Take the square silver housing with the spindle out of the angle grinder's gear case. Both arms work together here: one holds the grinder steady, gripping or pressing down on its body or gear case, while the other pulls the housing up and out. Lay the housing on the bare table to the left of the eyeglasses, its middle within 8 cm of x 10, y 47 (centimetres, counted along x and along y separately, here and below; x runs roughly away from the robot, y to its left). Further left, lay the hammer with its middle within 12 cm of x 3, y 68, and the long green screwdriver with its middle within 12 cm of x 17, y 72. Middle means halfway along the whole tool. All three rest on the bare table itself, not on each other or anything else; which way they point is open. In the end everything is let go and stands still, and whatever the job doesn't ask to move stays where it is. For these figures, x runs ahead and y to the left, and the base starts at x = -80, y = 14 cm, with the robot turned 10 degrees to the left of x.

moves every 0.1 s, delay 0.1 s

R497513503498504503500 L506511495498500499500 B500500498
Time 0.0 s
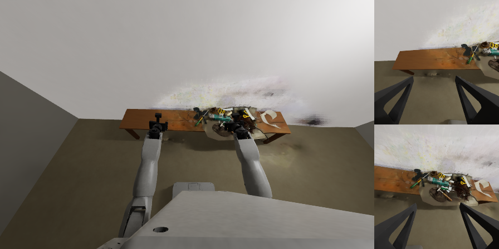C560 R587683362508562578599484502090e578651211 L442683362491562578599515499089e451651211 E500560

R493525505497507505500 L513519490497499499500
R488533508496510507500 L518528485495499499495
R481532509496509509500 L523532483494500498495
R483531510496509509500 L523531484494500498493
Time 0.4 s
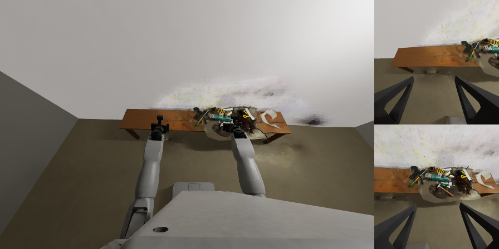C560 R586694363513566574599489492090e571651214 L446690359492565575599515498086e453651209 E500560

R488531511496510508500 L518528485495499498500
R488531511496510508500 L518528485495499498495
R488531511496510508500e486497523 L520529484494499498500
R485531510496510508500e491496522 L522530484494499498495
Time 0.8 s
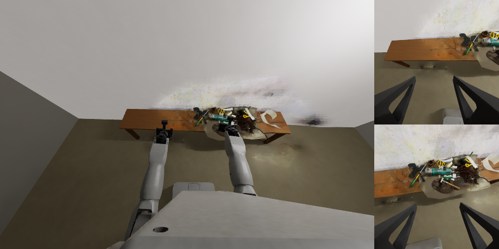C560 R583707366516573567598499478090e560650223 L452701353492571570599512498079e458651207 E500560

R485532510496509507500 L521529485495499498500
R492531510496510506500 L521529485495500499495
R488531511496510507500 L520529485495500499500
R484530512496509508500e495493529 L520529485495499498500
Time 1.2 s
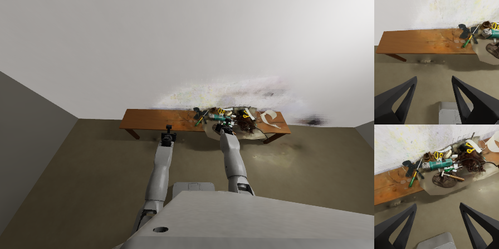C560 R580721368518578560593506464090e556648232 L460713347493576564599510498073e463651205 E500560

R484530512497509508500e500493529 L520528485495499498500e505500498
R489530512497509507500 L521528485495499498494e503500499
R497531510496511506500 L521528485495500498494
R491531511495510507500 L515528486495499499494
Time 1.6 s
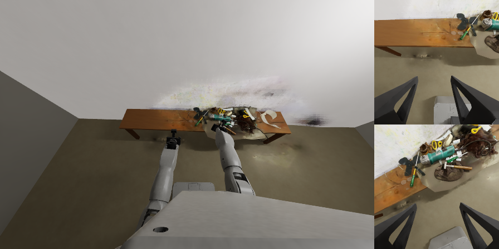C560 R575734372517583553586514451090e554644244 L468724341495581558600508498068e466651205 E500560

R485529513496509507500e505484542 L516527486495499499500
R483528514496509508500e508480546 L521527487495499498495
R490528514496509507500 L522527487495499498500e503500504
R498529514496511506500 L522527487495499497495e501500506
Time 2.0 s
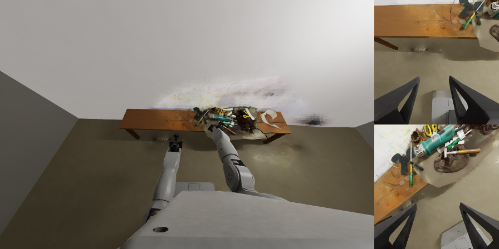C560 R568747374514589544577519439090e554638260 L473736334494586551600507499062e469651205 E500560

R496527513498511507500e520452583 L521525489495500498500
R495520513498508505500e515466566 L505515495
R492523509498510507500e511487547 L509519494497499499500
R494518509497508505500e506499532 L509513497e495527494
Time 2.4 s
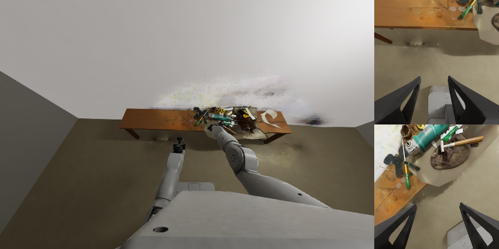C560 R568754377513591540569521431090e558627278 L479742330496589546600505499058e470652205 E500560

R489519510499508507500e502513518 L514521492498499498500e496530494
R490519508497505504500 L510517493
R492525504498505504500 L507523491497499500494
R495523504497504503500 L504518493498499500494
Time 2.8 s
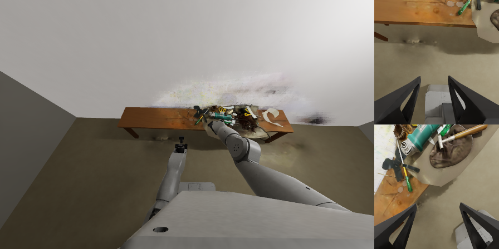C559 R568746385510593537561523424090e562616290 L485735331497590543600504500057e473648207 E500560

R494526503499506505500 L511522492497499499500e497531495
R496522505498504502500 L511515494e492530494
R494524505499505504500 L515521492497501498500
R494521506498504503500e502521510 L504516496
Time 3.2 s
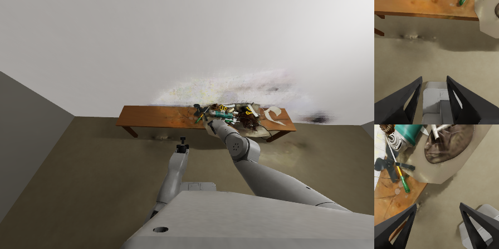C559 R564747382508594532553523419090e558618287 L487733325498592539600502500052e468650202 E500560

R494525504498506504500e504522509 L506522493498499499500
R497519507498504502500 L506517494
R503511510 L506511496e491522498
R503515507500503501500 L509513496499499499494e489523499
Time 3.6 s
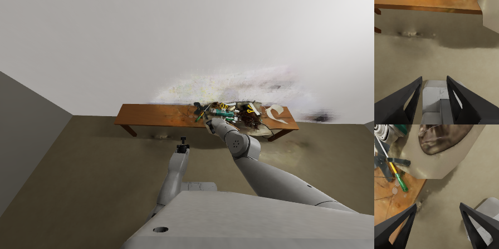C560 R562747381504596528548523415090e561617290 L491732321498593536600502501052e472652199 E500560

R501513505499503501500 L505511497499500500494
R499518504497504502500 L502514498499500500500
R498519506498505503500 L506514497499499499500
R498517507499504503500 L507514496e491526499
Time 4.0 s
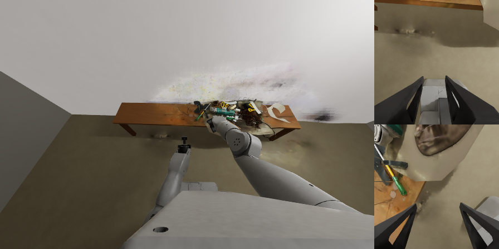C560 R563746379504597526543522412090e561618287 L494730316499594535600502500046e469654195 E500560

R498517505499503502500 L509515494498499499500e481525502
R499515504499503502500 L507512496
R499512504499503501500 L496510501499500501500
R499511503499503501500 L498507502e485517505
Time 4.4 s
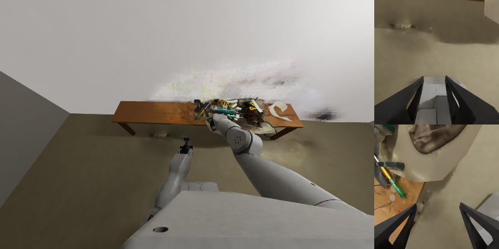C560 R556740385502597524537521410090e555613293 L491725318500595531600500501046e459651200 E500560

R499510503 L503507500
R498510503500502501500e498516499 L502507500
R498510503499503501500e497516498 L504507499499500499500
R499508502 L504505499e489511504
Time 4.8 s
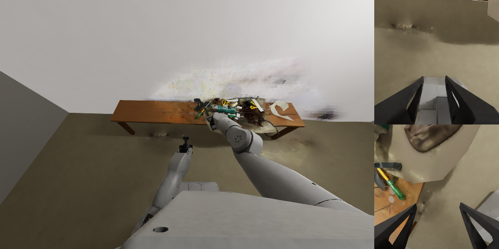C560 R561732387500598522534521408090e561606295 L497716319499595531600500502046e462645201 E500560

R500506501 L501504500
R501504500 L495500504
L498498504
L499498503
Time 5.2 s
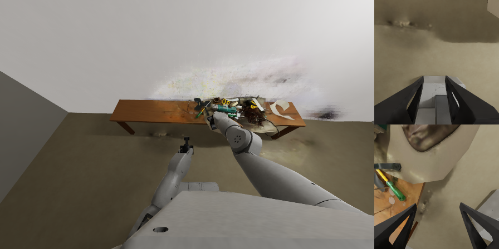C560 R559737383500598521532520407090e558612290 L496721314501596529600499499046e456650198 E500560

R501502500 L499499502
hold
L499502500
hold
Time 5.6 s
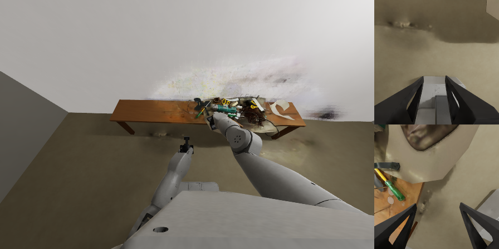C560 R559737382500598521532520407090e557612290 L496720314501595530600499499046e456650198 E500560

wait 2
R501501500e500502499
R505502500e501504498
R511504498500502499500e502506496
R519506497501504498500e503509493
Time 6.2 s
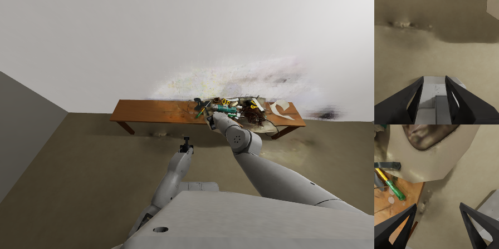C560 R558737383500598522532521407090e557612290 L496720314501595530600499499046e456650198 E500560

R528507496501505497500e504512491
R531512490500506497500e504516488
R534512488500506496500e504518486
R538509489500507496500e502519483
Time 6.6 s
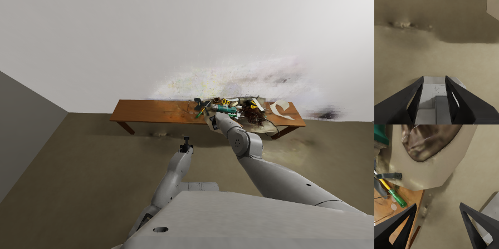C560 R567738383505597524526522406090e559615287 L495720314501595530600499500046e456650198 E500560

R537508489501508496500e501521481
R532507488501507496500e500522479
R533506487502507496500e501524476
R532505485502507497500e502525473
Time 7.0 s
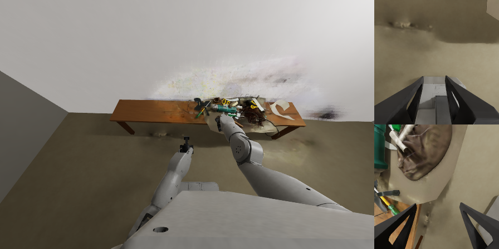C560 R581740380513596525518523404090e561622281 L495720314501595530600499500046e456650198 E500560

R530504484502507497500e504525471
R528503483502507497500e506525470
R526501483503506497500e507525468
R522499482503506497500e507525466
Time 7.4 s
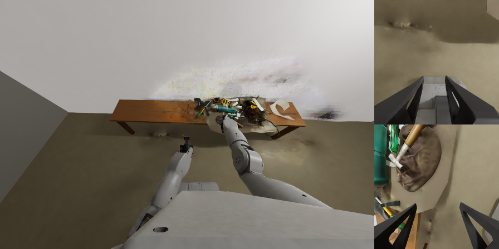C560 R591740376519594528510526404090e562630271 L495720314501595530600499500046e456650198 E500560

R515499480503505498500e506524464
R508499479503504500500e507523463
R502498478503503501500e507522462
R496498477503502501500e508520461
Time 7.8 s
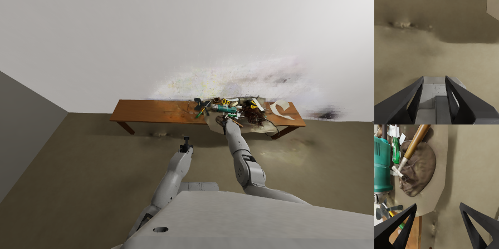C560 R595738370522592532504531405090e565638258 L495720314501595530600499500046e456650199 E500560

R490497476503501502500e508519460
R484497474502501503500e508517460
R479497472501500504500e509515460
R474497470501499505500e509514460
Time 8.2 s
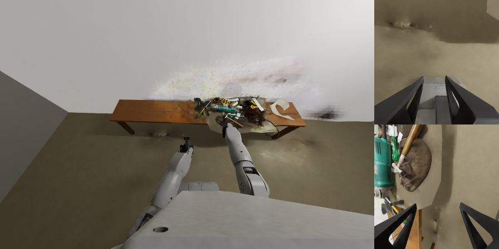C560 R589735363519592535501536407090e567645243 L495720314501595530600499500046e456650199 E500560

R470496469501499506500e508512460
R467497466500499506500e508511460
R463497464499498507500e508509461
R461496464499497507500e508507462
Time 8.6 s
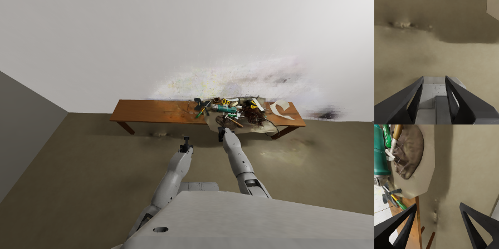C560 R575733352510592537500538407090e570649229 L495720314501595530600499500046e456650199 E500560

R461495463499497508500e508506464
R461495463498497508500e507504465
R463495462498498508500e507503467
R464494463498498507500e507502470
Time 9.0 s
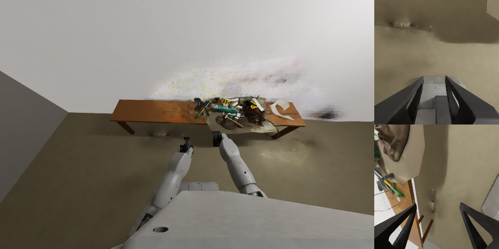C560 R558731340498593537499537407090e572651216 L495720314501595530600499500046e456650199 E500560

R466493465498497507500e507502472
R470494467497497506500e506501476
R474494471497498506500e505501479
R478494475498498505500e504500482
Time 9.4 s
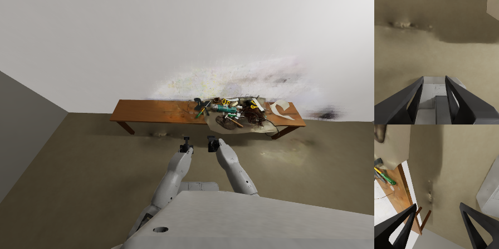C560 R544728328488593534499534406090e574651206 L495720314501595530600499500046e456650199 E500560

R483495479498498504500e503500485
R488497483498499503500e503500489
R493499489e502501493
R498499495e502501497
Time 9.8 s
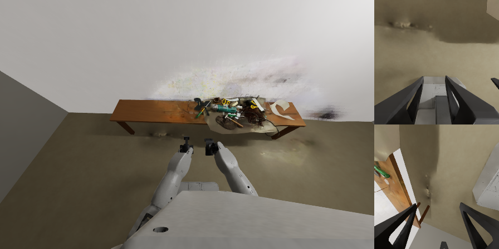C560 R537726321482593532499533405090e575651202 L495720314501595530600499500046e456650199 E500560

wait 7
B505498499
B509497498
B514495497
B517494497
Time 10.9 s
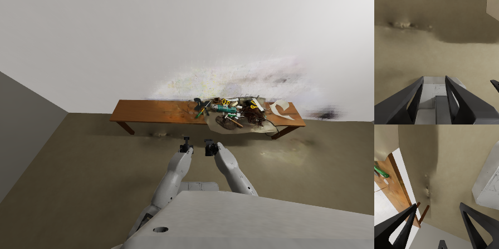C560 R537726320482593532499532405090e575650201 L496720315501595530600499500046e456650199 E500560

B519493497
B519493497
B519493497
B519493497
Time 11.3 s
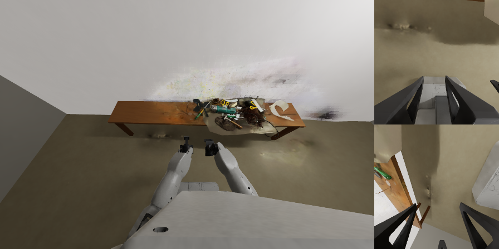C561 R538729322482593532499532405090e576654203 L497724316501595530600499500046e457654201 E500560

B519493496
B519493496
B520493496
B520493497
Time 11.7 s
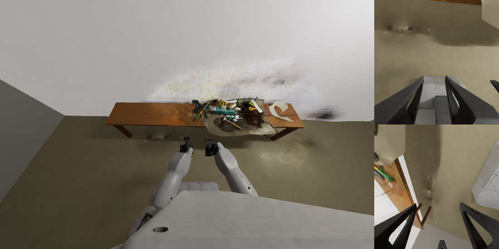C560 R541725323482593531500532405090e580650204 L499720317500595530600499501046e461650200 E500560

B520493497
B519493497
B519493496
B519493496
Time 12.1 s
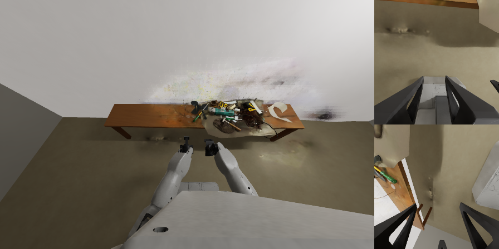C560 R537725324482593532499532405090e576650205 L496720318501595530600499500046e457650202 E500560

B519493496
B519493497
B519493497
B519493497
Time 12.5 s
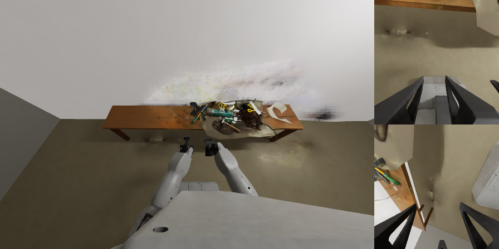C560 R539726323482593532500532405090e578650204 L497720317500595530600499500046e459650201 E500560

B519493497
B519493496
B519493496
B519493496
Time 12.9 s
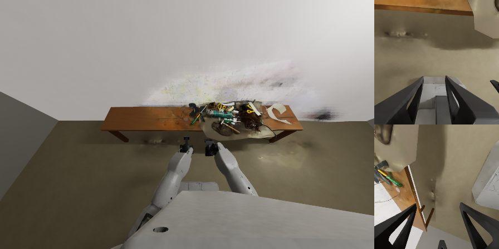C560 R539726321482593532499532405090e577650202 L497720316501595530600499500046e458650200 E500560

B520493496
B520493497
B520493497
B519493497
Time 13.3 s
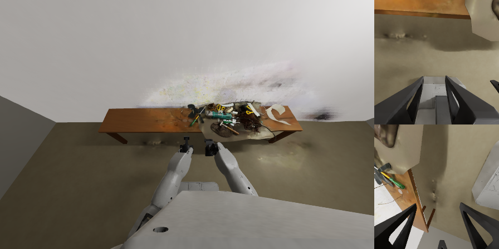C560 R539724324482593531500532405090e578649205 L497719318500595530600499501046e459649201 E500560

B519493497
B519494496
B519494496
B519493496
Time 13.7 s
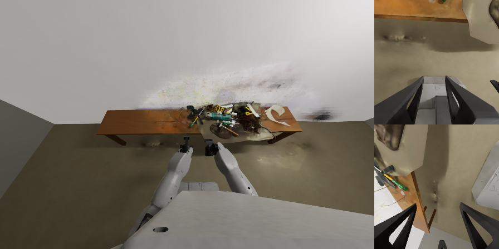C560 R536726322482593532499532405090e574651203 L494720317501595530600499500046e454651201 E500560

B519493496
B519493497
B519493497
B520493497
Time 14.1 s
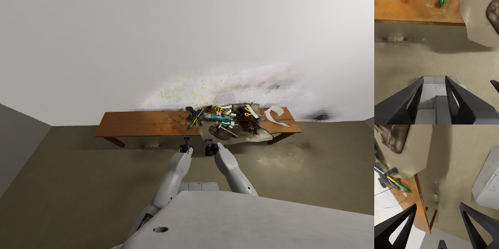C560 R539728324482593531500532405090e578653205 L497723318500595530600499501046e459653202 E500560

B520493497
B520493496
B519493496
B519493497
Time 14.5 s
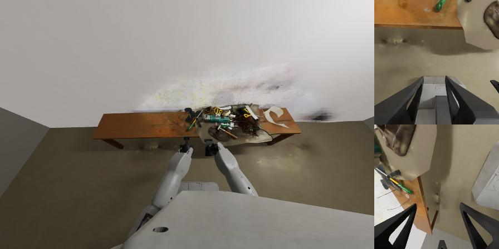C560 R540725324482593531500532405090e580650205 L499720318500595530600499501046e461650201 E500560

B519493497
B519493497
B519493496
B519493496
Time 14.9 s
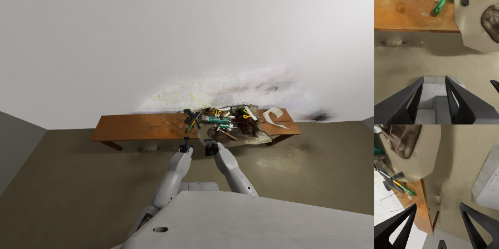C560 R542724322482593531500532405090e581649203 L501718316500595530600499501046e462648200 E500560

B519493496
B519494497
B520494497
B520494497
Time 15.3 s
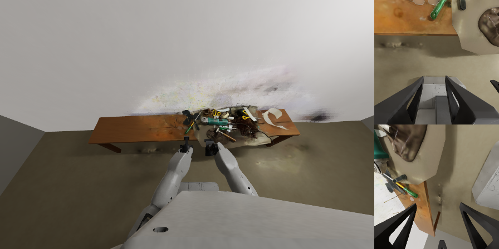C560 R537728325481593531501532405090e578653207 L496723319500595530600499502046e458653202 E500560

B520493497
B519493496
B519493496
B519493496
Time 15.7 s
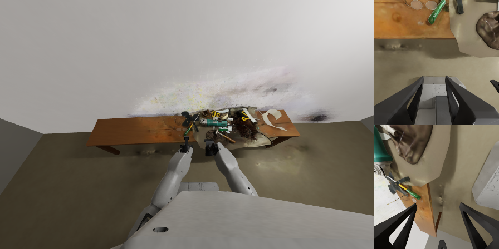C560 R539724321482593531500532405090e578649202 L497719315500595530600499501046e459649199 E500560

B519493497
B519493497
B519493497
B519493496
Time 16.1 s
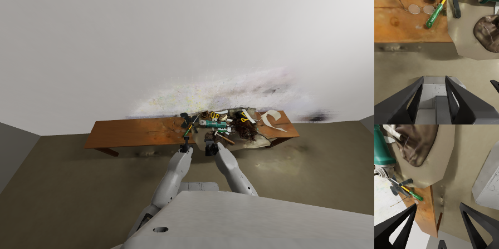C560 R539724323482593532500532405090e577649204 L497719318501595530600499500046e458649202 E500560

B519493496
B520493496
B520493497
B520493497
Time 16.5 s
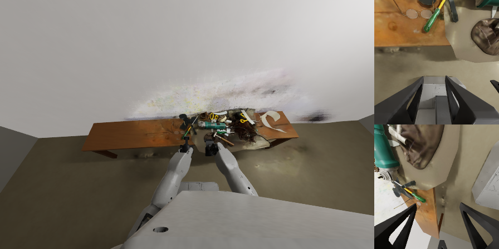C560 R541727322481593531501532405090e582651204 L499721316500595530600499502046e462651199 E500560

B519493497
B519493496
B519493496
B519494497
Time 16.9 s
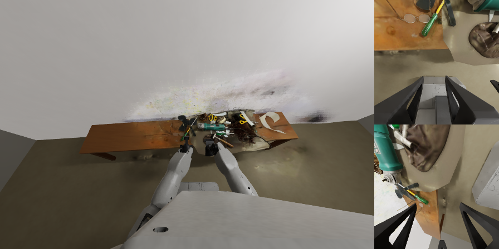C560 R542729318482593532500532405090e581654200 L501723313500595530600499501046e462654196 E500560

B519494497
B519494497
B519493496
B519493496
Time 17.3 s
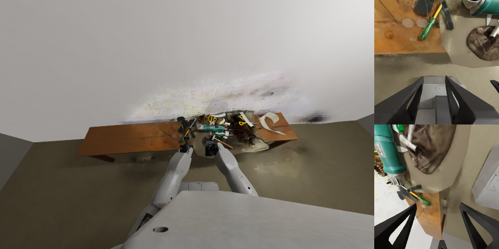C560 R538724320482593531500532405090e577648202 L496718314500595530600499501046e458648198 E500560

B520493497
B520493497
B520493497
B520493496
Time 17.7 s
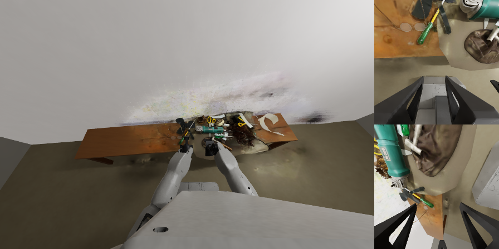C560 R540725317482593532500532405090e578650198 L498720311500595530600499500046e459650194 E500560

B519493496
B519493496
B519493497
B519493497
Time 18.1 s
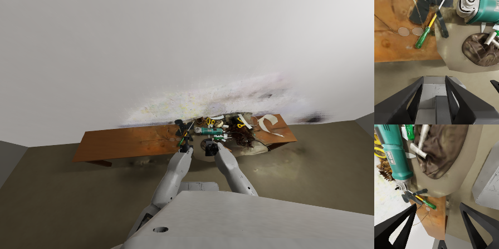C560 R537725324481593531501532405090e578649206 L496719318500595530600499502046e458649201 E500560

B519493497
B519493497
B519494496
B519494496
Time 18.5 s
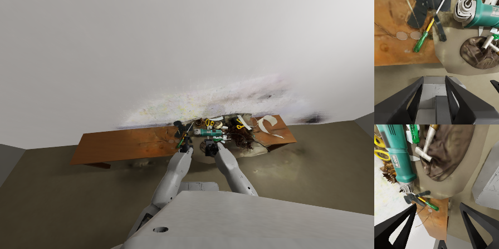C560 R539719323482593532499532405090e577644205 L497714318501595530600499500046e458644202 E500560

B520494496
B520493497
B520493497
B520493497
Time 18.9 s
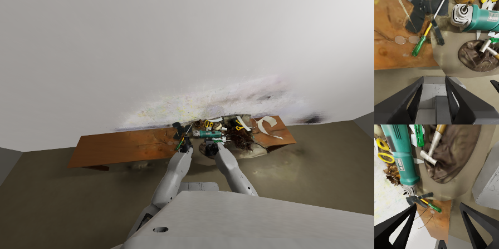C560 R540726321482593532499532405090e578650202 L498720316501595530600499500046e459650200 E500560

B519493496
B519493496
B519493496
B519493497
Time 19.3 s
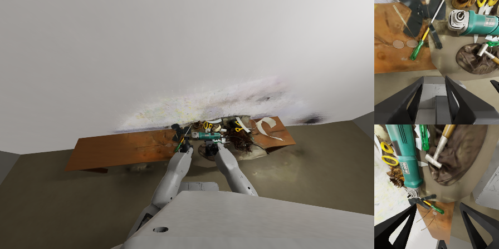C560 R542725321482593532499532405090e580650202 L500720316501595530600499500046e461650199 E500560

B519493497
B519494497
B519494496
B519494496
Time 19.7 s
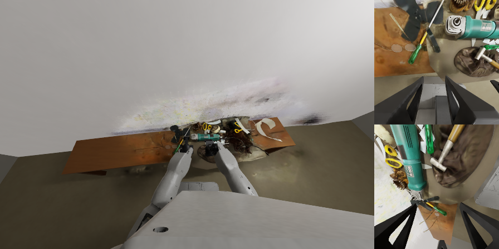C560 R538730320482593532500532405090e576654201 L496724314501595530600499500046e457654198 E500560

B520493497
B520493497
B520493497
B520493497
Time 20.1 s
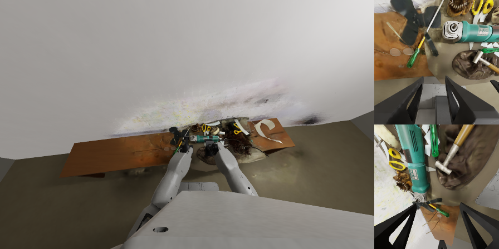C559 R539725326482593531500532405090e578649207 L497719320500595530600499501046e459649204 E500560

B519493496
B519493496
B519493496
B519493496
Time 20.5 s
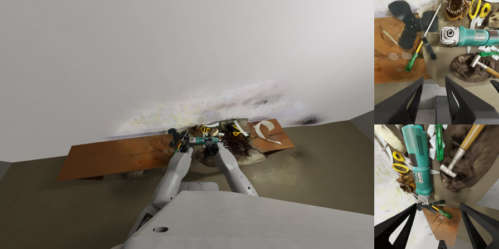C560 R536727316482593532500532405090e575652197 L494722310500595530600499501046e456652194 E500560

B519494497
B519494497
B519494497
B520493496
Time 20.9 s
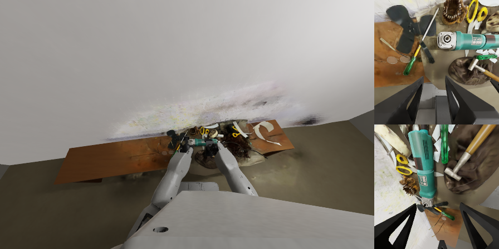C560 R539727321482593531500532405090e579652202 L498722315500595530600499501046e459652198 E500560

B520493496
B520493497
B520493497
B519493497
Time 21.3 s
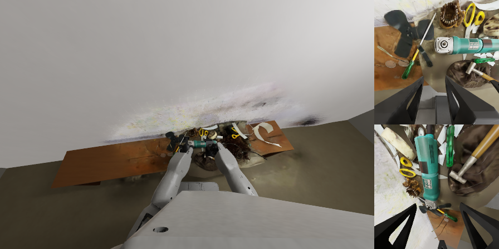C560 R542727322482593531500532405090e581651203 L500721316500595530600499501046e462651200 E500560

B519493496
B519493496
B519494496
B519494497
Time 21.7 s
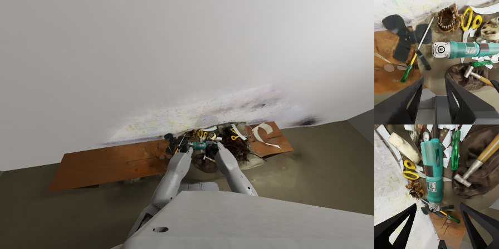C559 R537725323482593532499532405090e576650204 L495720317501595530600499500046e456650201 E500560

B519494497
B519493497
B520493496
B515495497
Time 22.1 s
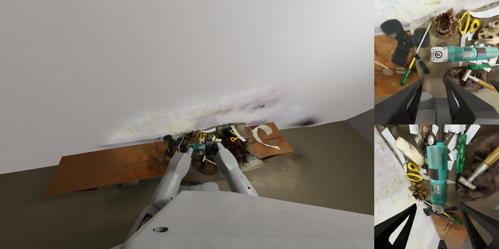C560 R543725322482593531500532405090e582649203 L501719316500595530600499501046e463649199 E500560

B510496499
B506498499
hold
hold
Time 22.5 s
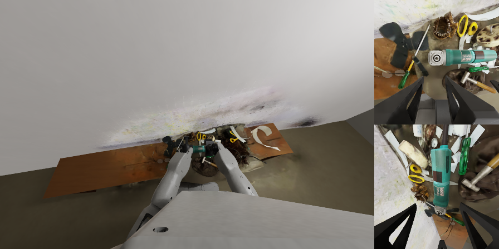C560 R535724318482593532499532405090e573649200 L493719312501595530600499500046e454649197 E500560

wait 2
R499513506492498500500 L501511507498500500500
R497525511485497499500 L502521513495500500500
R497531518483497498500 L502527519494499500494
R499525526486497498500e538488581 L504524523495499500494
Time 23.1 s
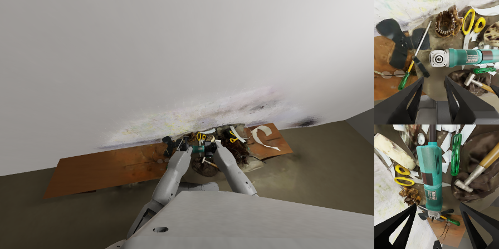C560 R532732316480596518502518402090e574649207 L491725314498597526600502501045e454649201 E500560

R510533523490499497500e519491563 L507521519496500499500
R513540518493500496500e499494546 L508519515497500499500e498500528
R509527512497501497500e491497524 L505510508e492499518
R497519505 L502509504
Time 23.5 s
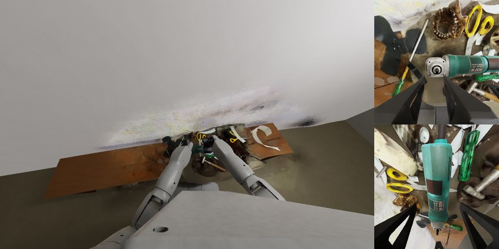C560 R534741324483598508503509400090e580646226 L494733320500598520600500501040e456649212 E500560

R489519498 L494508506
R491521498 L496511504
R495512500 L500507503e490499509
R496509501e486501501 L502504503e489499509
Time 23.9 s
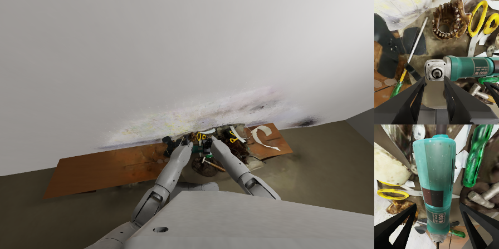C560 R533749323483598507503507400090e575646228 L493737321499598520600501501040e454649215 E500560

R496508504e485501502 L499504504
R493508503 L495504505
R493509498 L498504503
R496508500 L499504502e491499507
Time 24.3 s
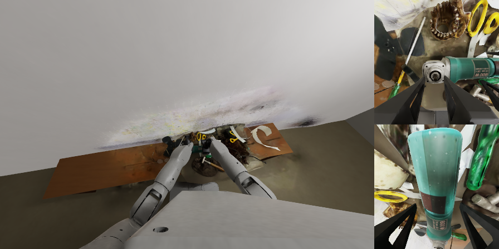C560 R532752324483598507503508400090e572646230 L493739322499598520600501501040e451649218 E500560

R497508501 L500504502e490499508
R496507502 L498504503
R496504502 L496502504
R497501501e492501500 L499501502
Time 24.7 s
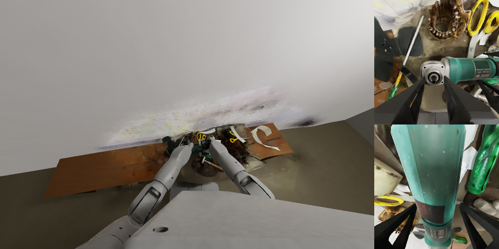C560 R532755323483598507503508400090e570646231 L494740322500598520600500501040e449648220 E500560

R498500501e493501499
R497500500
R496501498
R498501499
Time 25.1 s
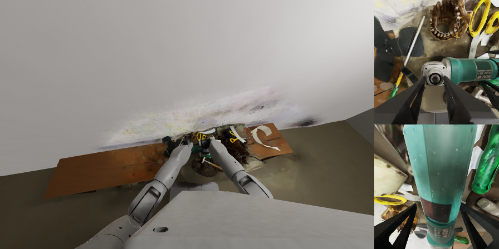C560 R531755325483598508503509400090e568646231 L494741322499598520600500501040e449648220 E500560

R498501499
hold
hold
hold
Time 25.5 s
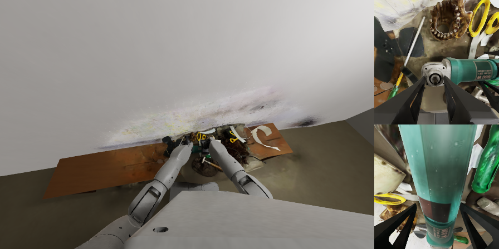C560 R531755325483598508503509400090e568646231 L494740322499598520600500501040e449648220 E500560

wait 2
R500500500500500500495 L500499500500500499492
R500500500500500500495 L501498499500500499492
R500500500500500500460 L501499499500500499463
R500500500500500500460 L500499499500500500468
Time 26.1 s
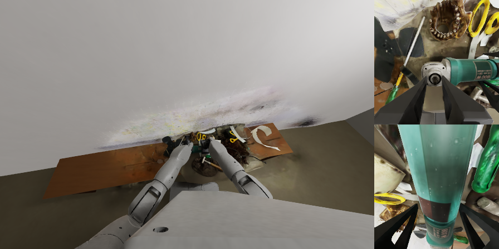C560 R531755324483598508503508400078e568646231 L494740322500598521600500501025e449648220 E500560

R500500501500500500460 L499500499500500500482
R501500502501500500460 L500500499500500500490
R500500502501500500460 L499500500500500500490
R500500501501500500460 L500500499500500500490e495500502
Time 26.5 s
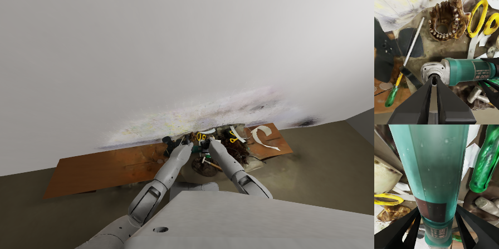C560 R531755324483598506503507400064e568646231 L494740323500598521600500501010e449648220 E500560

L500497500
L498494499
L499492499
L500489500
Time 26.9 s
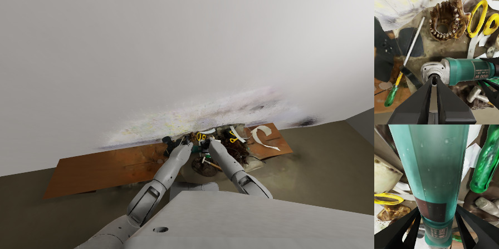C560 R530755324483598507504508400064e568646231 L494740322500598521600499501010e448648220 E500560

L501483501e491499500
L500482501e489499500
L498487503
L499488504
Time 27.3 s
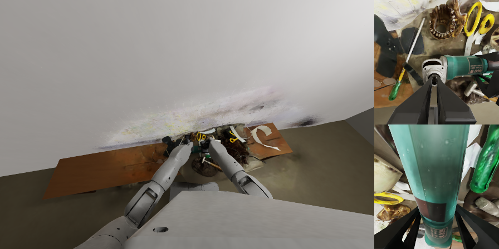C560 R530755324482598507504508400064e568646231 L494734321500598520600500501010e445648219 E500560

L501488502
L501488502
L501490501e491499503
L501491500e489498504
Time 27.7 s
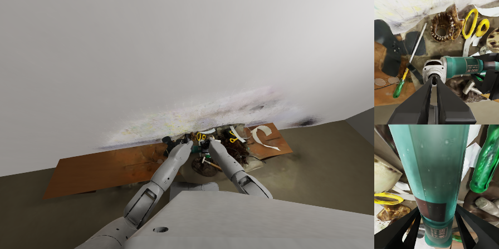C560 R530755324483598507504508400064e568646231 L494730322500598520600500501010e445648219 E500560

L498491502
L498490505
L500491504
L501495502
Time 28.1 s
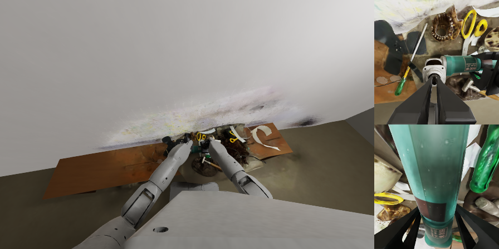C560 R530755324483598507504508400064e568646231 L494728321500598520600500501010e442648219 E500560

L501498501e495499504
Le495499504
L499499502
L500498503
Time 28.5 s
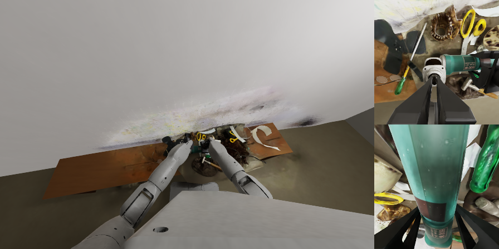C560 R530755324483598507504508400064e568646231 L494727321500598520600500501010e441648219 E500560

L500498503
L500498503
L501499502
hold
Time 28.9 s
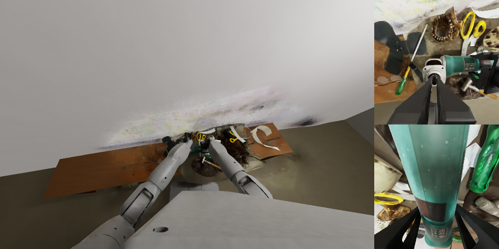C560 R530755324483598507504508400064e568646231 L494727322500598520600500501010e441648220 E500560

hold
hold
hold
R500500500500500500527 L488496495
R500500500500500500527 L475491491501499500490
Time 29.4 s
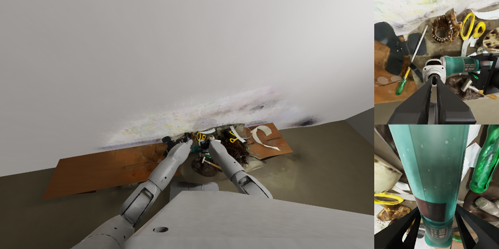C560 R530755324483598507504508400065e568646231 L494726322500598521600500501010e440647219 E500560

R500501500500500500525 L464489489502498500490
R500501497498499500507 L457493485501497501490
R503487497500499500500 L460495483501498501490e462492483
R506475497502500500500 L464494485501498501490e461490486
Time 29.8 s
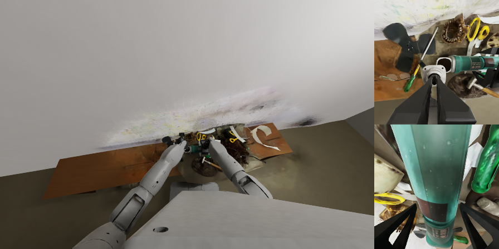C560 R530754324482598508503508400089e569647230 L482721319500597523600499504010e431646214 E500560

R509466501506501501500 L462495486
R517470494504501500500 L459494489501498501490
R525476490504500499500 L460496488
R527478491506498499500 L462499486500499500490
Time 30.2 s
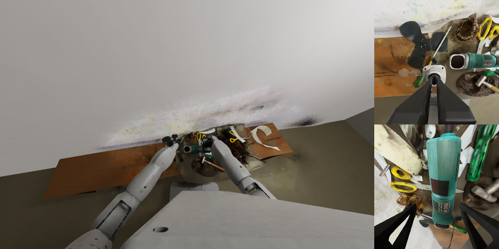C560 R532741325481597515502515401090e575647222 L468718315499597525600500506010e418642209 E500560

R532482494507498499500 L463502483500499500490e462483491
R536485495507498499500 L462502484e461481493
R537488495507497499500 L458501486499499502490
R537489494507497498500 L457500489
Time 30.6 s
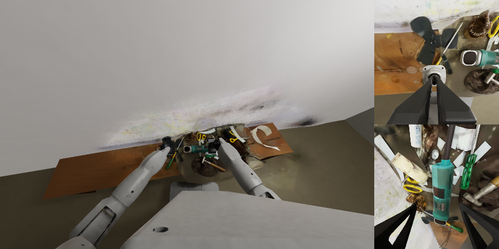C560 R544734324482595523505525403090e586647213 L455719309499597524600499508010e405636205 E500560

R536489494507497498500 L462501488500498500490e467480493
R535489495507497499500 L464501485e465477494
R536489494507497499500 L458501486
R537489494506498499500 L458502486499499502490
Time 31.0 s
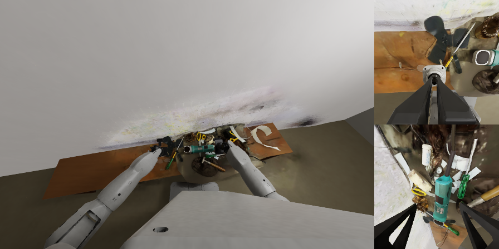C560 R557729323482593533509535407090e596644206 L441718306499597525600499510010e394629202 E500560

R536489494506497499500 L460501486
R534488495507497499500 L462501486500498501490e473476493
R534488495507497499500 L461501486e472474495
R535489493506497499500 L459501486
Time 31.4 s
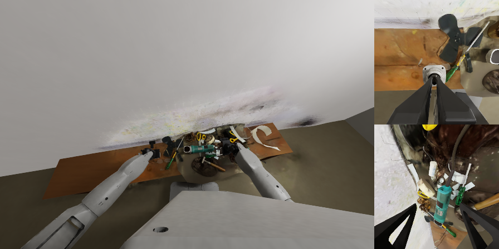C560 R570723322482589542512544411090e606641199 L427718302498597525599499512010e385622199 E500560

R535490493506497498500 L460503486499499501490
R535489494507497498500e513491480 L460506486
R535488494507497499500e509493479 L462513486499498500490
R534489493506498499500 L464518486
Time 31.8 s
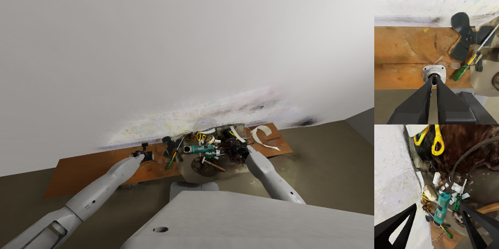C560 R585718321482585550516553417090e614636193 L414719298498597525599499513010e378614198 E500560

R528491491506497499500 L468524489498499501490
R531490492506497499500 L472528490
R537488495507498499500e511490484 L480532492498500501490
R537488496507497499500e509491485 L483534495
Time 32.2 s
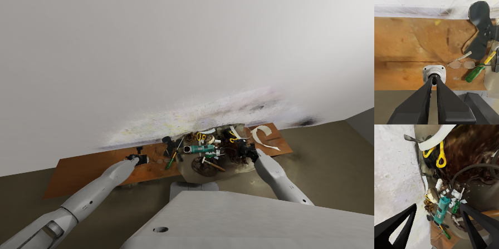C560 R596713319481580557519560423090e619632186 L402729293496597522599500514010e376613198 E500560

R531490494506497499500 L489535498498500499490
R524494491505497499500 L491535498
R516498493 L490533500
R510499497 L492529500499499500490
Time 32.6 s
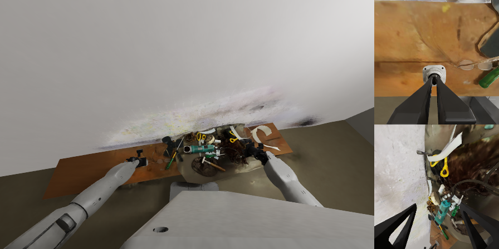C560 R607709318479574564522567429090e622629182 L397743291497598520599500514010e380617200 E500560

R501500499e493505498 L494522501
Re491506498 L498518502
R498501499 L499516501
R498501499 L500514501
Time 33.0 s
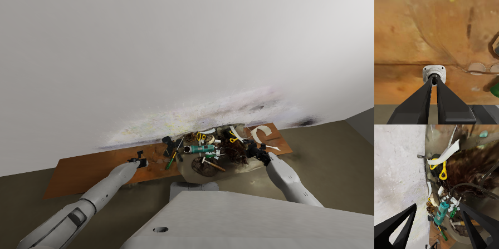C560 R609708317480574564522567429090e621629180 L395751291497598519599500515010e385622203 E500560

L501511500
L501510500
L501507500
Re493504499 L500506501
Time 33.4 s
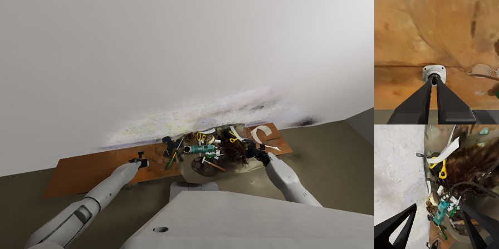C560 R609709316480574564522567429090e621629180 L395755291497598519599500515010e387624205 E500560

Re493504499 L499507500
L500508501
L501507500
L500504500500500500536
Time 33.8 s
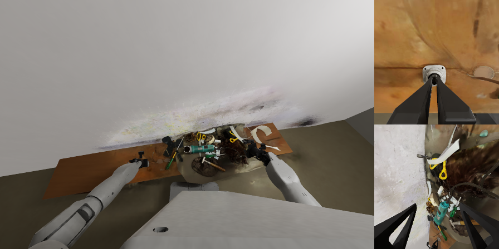C560 R609708317480574564522567429090e620630180 L395757291497598519599500515010e388625206 E500560

L500502499500501500536
L500501499500501500530
L500502498499500500510
L500502497
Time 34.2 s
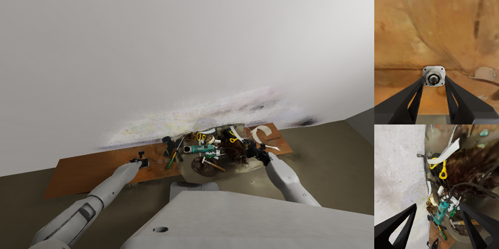C560 R609708317480574564522567429090e620630180 L395757292497598520599500515045e389625206 E500560

L500502498
L501501499
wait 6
L502488496
L504475492
L508467489
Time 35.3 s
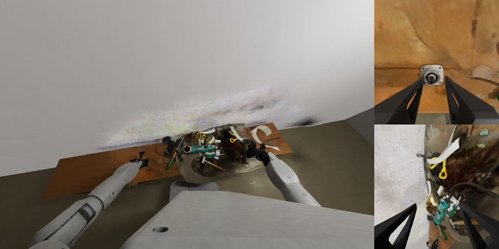C560 R609709317480574564523567429090e619630180 L398755292498598519599499515045e388624205 E500560

L500467485
L506471486500504501500
L517475486500507500500
L526483490501512500500
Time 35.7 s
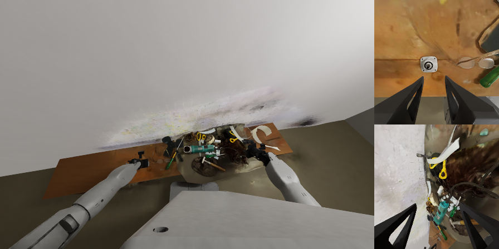C560 R609709317480574564523567429090e619630180 L401743288498598520599499512045e381618199 E500560

L531490492502515500500
L533496494501516501500e500500498
L533497498501515500500e503503500
L534497500502515500500
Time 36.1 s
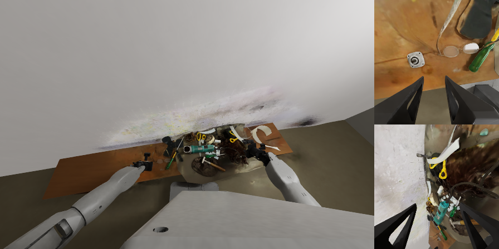C560 R609709317480574564523567429090e619630180 L413740284501598521600500492045e379615197 E500560

L537498500503515499500
L538498499502514499500
L536498500502514499500
L536499503502515499500
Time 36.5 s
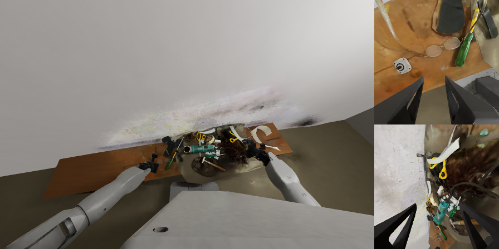C560 R609709317480574564523567429090e619630180 L426740282506597522596500472045e380617199 E500560

L535502504502515500500
L521501505502509500500
L518505506501504499500
L515509506
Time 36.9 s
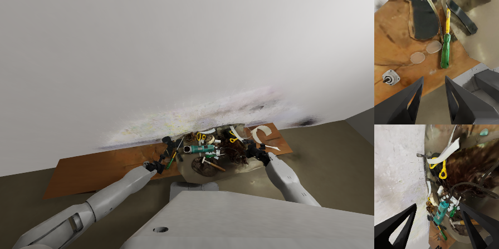C560 R609709317480574564523567429090e619630180 L438741282511597522590500456045e382619202 E500560

L515510506501502500500
L515507503
L510507502
L507507504
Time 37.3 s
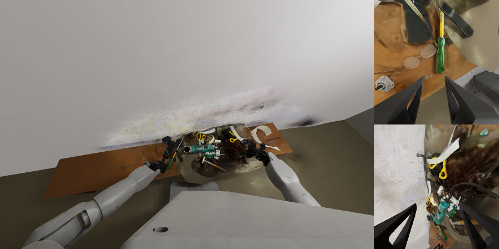C560 R609709317480574564523567429090e619630180 L443744283511597523589500454045e386623204 E500560

L505508504
L506506504
L506506502
L505506502
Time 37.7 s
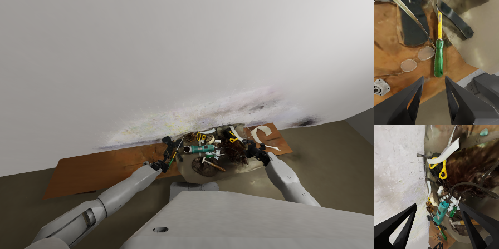C560 R609709317480574564523567429090e619630180 L445746284511597523589500455045e388625205 E500560

L505506503
L504504502
L502502502
hold
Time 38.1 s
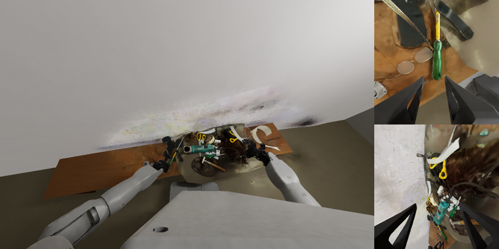C560 R609709317480574564523567429090e619630180 L447748285511597523589500455045e390627205 E500560

hold
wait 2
L504511502500501500500
L507521504500502501500
L508523506
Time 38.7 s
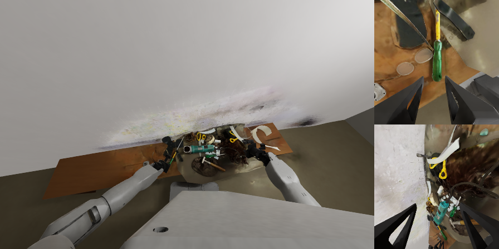C560 R609709317480574564523567429090e619630180 L447751285511597523589501454045e392628206 E500560

L509519506
L505518507
L503519507
L501512504500500500460
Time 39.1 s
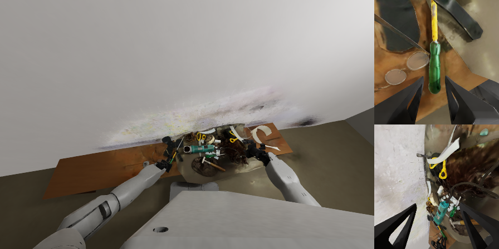C560 R609709317480574564523567429090e619630180 L449759287511597523588501453045e397632209 E500560

L502504502500500500460
L501499501500500500468
L499499501500500500472
L499499501500500500473
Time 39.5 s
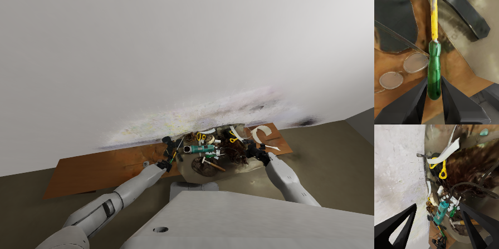C560 R609709317480574564523567429090e619630180 L449761287511597522588501453028e399633210 E500560

L500499502501500500472
L500493501501499500490
L499487499500498500490
L498484494500492499490
L491484490500486500490
L490481484500489500490
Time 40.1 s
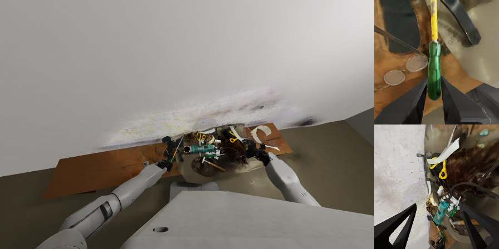C560 R609709317480574564523567429090e619630180 L450756288510597524591500459028e398632207 E500560

L494478478499494499490
L493472481
L490468485
L489466488
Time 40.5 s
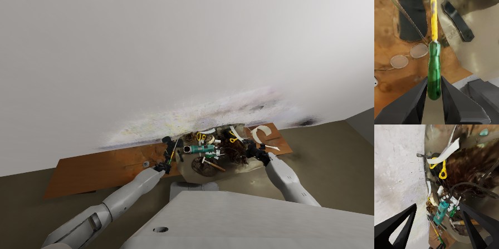C560 R609709317480574564523567429090e619630180 L449747281509597524594499467028e392628199 E500560

L489466490
L490467487
L491467486
L492469484
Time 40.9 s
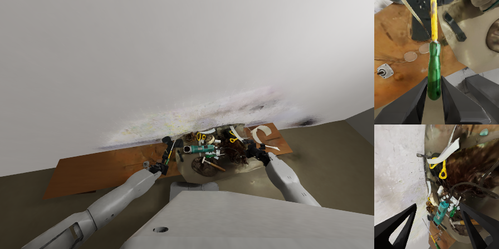C560 R609709317480574564523567429090e619630180 L446733279509596525595500467028e384620195 E500560

L492470486
L493482492
L495494496
L497501498
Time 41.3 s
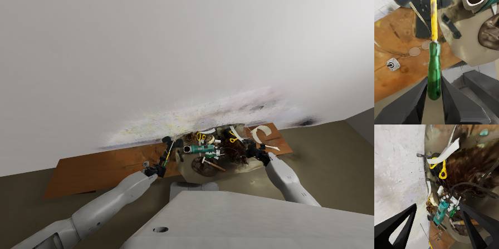C560 R609709317480574564523567429090e619630180 L444723274509597524594500467028e378614192 E500560

hold
hold
hold
L495500498500492500490
L490499495500485500490
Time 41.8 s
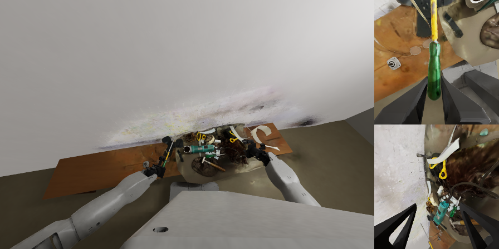C560 R609709317480574564523567429090e619630180 L443724274508597524595500469028e378613191 E500560

L489500490500481500490
L493503483498481499490
L494504483498480499490
L492502488499480499490
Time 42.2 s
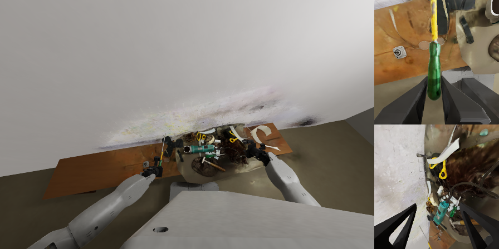C560 R609709317480574564523567429090e619630180 L437723272500597525600501494028e381615184 E500560

L491501491500480499490
L491501491500481499490
L491502492500481499490
L492502492500480499490e526512475
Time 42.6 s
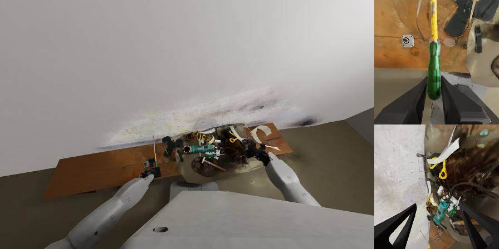C560 R609709317480574564523567429090e619630180 L432723270493597525597501522028e386617176 E500560

L491503493500480500490e530514475
L493504492499479499490
L495505491499480498490
L491503495500480499490
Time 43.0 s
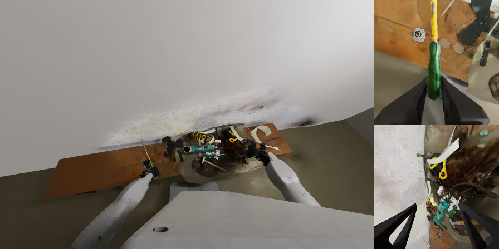C560 R609709317480574564523567429090e619630180 L427723269487597522587501549028e395621169 E500560

L479504499500482500490e525511488
L473506501500484500490e521510491
L470508505500486500490
L470509507499487500490
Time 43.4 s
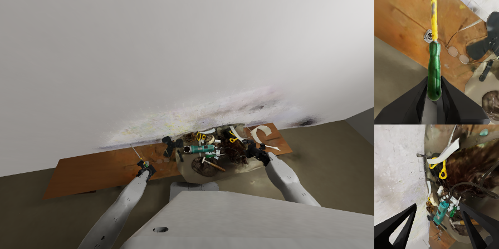C560 R609709317480574564523567429090e619630180 L419724270482597519573500568028e403625165 E500560

L468509513500487500490
L465506522501487501490
L470506524501488500490e514516518
L471508522501488500490e514517520
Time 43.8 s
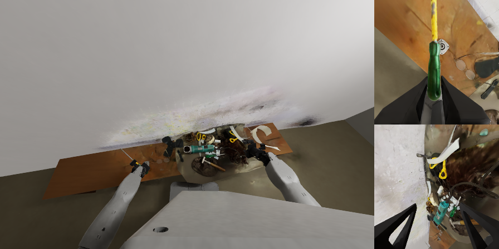C560 R609709317480574564523567429090e619630180 L405728274479597514560501580028e406628169 E500560

L471509521500487500490
L472509520500488499490
L469507523501488500490
L468507523501488501490
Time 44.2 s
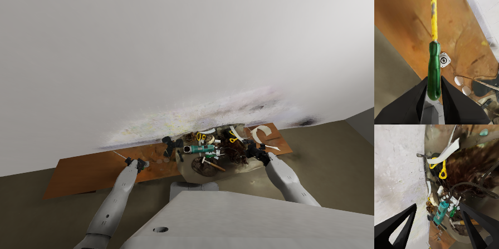C560 R609709317480574564523567429090e619630180 L393731281477597510545501589028e410633177 E500560

L469507523501487500490
L471507523501488499490
L470509522500488500490
L470511522500487501490
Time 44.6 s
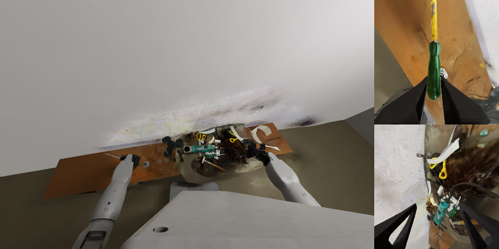C560 R609709317480574564523567429090e619630180 L381734289476597507529500596028e411637187 E500560

L471515523501489501490
L473518522500491501490
L477523521500492500490
L480525521501492500490
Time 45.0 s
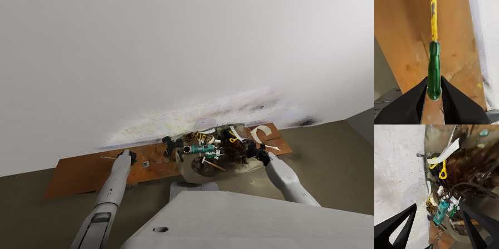C560 R609709317480574564523567429090e619630180 L370741295474597502515502599028e411639201 E500560

L485526519501493500490
L489524515500495500490
L493519512500496500490
L496516508
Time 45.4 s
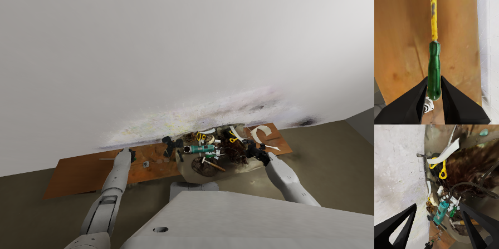C560 R609709317480574564523567429090e619630180 L364751300474597500505501600028e413640215 E500560

L498514506
L500513503
L501511502
L500509502
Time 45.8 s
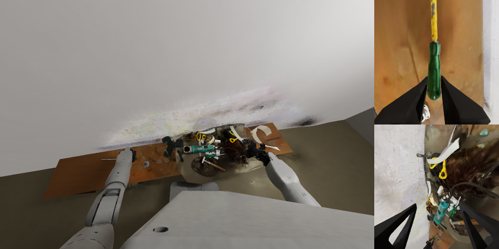C560 R609709317480574564523567429090e619630180 L363756302474597500503500600028e415640222 E500560

L500506502
L500505503
L500506503
L501507503
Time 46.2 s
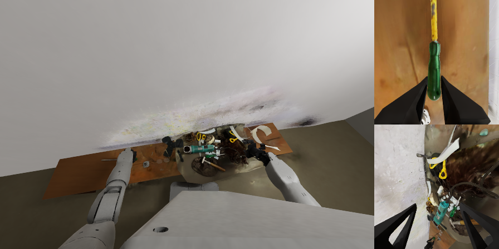C560 R609709317480574564523567429090e619630180 L362759301474597500503501600028e416640224 E500560

L502506503
L503504501500501500521
L503502501500501500521
L503502501500501500519
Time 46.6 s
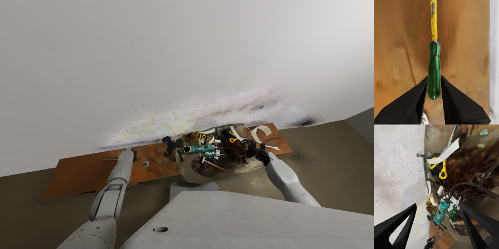C560 R609709317480574564523567429090e619630180 L362760302473596500503501600036e416640227 E500560

L502502500
L503502501
L502501500
hold
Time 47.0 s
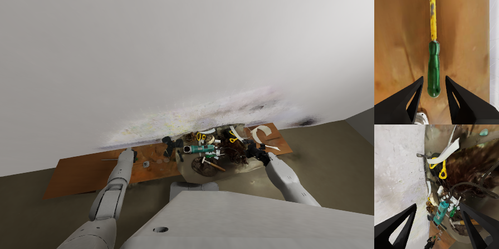C560 R609709317480574564523567429090e619630180 L363760302473596501504500600047e416640227 E500560

hold
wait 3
L500486500
L500472500
L506469496500505500500
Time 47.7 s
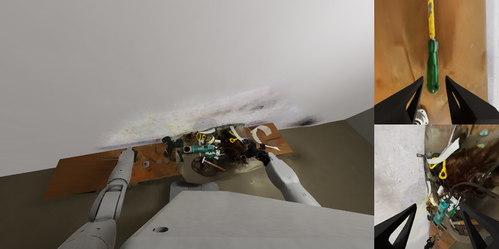C560 R609709317480574564523567429090e619630180 L364757303474596501505500600047e416640224 E500560

L508473489500510500500
L515481483499515500500
L520487479499518500500
L524489480499520500500
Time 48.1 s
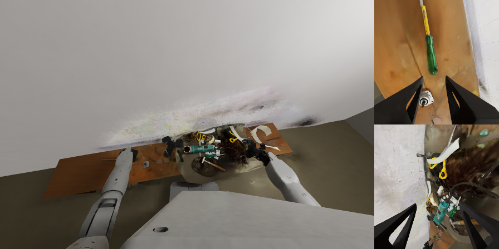C560 R609709317480574564523567429090e619630180 L370747302475597506520499598047e412640209 E500560

L524488480499521500500
L522487483500520501500
L521486484500520501500
L522487483499520501500
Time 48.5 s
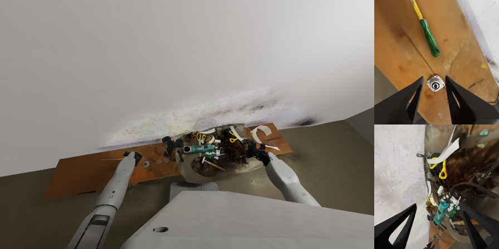C560 R609709317480574564523567429090e619630180 L382743295478597512547500588047e408637195 E500560

L522487483499520500500
L522487484500520500500
L521486485500521501500e485486478
L522488486499521501500e486487482
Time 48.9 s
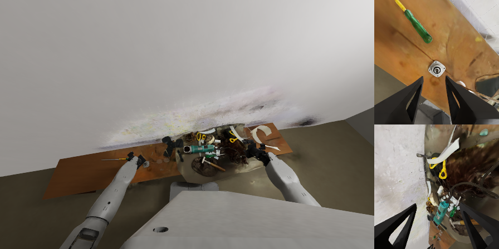C560 R609709317480574564523567429090e619630180 L392738290482597517570500572047e401632186 E500560

L526490486499520500500
L527490489500520500500
L523489491500520501500
L524490492500520501500
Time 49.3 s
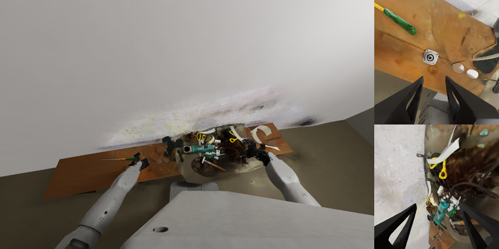C560 R609709317480574564523567429090e619630180 L404735285488597521587500549047e396627181 E500560

L527490494500520500500
L530492495499520500500
L531492496499520501500
L532494499500519501500
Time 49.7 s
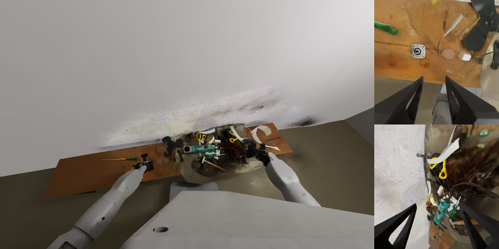C560 R609709317480574564523567429090e619630180 L417732281495597522597500523047e390622182 E500560

L533492505501519500500
L532493507501519501500
L532495508501519501500
L533496509501518500500
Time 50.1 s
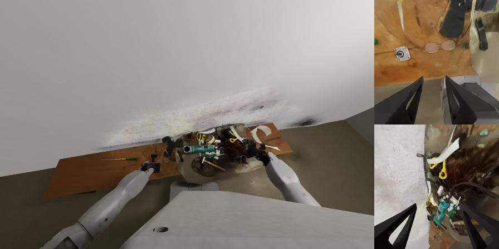C560 R609709317480574564523567429090e619630180 L431731279500598522600501495047e387621186 E500560

L533495510500518500500
L532495510500518501500e493500529
L533495511501519501500e493500532
L532494513502519500500
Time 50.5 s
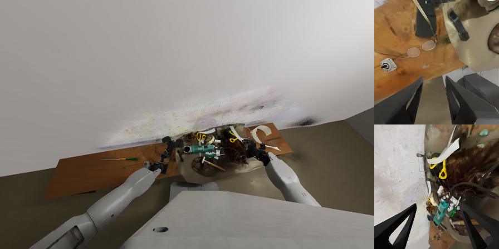C560 R609709317480574564523567429090e619630180 L447732279506598519595500470047e387623194 E500560

L530494514502518501500
L532495512501518501500
L536496510501518500500e501502536
L538497509501518499500e502502538
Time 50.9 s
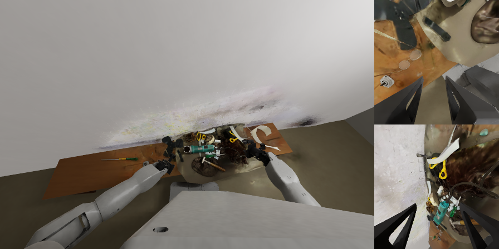C560 R609709317480574564523567429090e619630180 L459731280510598517584501446047e387624205 E500560

L537496512501519500500
L535495517502520501500
L538496516501519500500
L538496515501517500500e512503543
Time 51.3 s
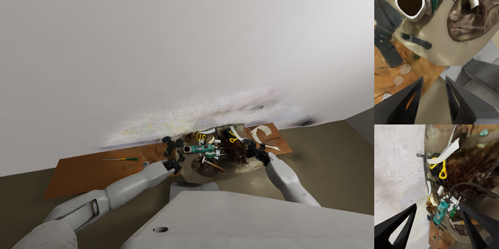C560 R609709317480574564523567429090e619630180 L474731280515598513566500425047e389625217 E500560

L537498513501517501500e514502544
L538498513501518501500
L540497516502518502500
L542496516502517501500
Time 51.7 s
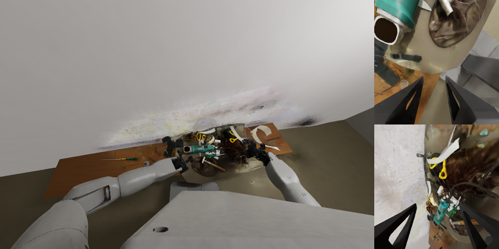C560 R609709317480574564523567429090e619630180 L488731281516598507546499411047e395626232 E500560

L542497513502516501500e525500545
L539499511501517501500e526498546
L540499513501517501500
L542497518503517501500
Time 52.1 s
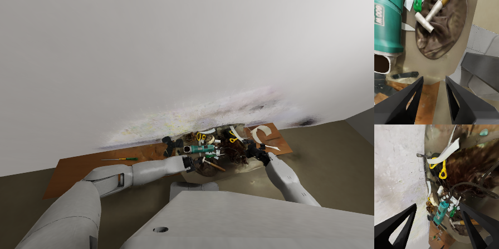C560 R609709317480574564523567429090e619630180 L502732280515599503523499403047e404627247 E500560

L543497515502516501500
L542498511501517501500
L542499511501517501500
L542499511501517501496e539501524
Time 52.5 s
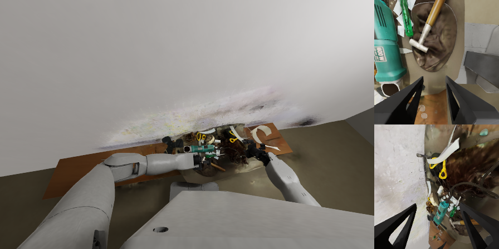C560 R609709317480574564523567429090e619630180 L517733283513599500500500400047e418627260 E500560

L543498512502517500500e540503518
L543499509501517500500
L541503500499517501500
L542504508501518501500e545503511
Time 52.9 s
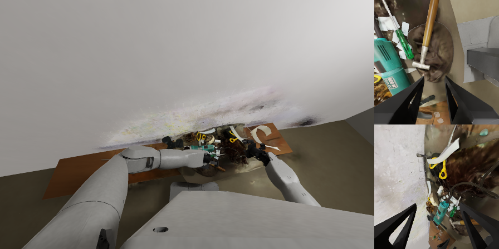C560 R609709317480574564523567429090e619630180 L531734284511599496476499403043e433627269 E500560

L543504512502518500500e545506504
L528504506501510500500
L520511495499503500500
L516515496e519515482
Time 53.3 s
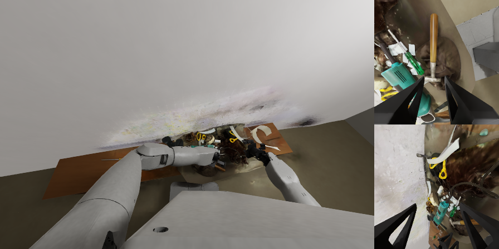C560 R609709317480574564523567429090e619630180 L545735288510599497458501409043e448628271 E500560

L514517500e520518477
L511512495
L510510491
L509508497
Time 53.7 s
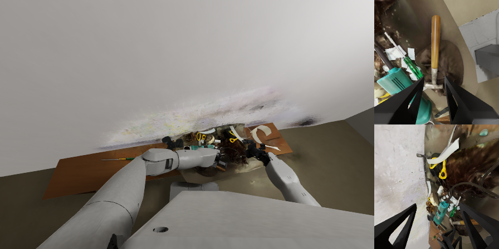C560 R609709317480574564523567429090e619630180 L549741288509600496458500409043e453632265 E500560

L508509500e512512481
L506508500e510513478
L506510493
L504511487
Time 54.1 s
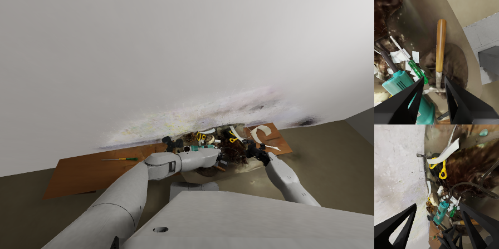C560 R609709317480574564523567429090e619630180 L552743290509600498459502409043e457635261 E500560

L505508496
L506505500e509506489
L504502501e506505490
L502502497
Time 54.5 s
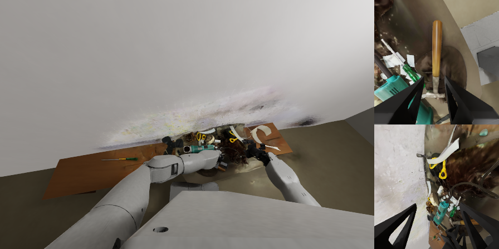C560 R609709317480574564523567429090e619630180 L553745289509600497458501409043e460636258 E500560

L500503493
L500502496
hold
hold
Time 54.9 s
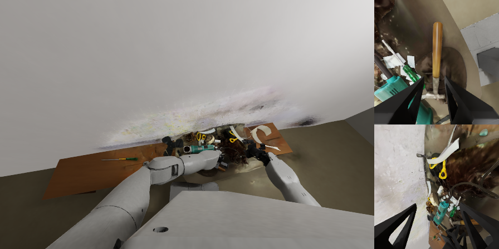C560 R609709317480574564523567429090e619630180 L553746288509600497458501409043e461637256 E500560

L500510498499501500500
L500519497499503500500
L500521496
L503517495
L504514497e515505487
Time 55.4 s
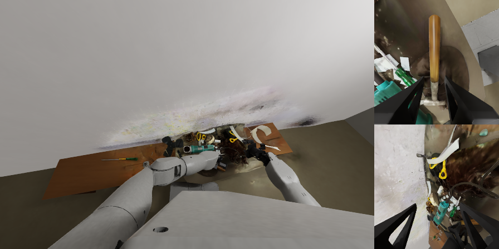C560 R609709317480574564523567429090e619630180 L552752287508600495456499410043e464638255 E500560

L505513498e515505487
L504514496
L503515495
L503509498500500500460
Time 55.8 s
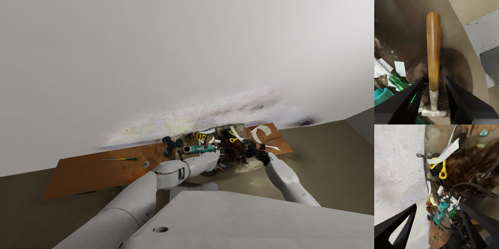C560 R609709317480574564523567429090e619630180 L553757286508600495456499410043e469639251 E500560

L502503499500500500460
L500501496499500500470
L499501496499500500477
L499501497499500500477
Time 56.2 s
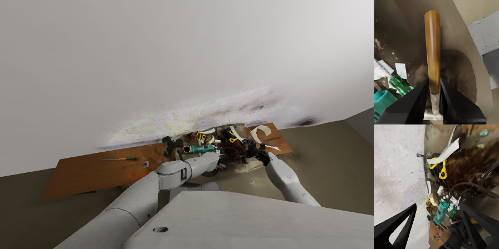C560 R609709317480574564523567429090e619630180 L554758287509600496456500410024e471639251 E500560

L499501497499500500477
L500494497
L499487498
L501477500
L500471505
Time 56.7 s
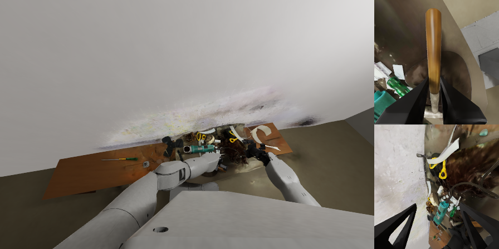C560 R609709317480574564523567429090e619630180 L554756284509599493456498410024e468639251 E500560

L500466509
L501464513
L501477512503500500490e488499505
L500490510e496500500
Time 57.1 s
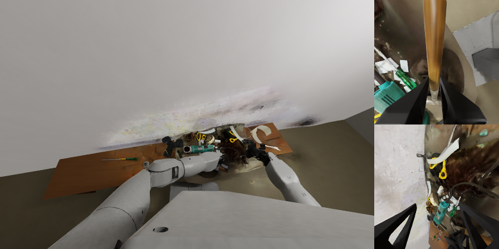C560 R609709317480574564523567429090e619630180 L554745284508599493456497410016e461639254 E500560

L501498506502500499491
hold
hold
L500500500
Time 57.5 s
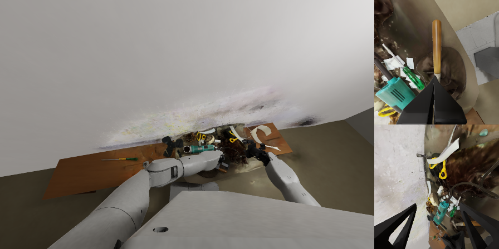C560 R609709317480574564523567429090e619630180 L554743285509599495456499410000e460639254 E500560

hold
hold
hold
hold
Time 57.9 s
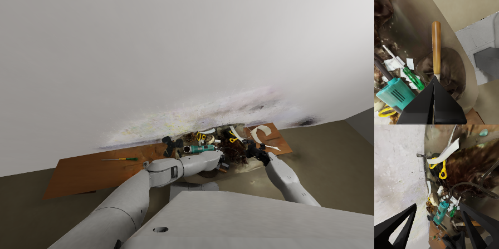C560 R609709317480574564523567429090e619630180 L555743285509599495456499410000e460639254 E500560

L499507499500499500540
L499513498500498501540
L500516496500497501534
L502516495500497500513
L506514495500497499500
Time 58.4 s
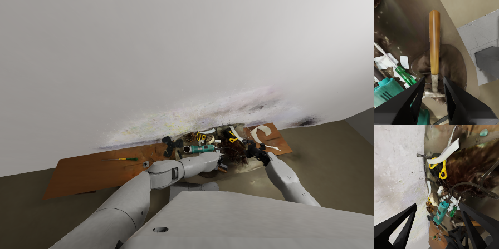C560 R609709317480574564523567429090e619630180 L552749284507600496458499409040e461640252 E500560

L507513496
L506514498
L505513499
L505510500
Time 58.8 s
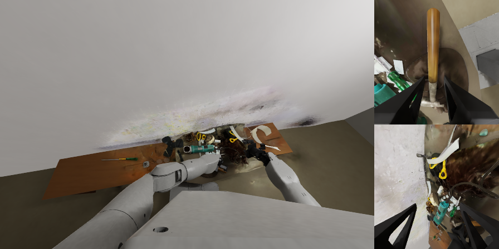C560 R609709317480574564523567429090e619630180 L553754283507600496459499409041e465641249 E500560

L506504500
L505503500
L505504501
L504507501
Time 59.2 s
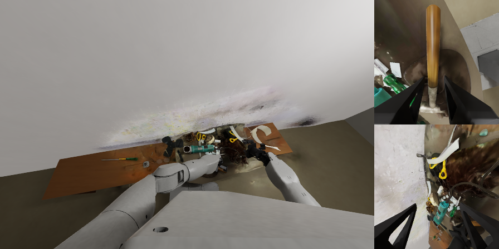C560 R609709317480574564523567429090e619630180 L553757283508600496459499409041e468641248 E500560

L504507499
L505505499
L505503499500499499460
L504500500500499499460
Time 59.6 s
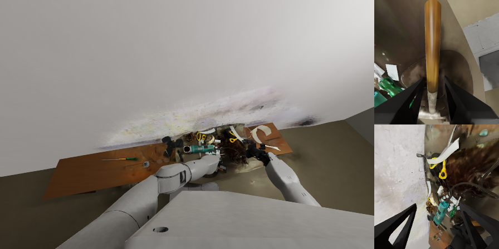C560 R609709317480574564523567429090e619630180 L554760283508600496460499409034e471641247 E500560

L503499500499500499473
L503499500499500500477
L503499500499500500477
L503499500500500500477
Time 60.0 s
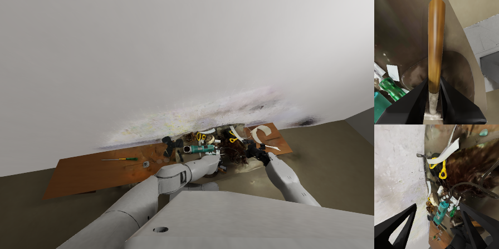C560 R609709317480574564523567429090e619630180 L554760283508600496460500408023e471641247 E500560

L502499500
L502499501
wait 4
L501493500
L501485499
L502475499
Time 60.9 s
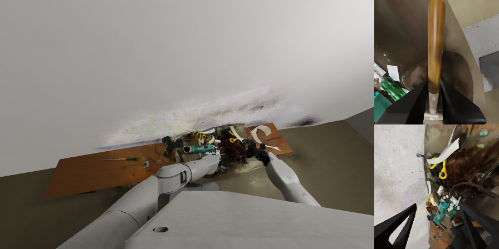C560 R609709317480574564523567429090e619630180 L555758282508600496460499408023e470641247 E500560

L499470504
L498467507
L495467509
L495480508
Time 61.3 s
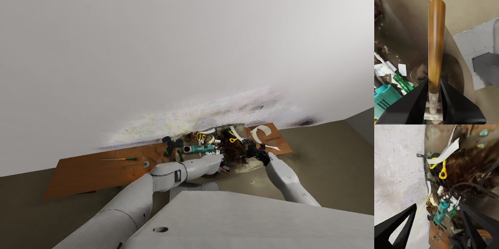C560 R609709317480574564523567429090e619630180 L556747280509599495460498408023e464640249 E500560

L497492507
L497500504
L498500503
L499499503
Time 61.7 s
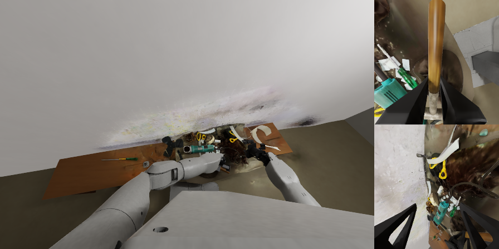C560 R609709317480574564523567429090e619630180 L555744282508600495460499408023e460640251 E500560

L500499503
L500499502
L500499502
L500500502
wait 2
L486499501500498499490
L472499500499496499490
L460500499499495499490
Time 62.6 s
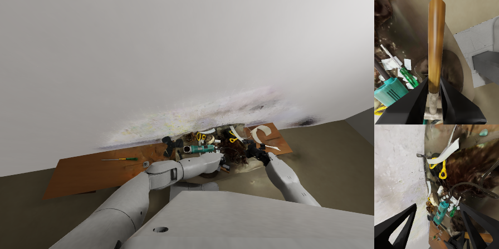C560 R609709317480574564523567429090e619630180 L554742282510599496460500408023e457640251 E500560

L452505499499494501490
L453504498499494500490
L459500495499494499490
L463499494499495499490
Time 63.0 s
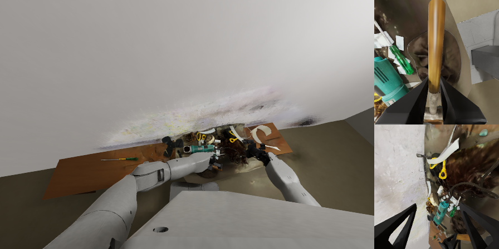C560 R609709317480574564523567429090e619630180 L537743284510599497467500405023e442640249 E500560

L463499494499495499490e466501480
L461500495499495499490e467501478
L460500496499495499490
L458502493498496499490
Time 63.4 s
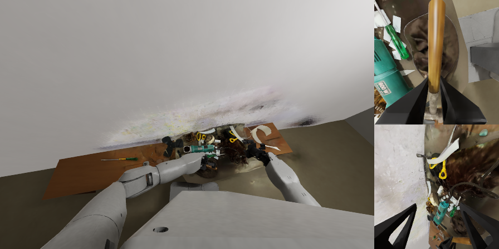C560 R609709317480574564523567429090e619630180 L525741284512599497474501403023e430640243 E500560

L458501495499495499490
L460500497499495499490
L461499497499495499490
L461500495499495499490
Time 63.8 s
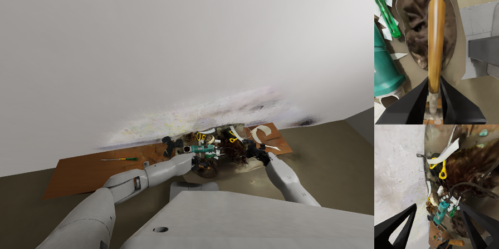C560 R609709317480574564523567429090e619630180 L509740283514599497480500402023e417637238 E500560

L460500495499495499490e472493478
L459501494499495499490e473493477
L459501494499495499490
L459502489498495499490
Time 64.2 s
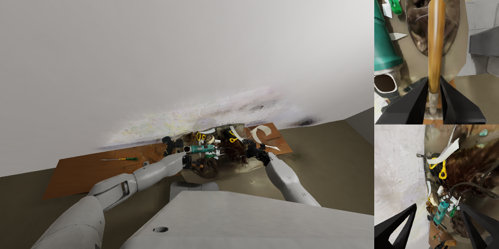C560 R609709317480574564523567429090e619630180 L495739285516599498487501401023e407634232 E500560

L460501492498495499490
L459501495500496500490
L460501496500496500490
L460501495499496500490
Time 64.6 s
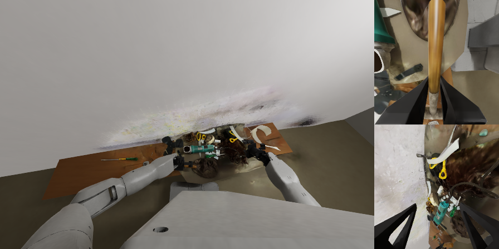C560 R609709317480574564523567429090e619630180 L481739283517599498492500400023e398630227 E500560

L460502493499496500490
L459502493499496501490
L459501493499496501490
L460502492499496500490
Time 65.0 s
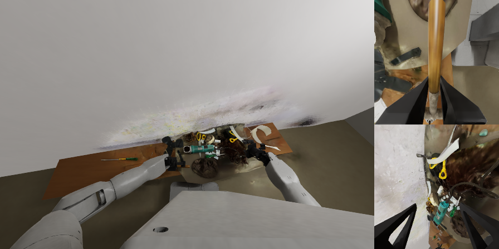C560 R609709317480574564523567429090e619630180 L466739282517599499497499400023e390625223 E500560

L460502494500496500490
L459502492500496500490
L458502492499496500490
L458502492499496501490
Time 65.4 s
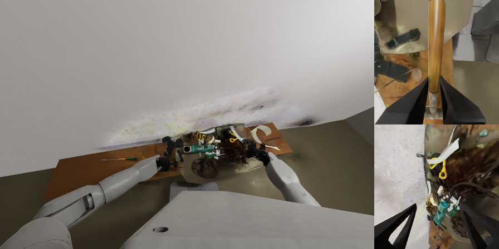C560 R609709317480574564523567429090e619630180 L452739281517598500502499400023e383619219 E500560

L457503493499496501490e486488486
L458503494500496501490e487488486
L458503493499496501490
L458504489498496501490
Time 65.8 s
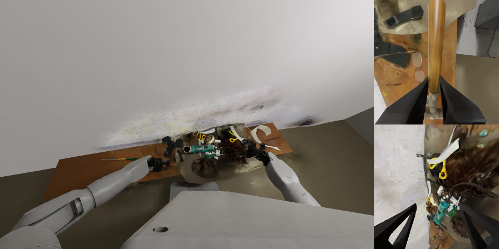C560 R609709317480574564523567429090e619630180 L438739281517599502507500400023e378615215 E500560

L458503491499496500490
L456502493499496500490
L455502494500496501490
L455502495500496501490
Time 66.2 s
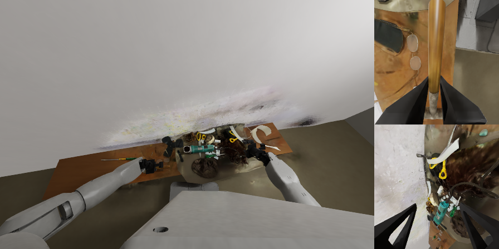C560 R609709317480574564523567429090e619630180 L424740278518598501512499401023e373610212 E500560

L457501494499496501490
L457502493499496501490
L456501494500496501490
L456501494500495501490
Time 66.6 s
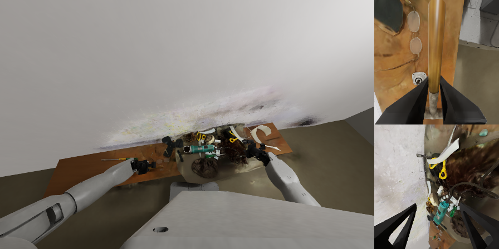C560 R609709317480574564523567429090e619630180 L409740277517598502516499401023e370605211 E500560

L455501493499495501490
L456502493499496501490
L456501494499496501490
L456501495500496501490
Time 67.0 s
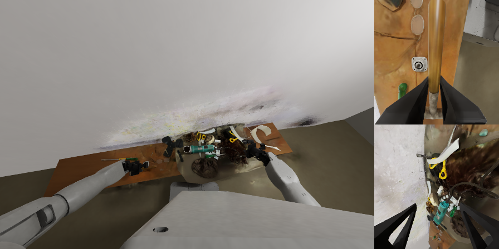C560 R609709317480574564523567429090e619630180 L395741276517598502521499402023e367602210 E500560

L456500495500496501490
L455501494500495501490
L455501494499495501490e498498495
L455503493499496501490
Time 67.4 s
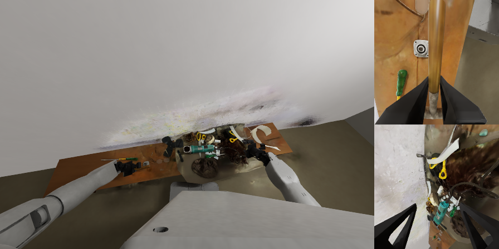C560 R609709317480574564523567429090e619630180 L381741276518598504526499403023e366600209 E500560

L457506492499496501490
L462511488499497501490
L463514489
L466517491
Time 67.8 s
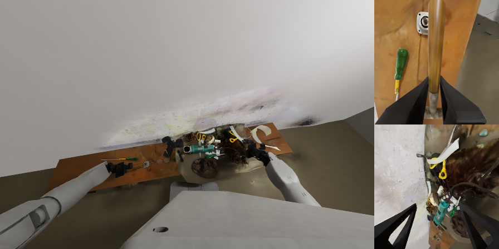C560 R609709317480574564523567429090e619630180 L364743273516599504530499405023e367601209 E500560

L467519492
L471521492
L476520493
L483516495
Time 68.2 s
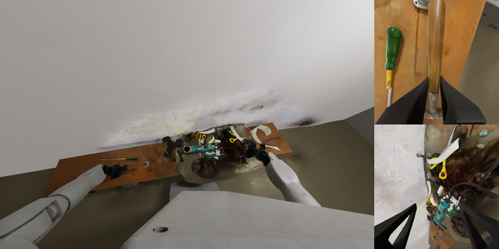C560 R609709317480574564523567429090e619630180 L352750271516599504530500405023e372608211 E500560

L491515498
L495515498
L497514500
L498511498
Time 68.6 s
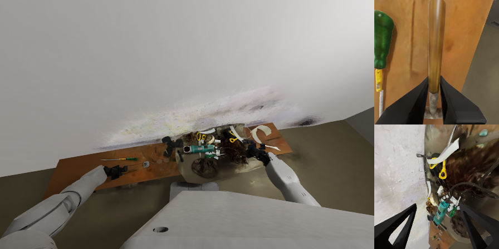C560 R609709317480574564523567429090e619630180 L350756270516599504530499405023e378614215 E500560

L497509498
L496505498
L495505498
L495506498
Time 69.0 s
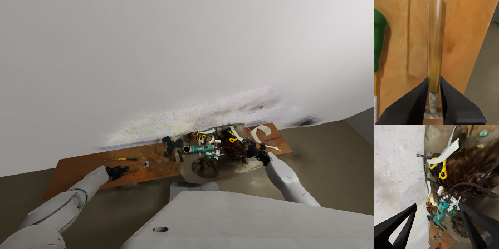C560 R609709317480574564523567429090e619630180 L351759270517599504530499405023e381618217 E500560

L495508497
L497506498
L498503498500500500525
L497501498500500500525
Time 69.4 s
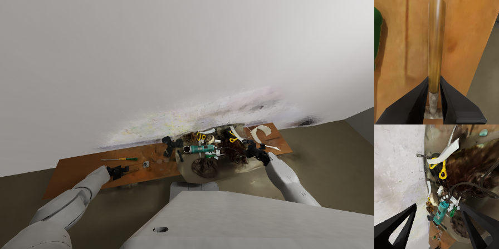C560 R609709317480574564523567429090e619630180 L351761270517599504530499405024e384620219 E500560

L495500497500499501523
L496500496500499501505
L496500495
L497500496
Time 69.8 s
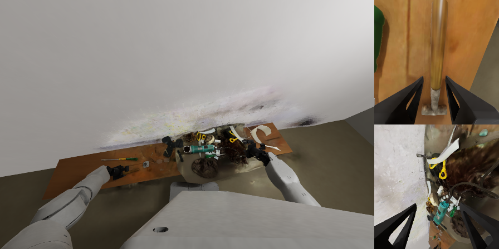C560 R609709317480574564523567429090e619630180 L350761271516599504530499405047e384620220 E500560

L498501496
L499501498
hold
hold
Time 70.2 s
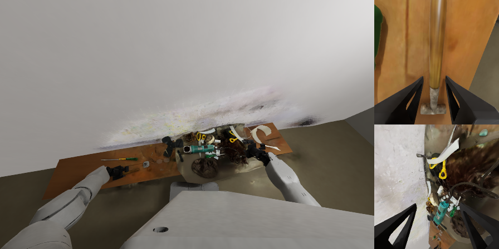C560 R609709317480574564523567429090e619630180 L349761270516599504530499405047e383620219 E500560

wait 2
L501489500
L501478500
L496468498
L490466496
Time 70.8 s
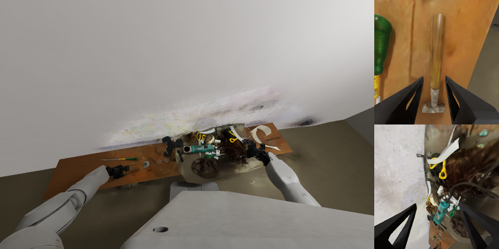C560 R609709317480574564523567429090e619630180 L352757272517598506531500405047e379615215 E500560

L490466496
L495468496
L499469497
L498469497
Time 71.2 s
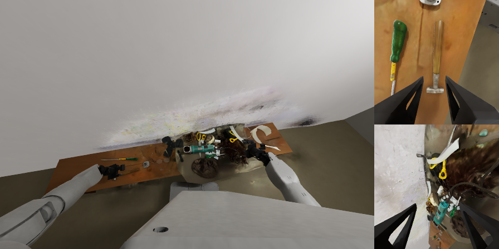C560 R609709317480574564523567429090e619630180 L350744271516599506531501405047e368603210 E500560

L496469496
L495470498
L497482498
L498493499
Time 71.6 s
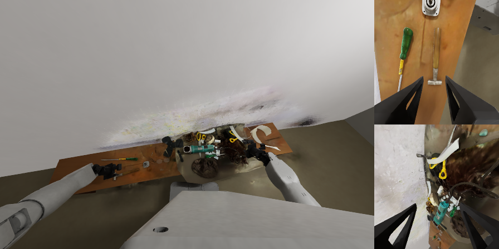C560 R609709317480574564523567429090e619630180 L349733271516599505531500405047e362592207 E500560

hold
L502502498
L502502498
L502501499
hold
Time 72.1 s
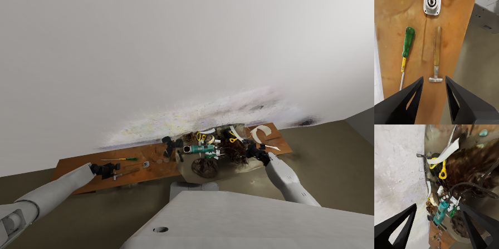C560 R609709317480574564523567429090e619630180 L348732271515599505531500405047e361590207 E500560

hold
hold
hold
hold
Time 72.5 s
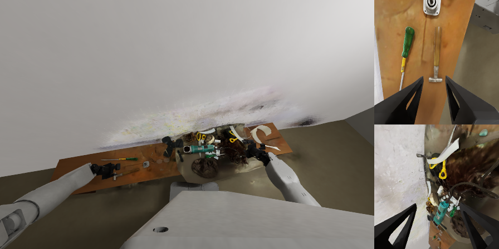C560 R609709317480574564523567429090e619630180 L348732271515599505531500405047e361590207 E500560

hold
hold
hold
hold
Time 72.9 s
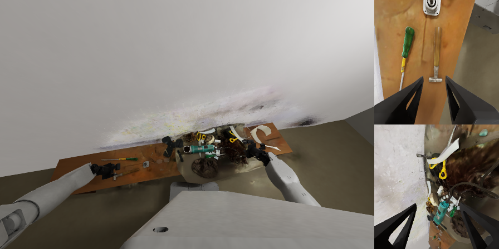C560 R609709317480574564523567429090e619630180 L348732271515599505531500405047e361590207 E500560

hold
hold
hold
hold
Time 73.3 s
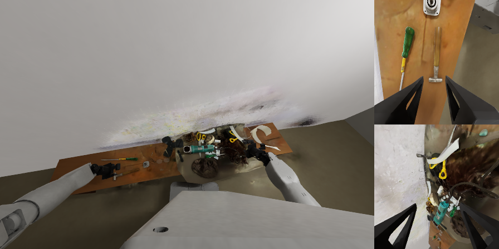C560 R609709317480574564523567429090e619630180 L348732271515599505531500405047e361590207 E500560

done
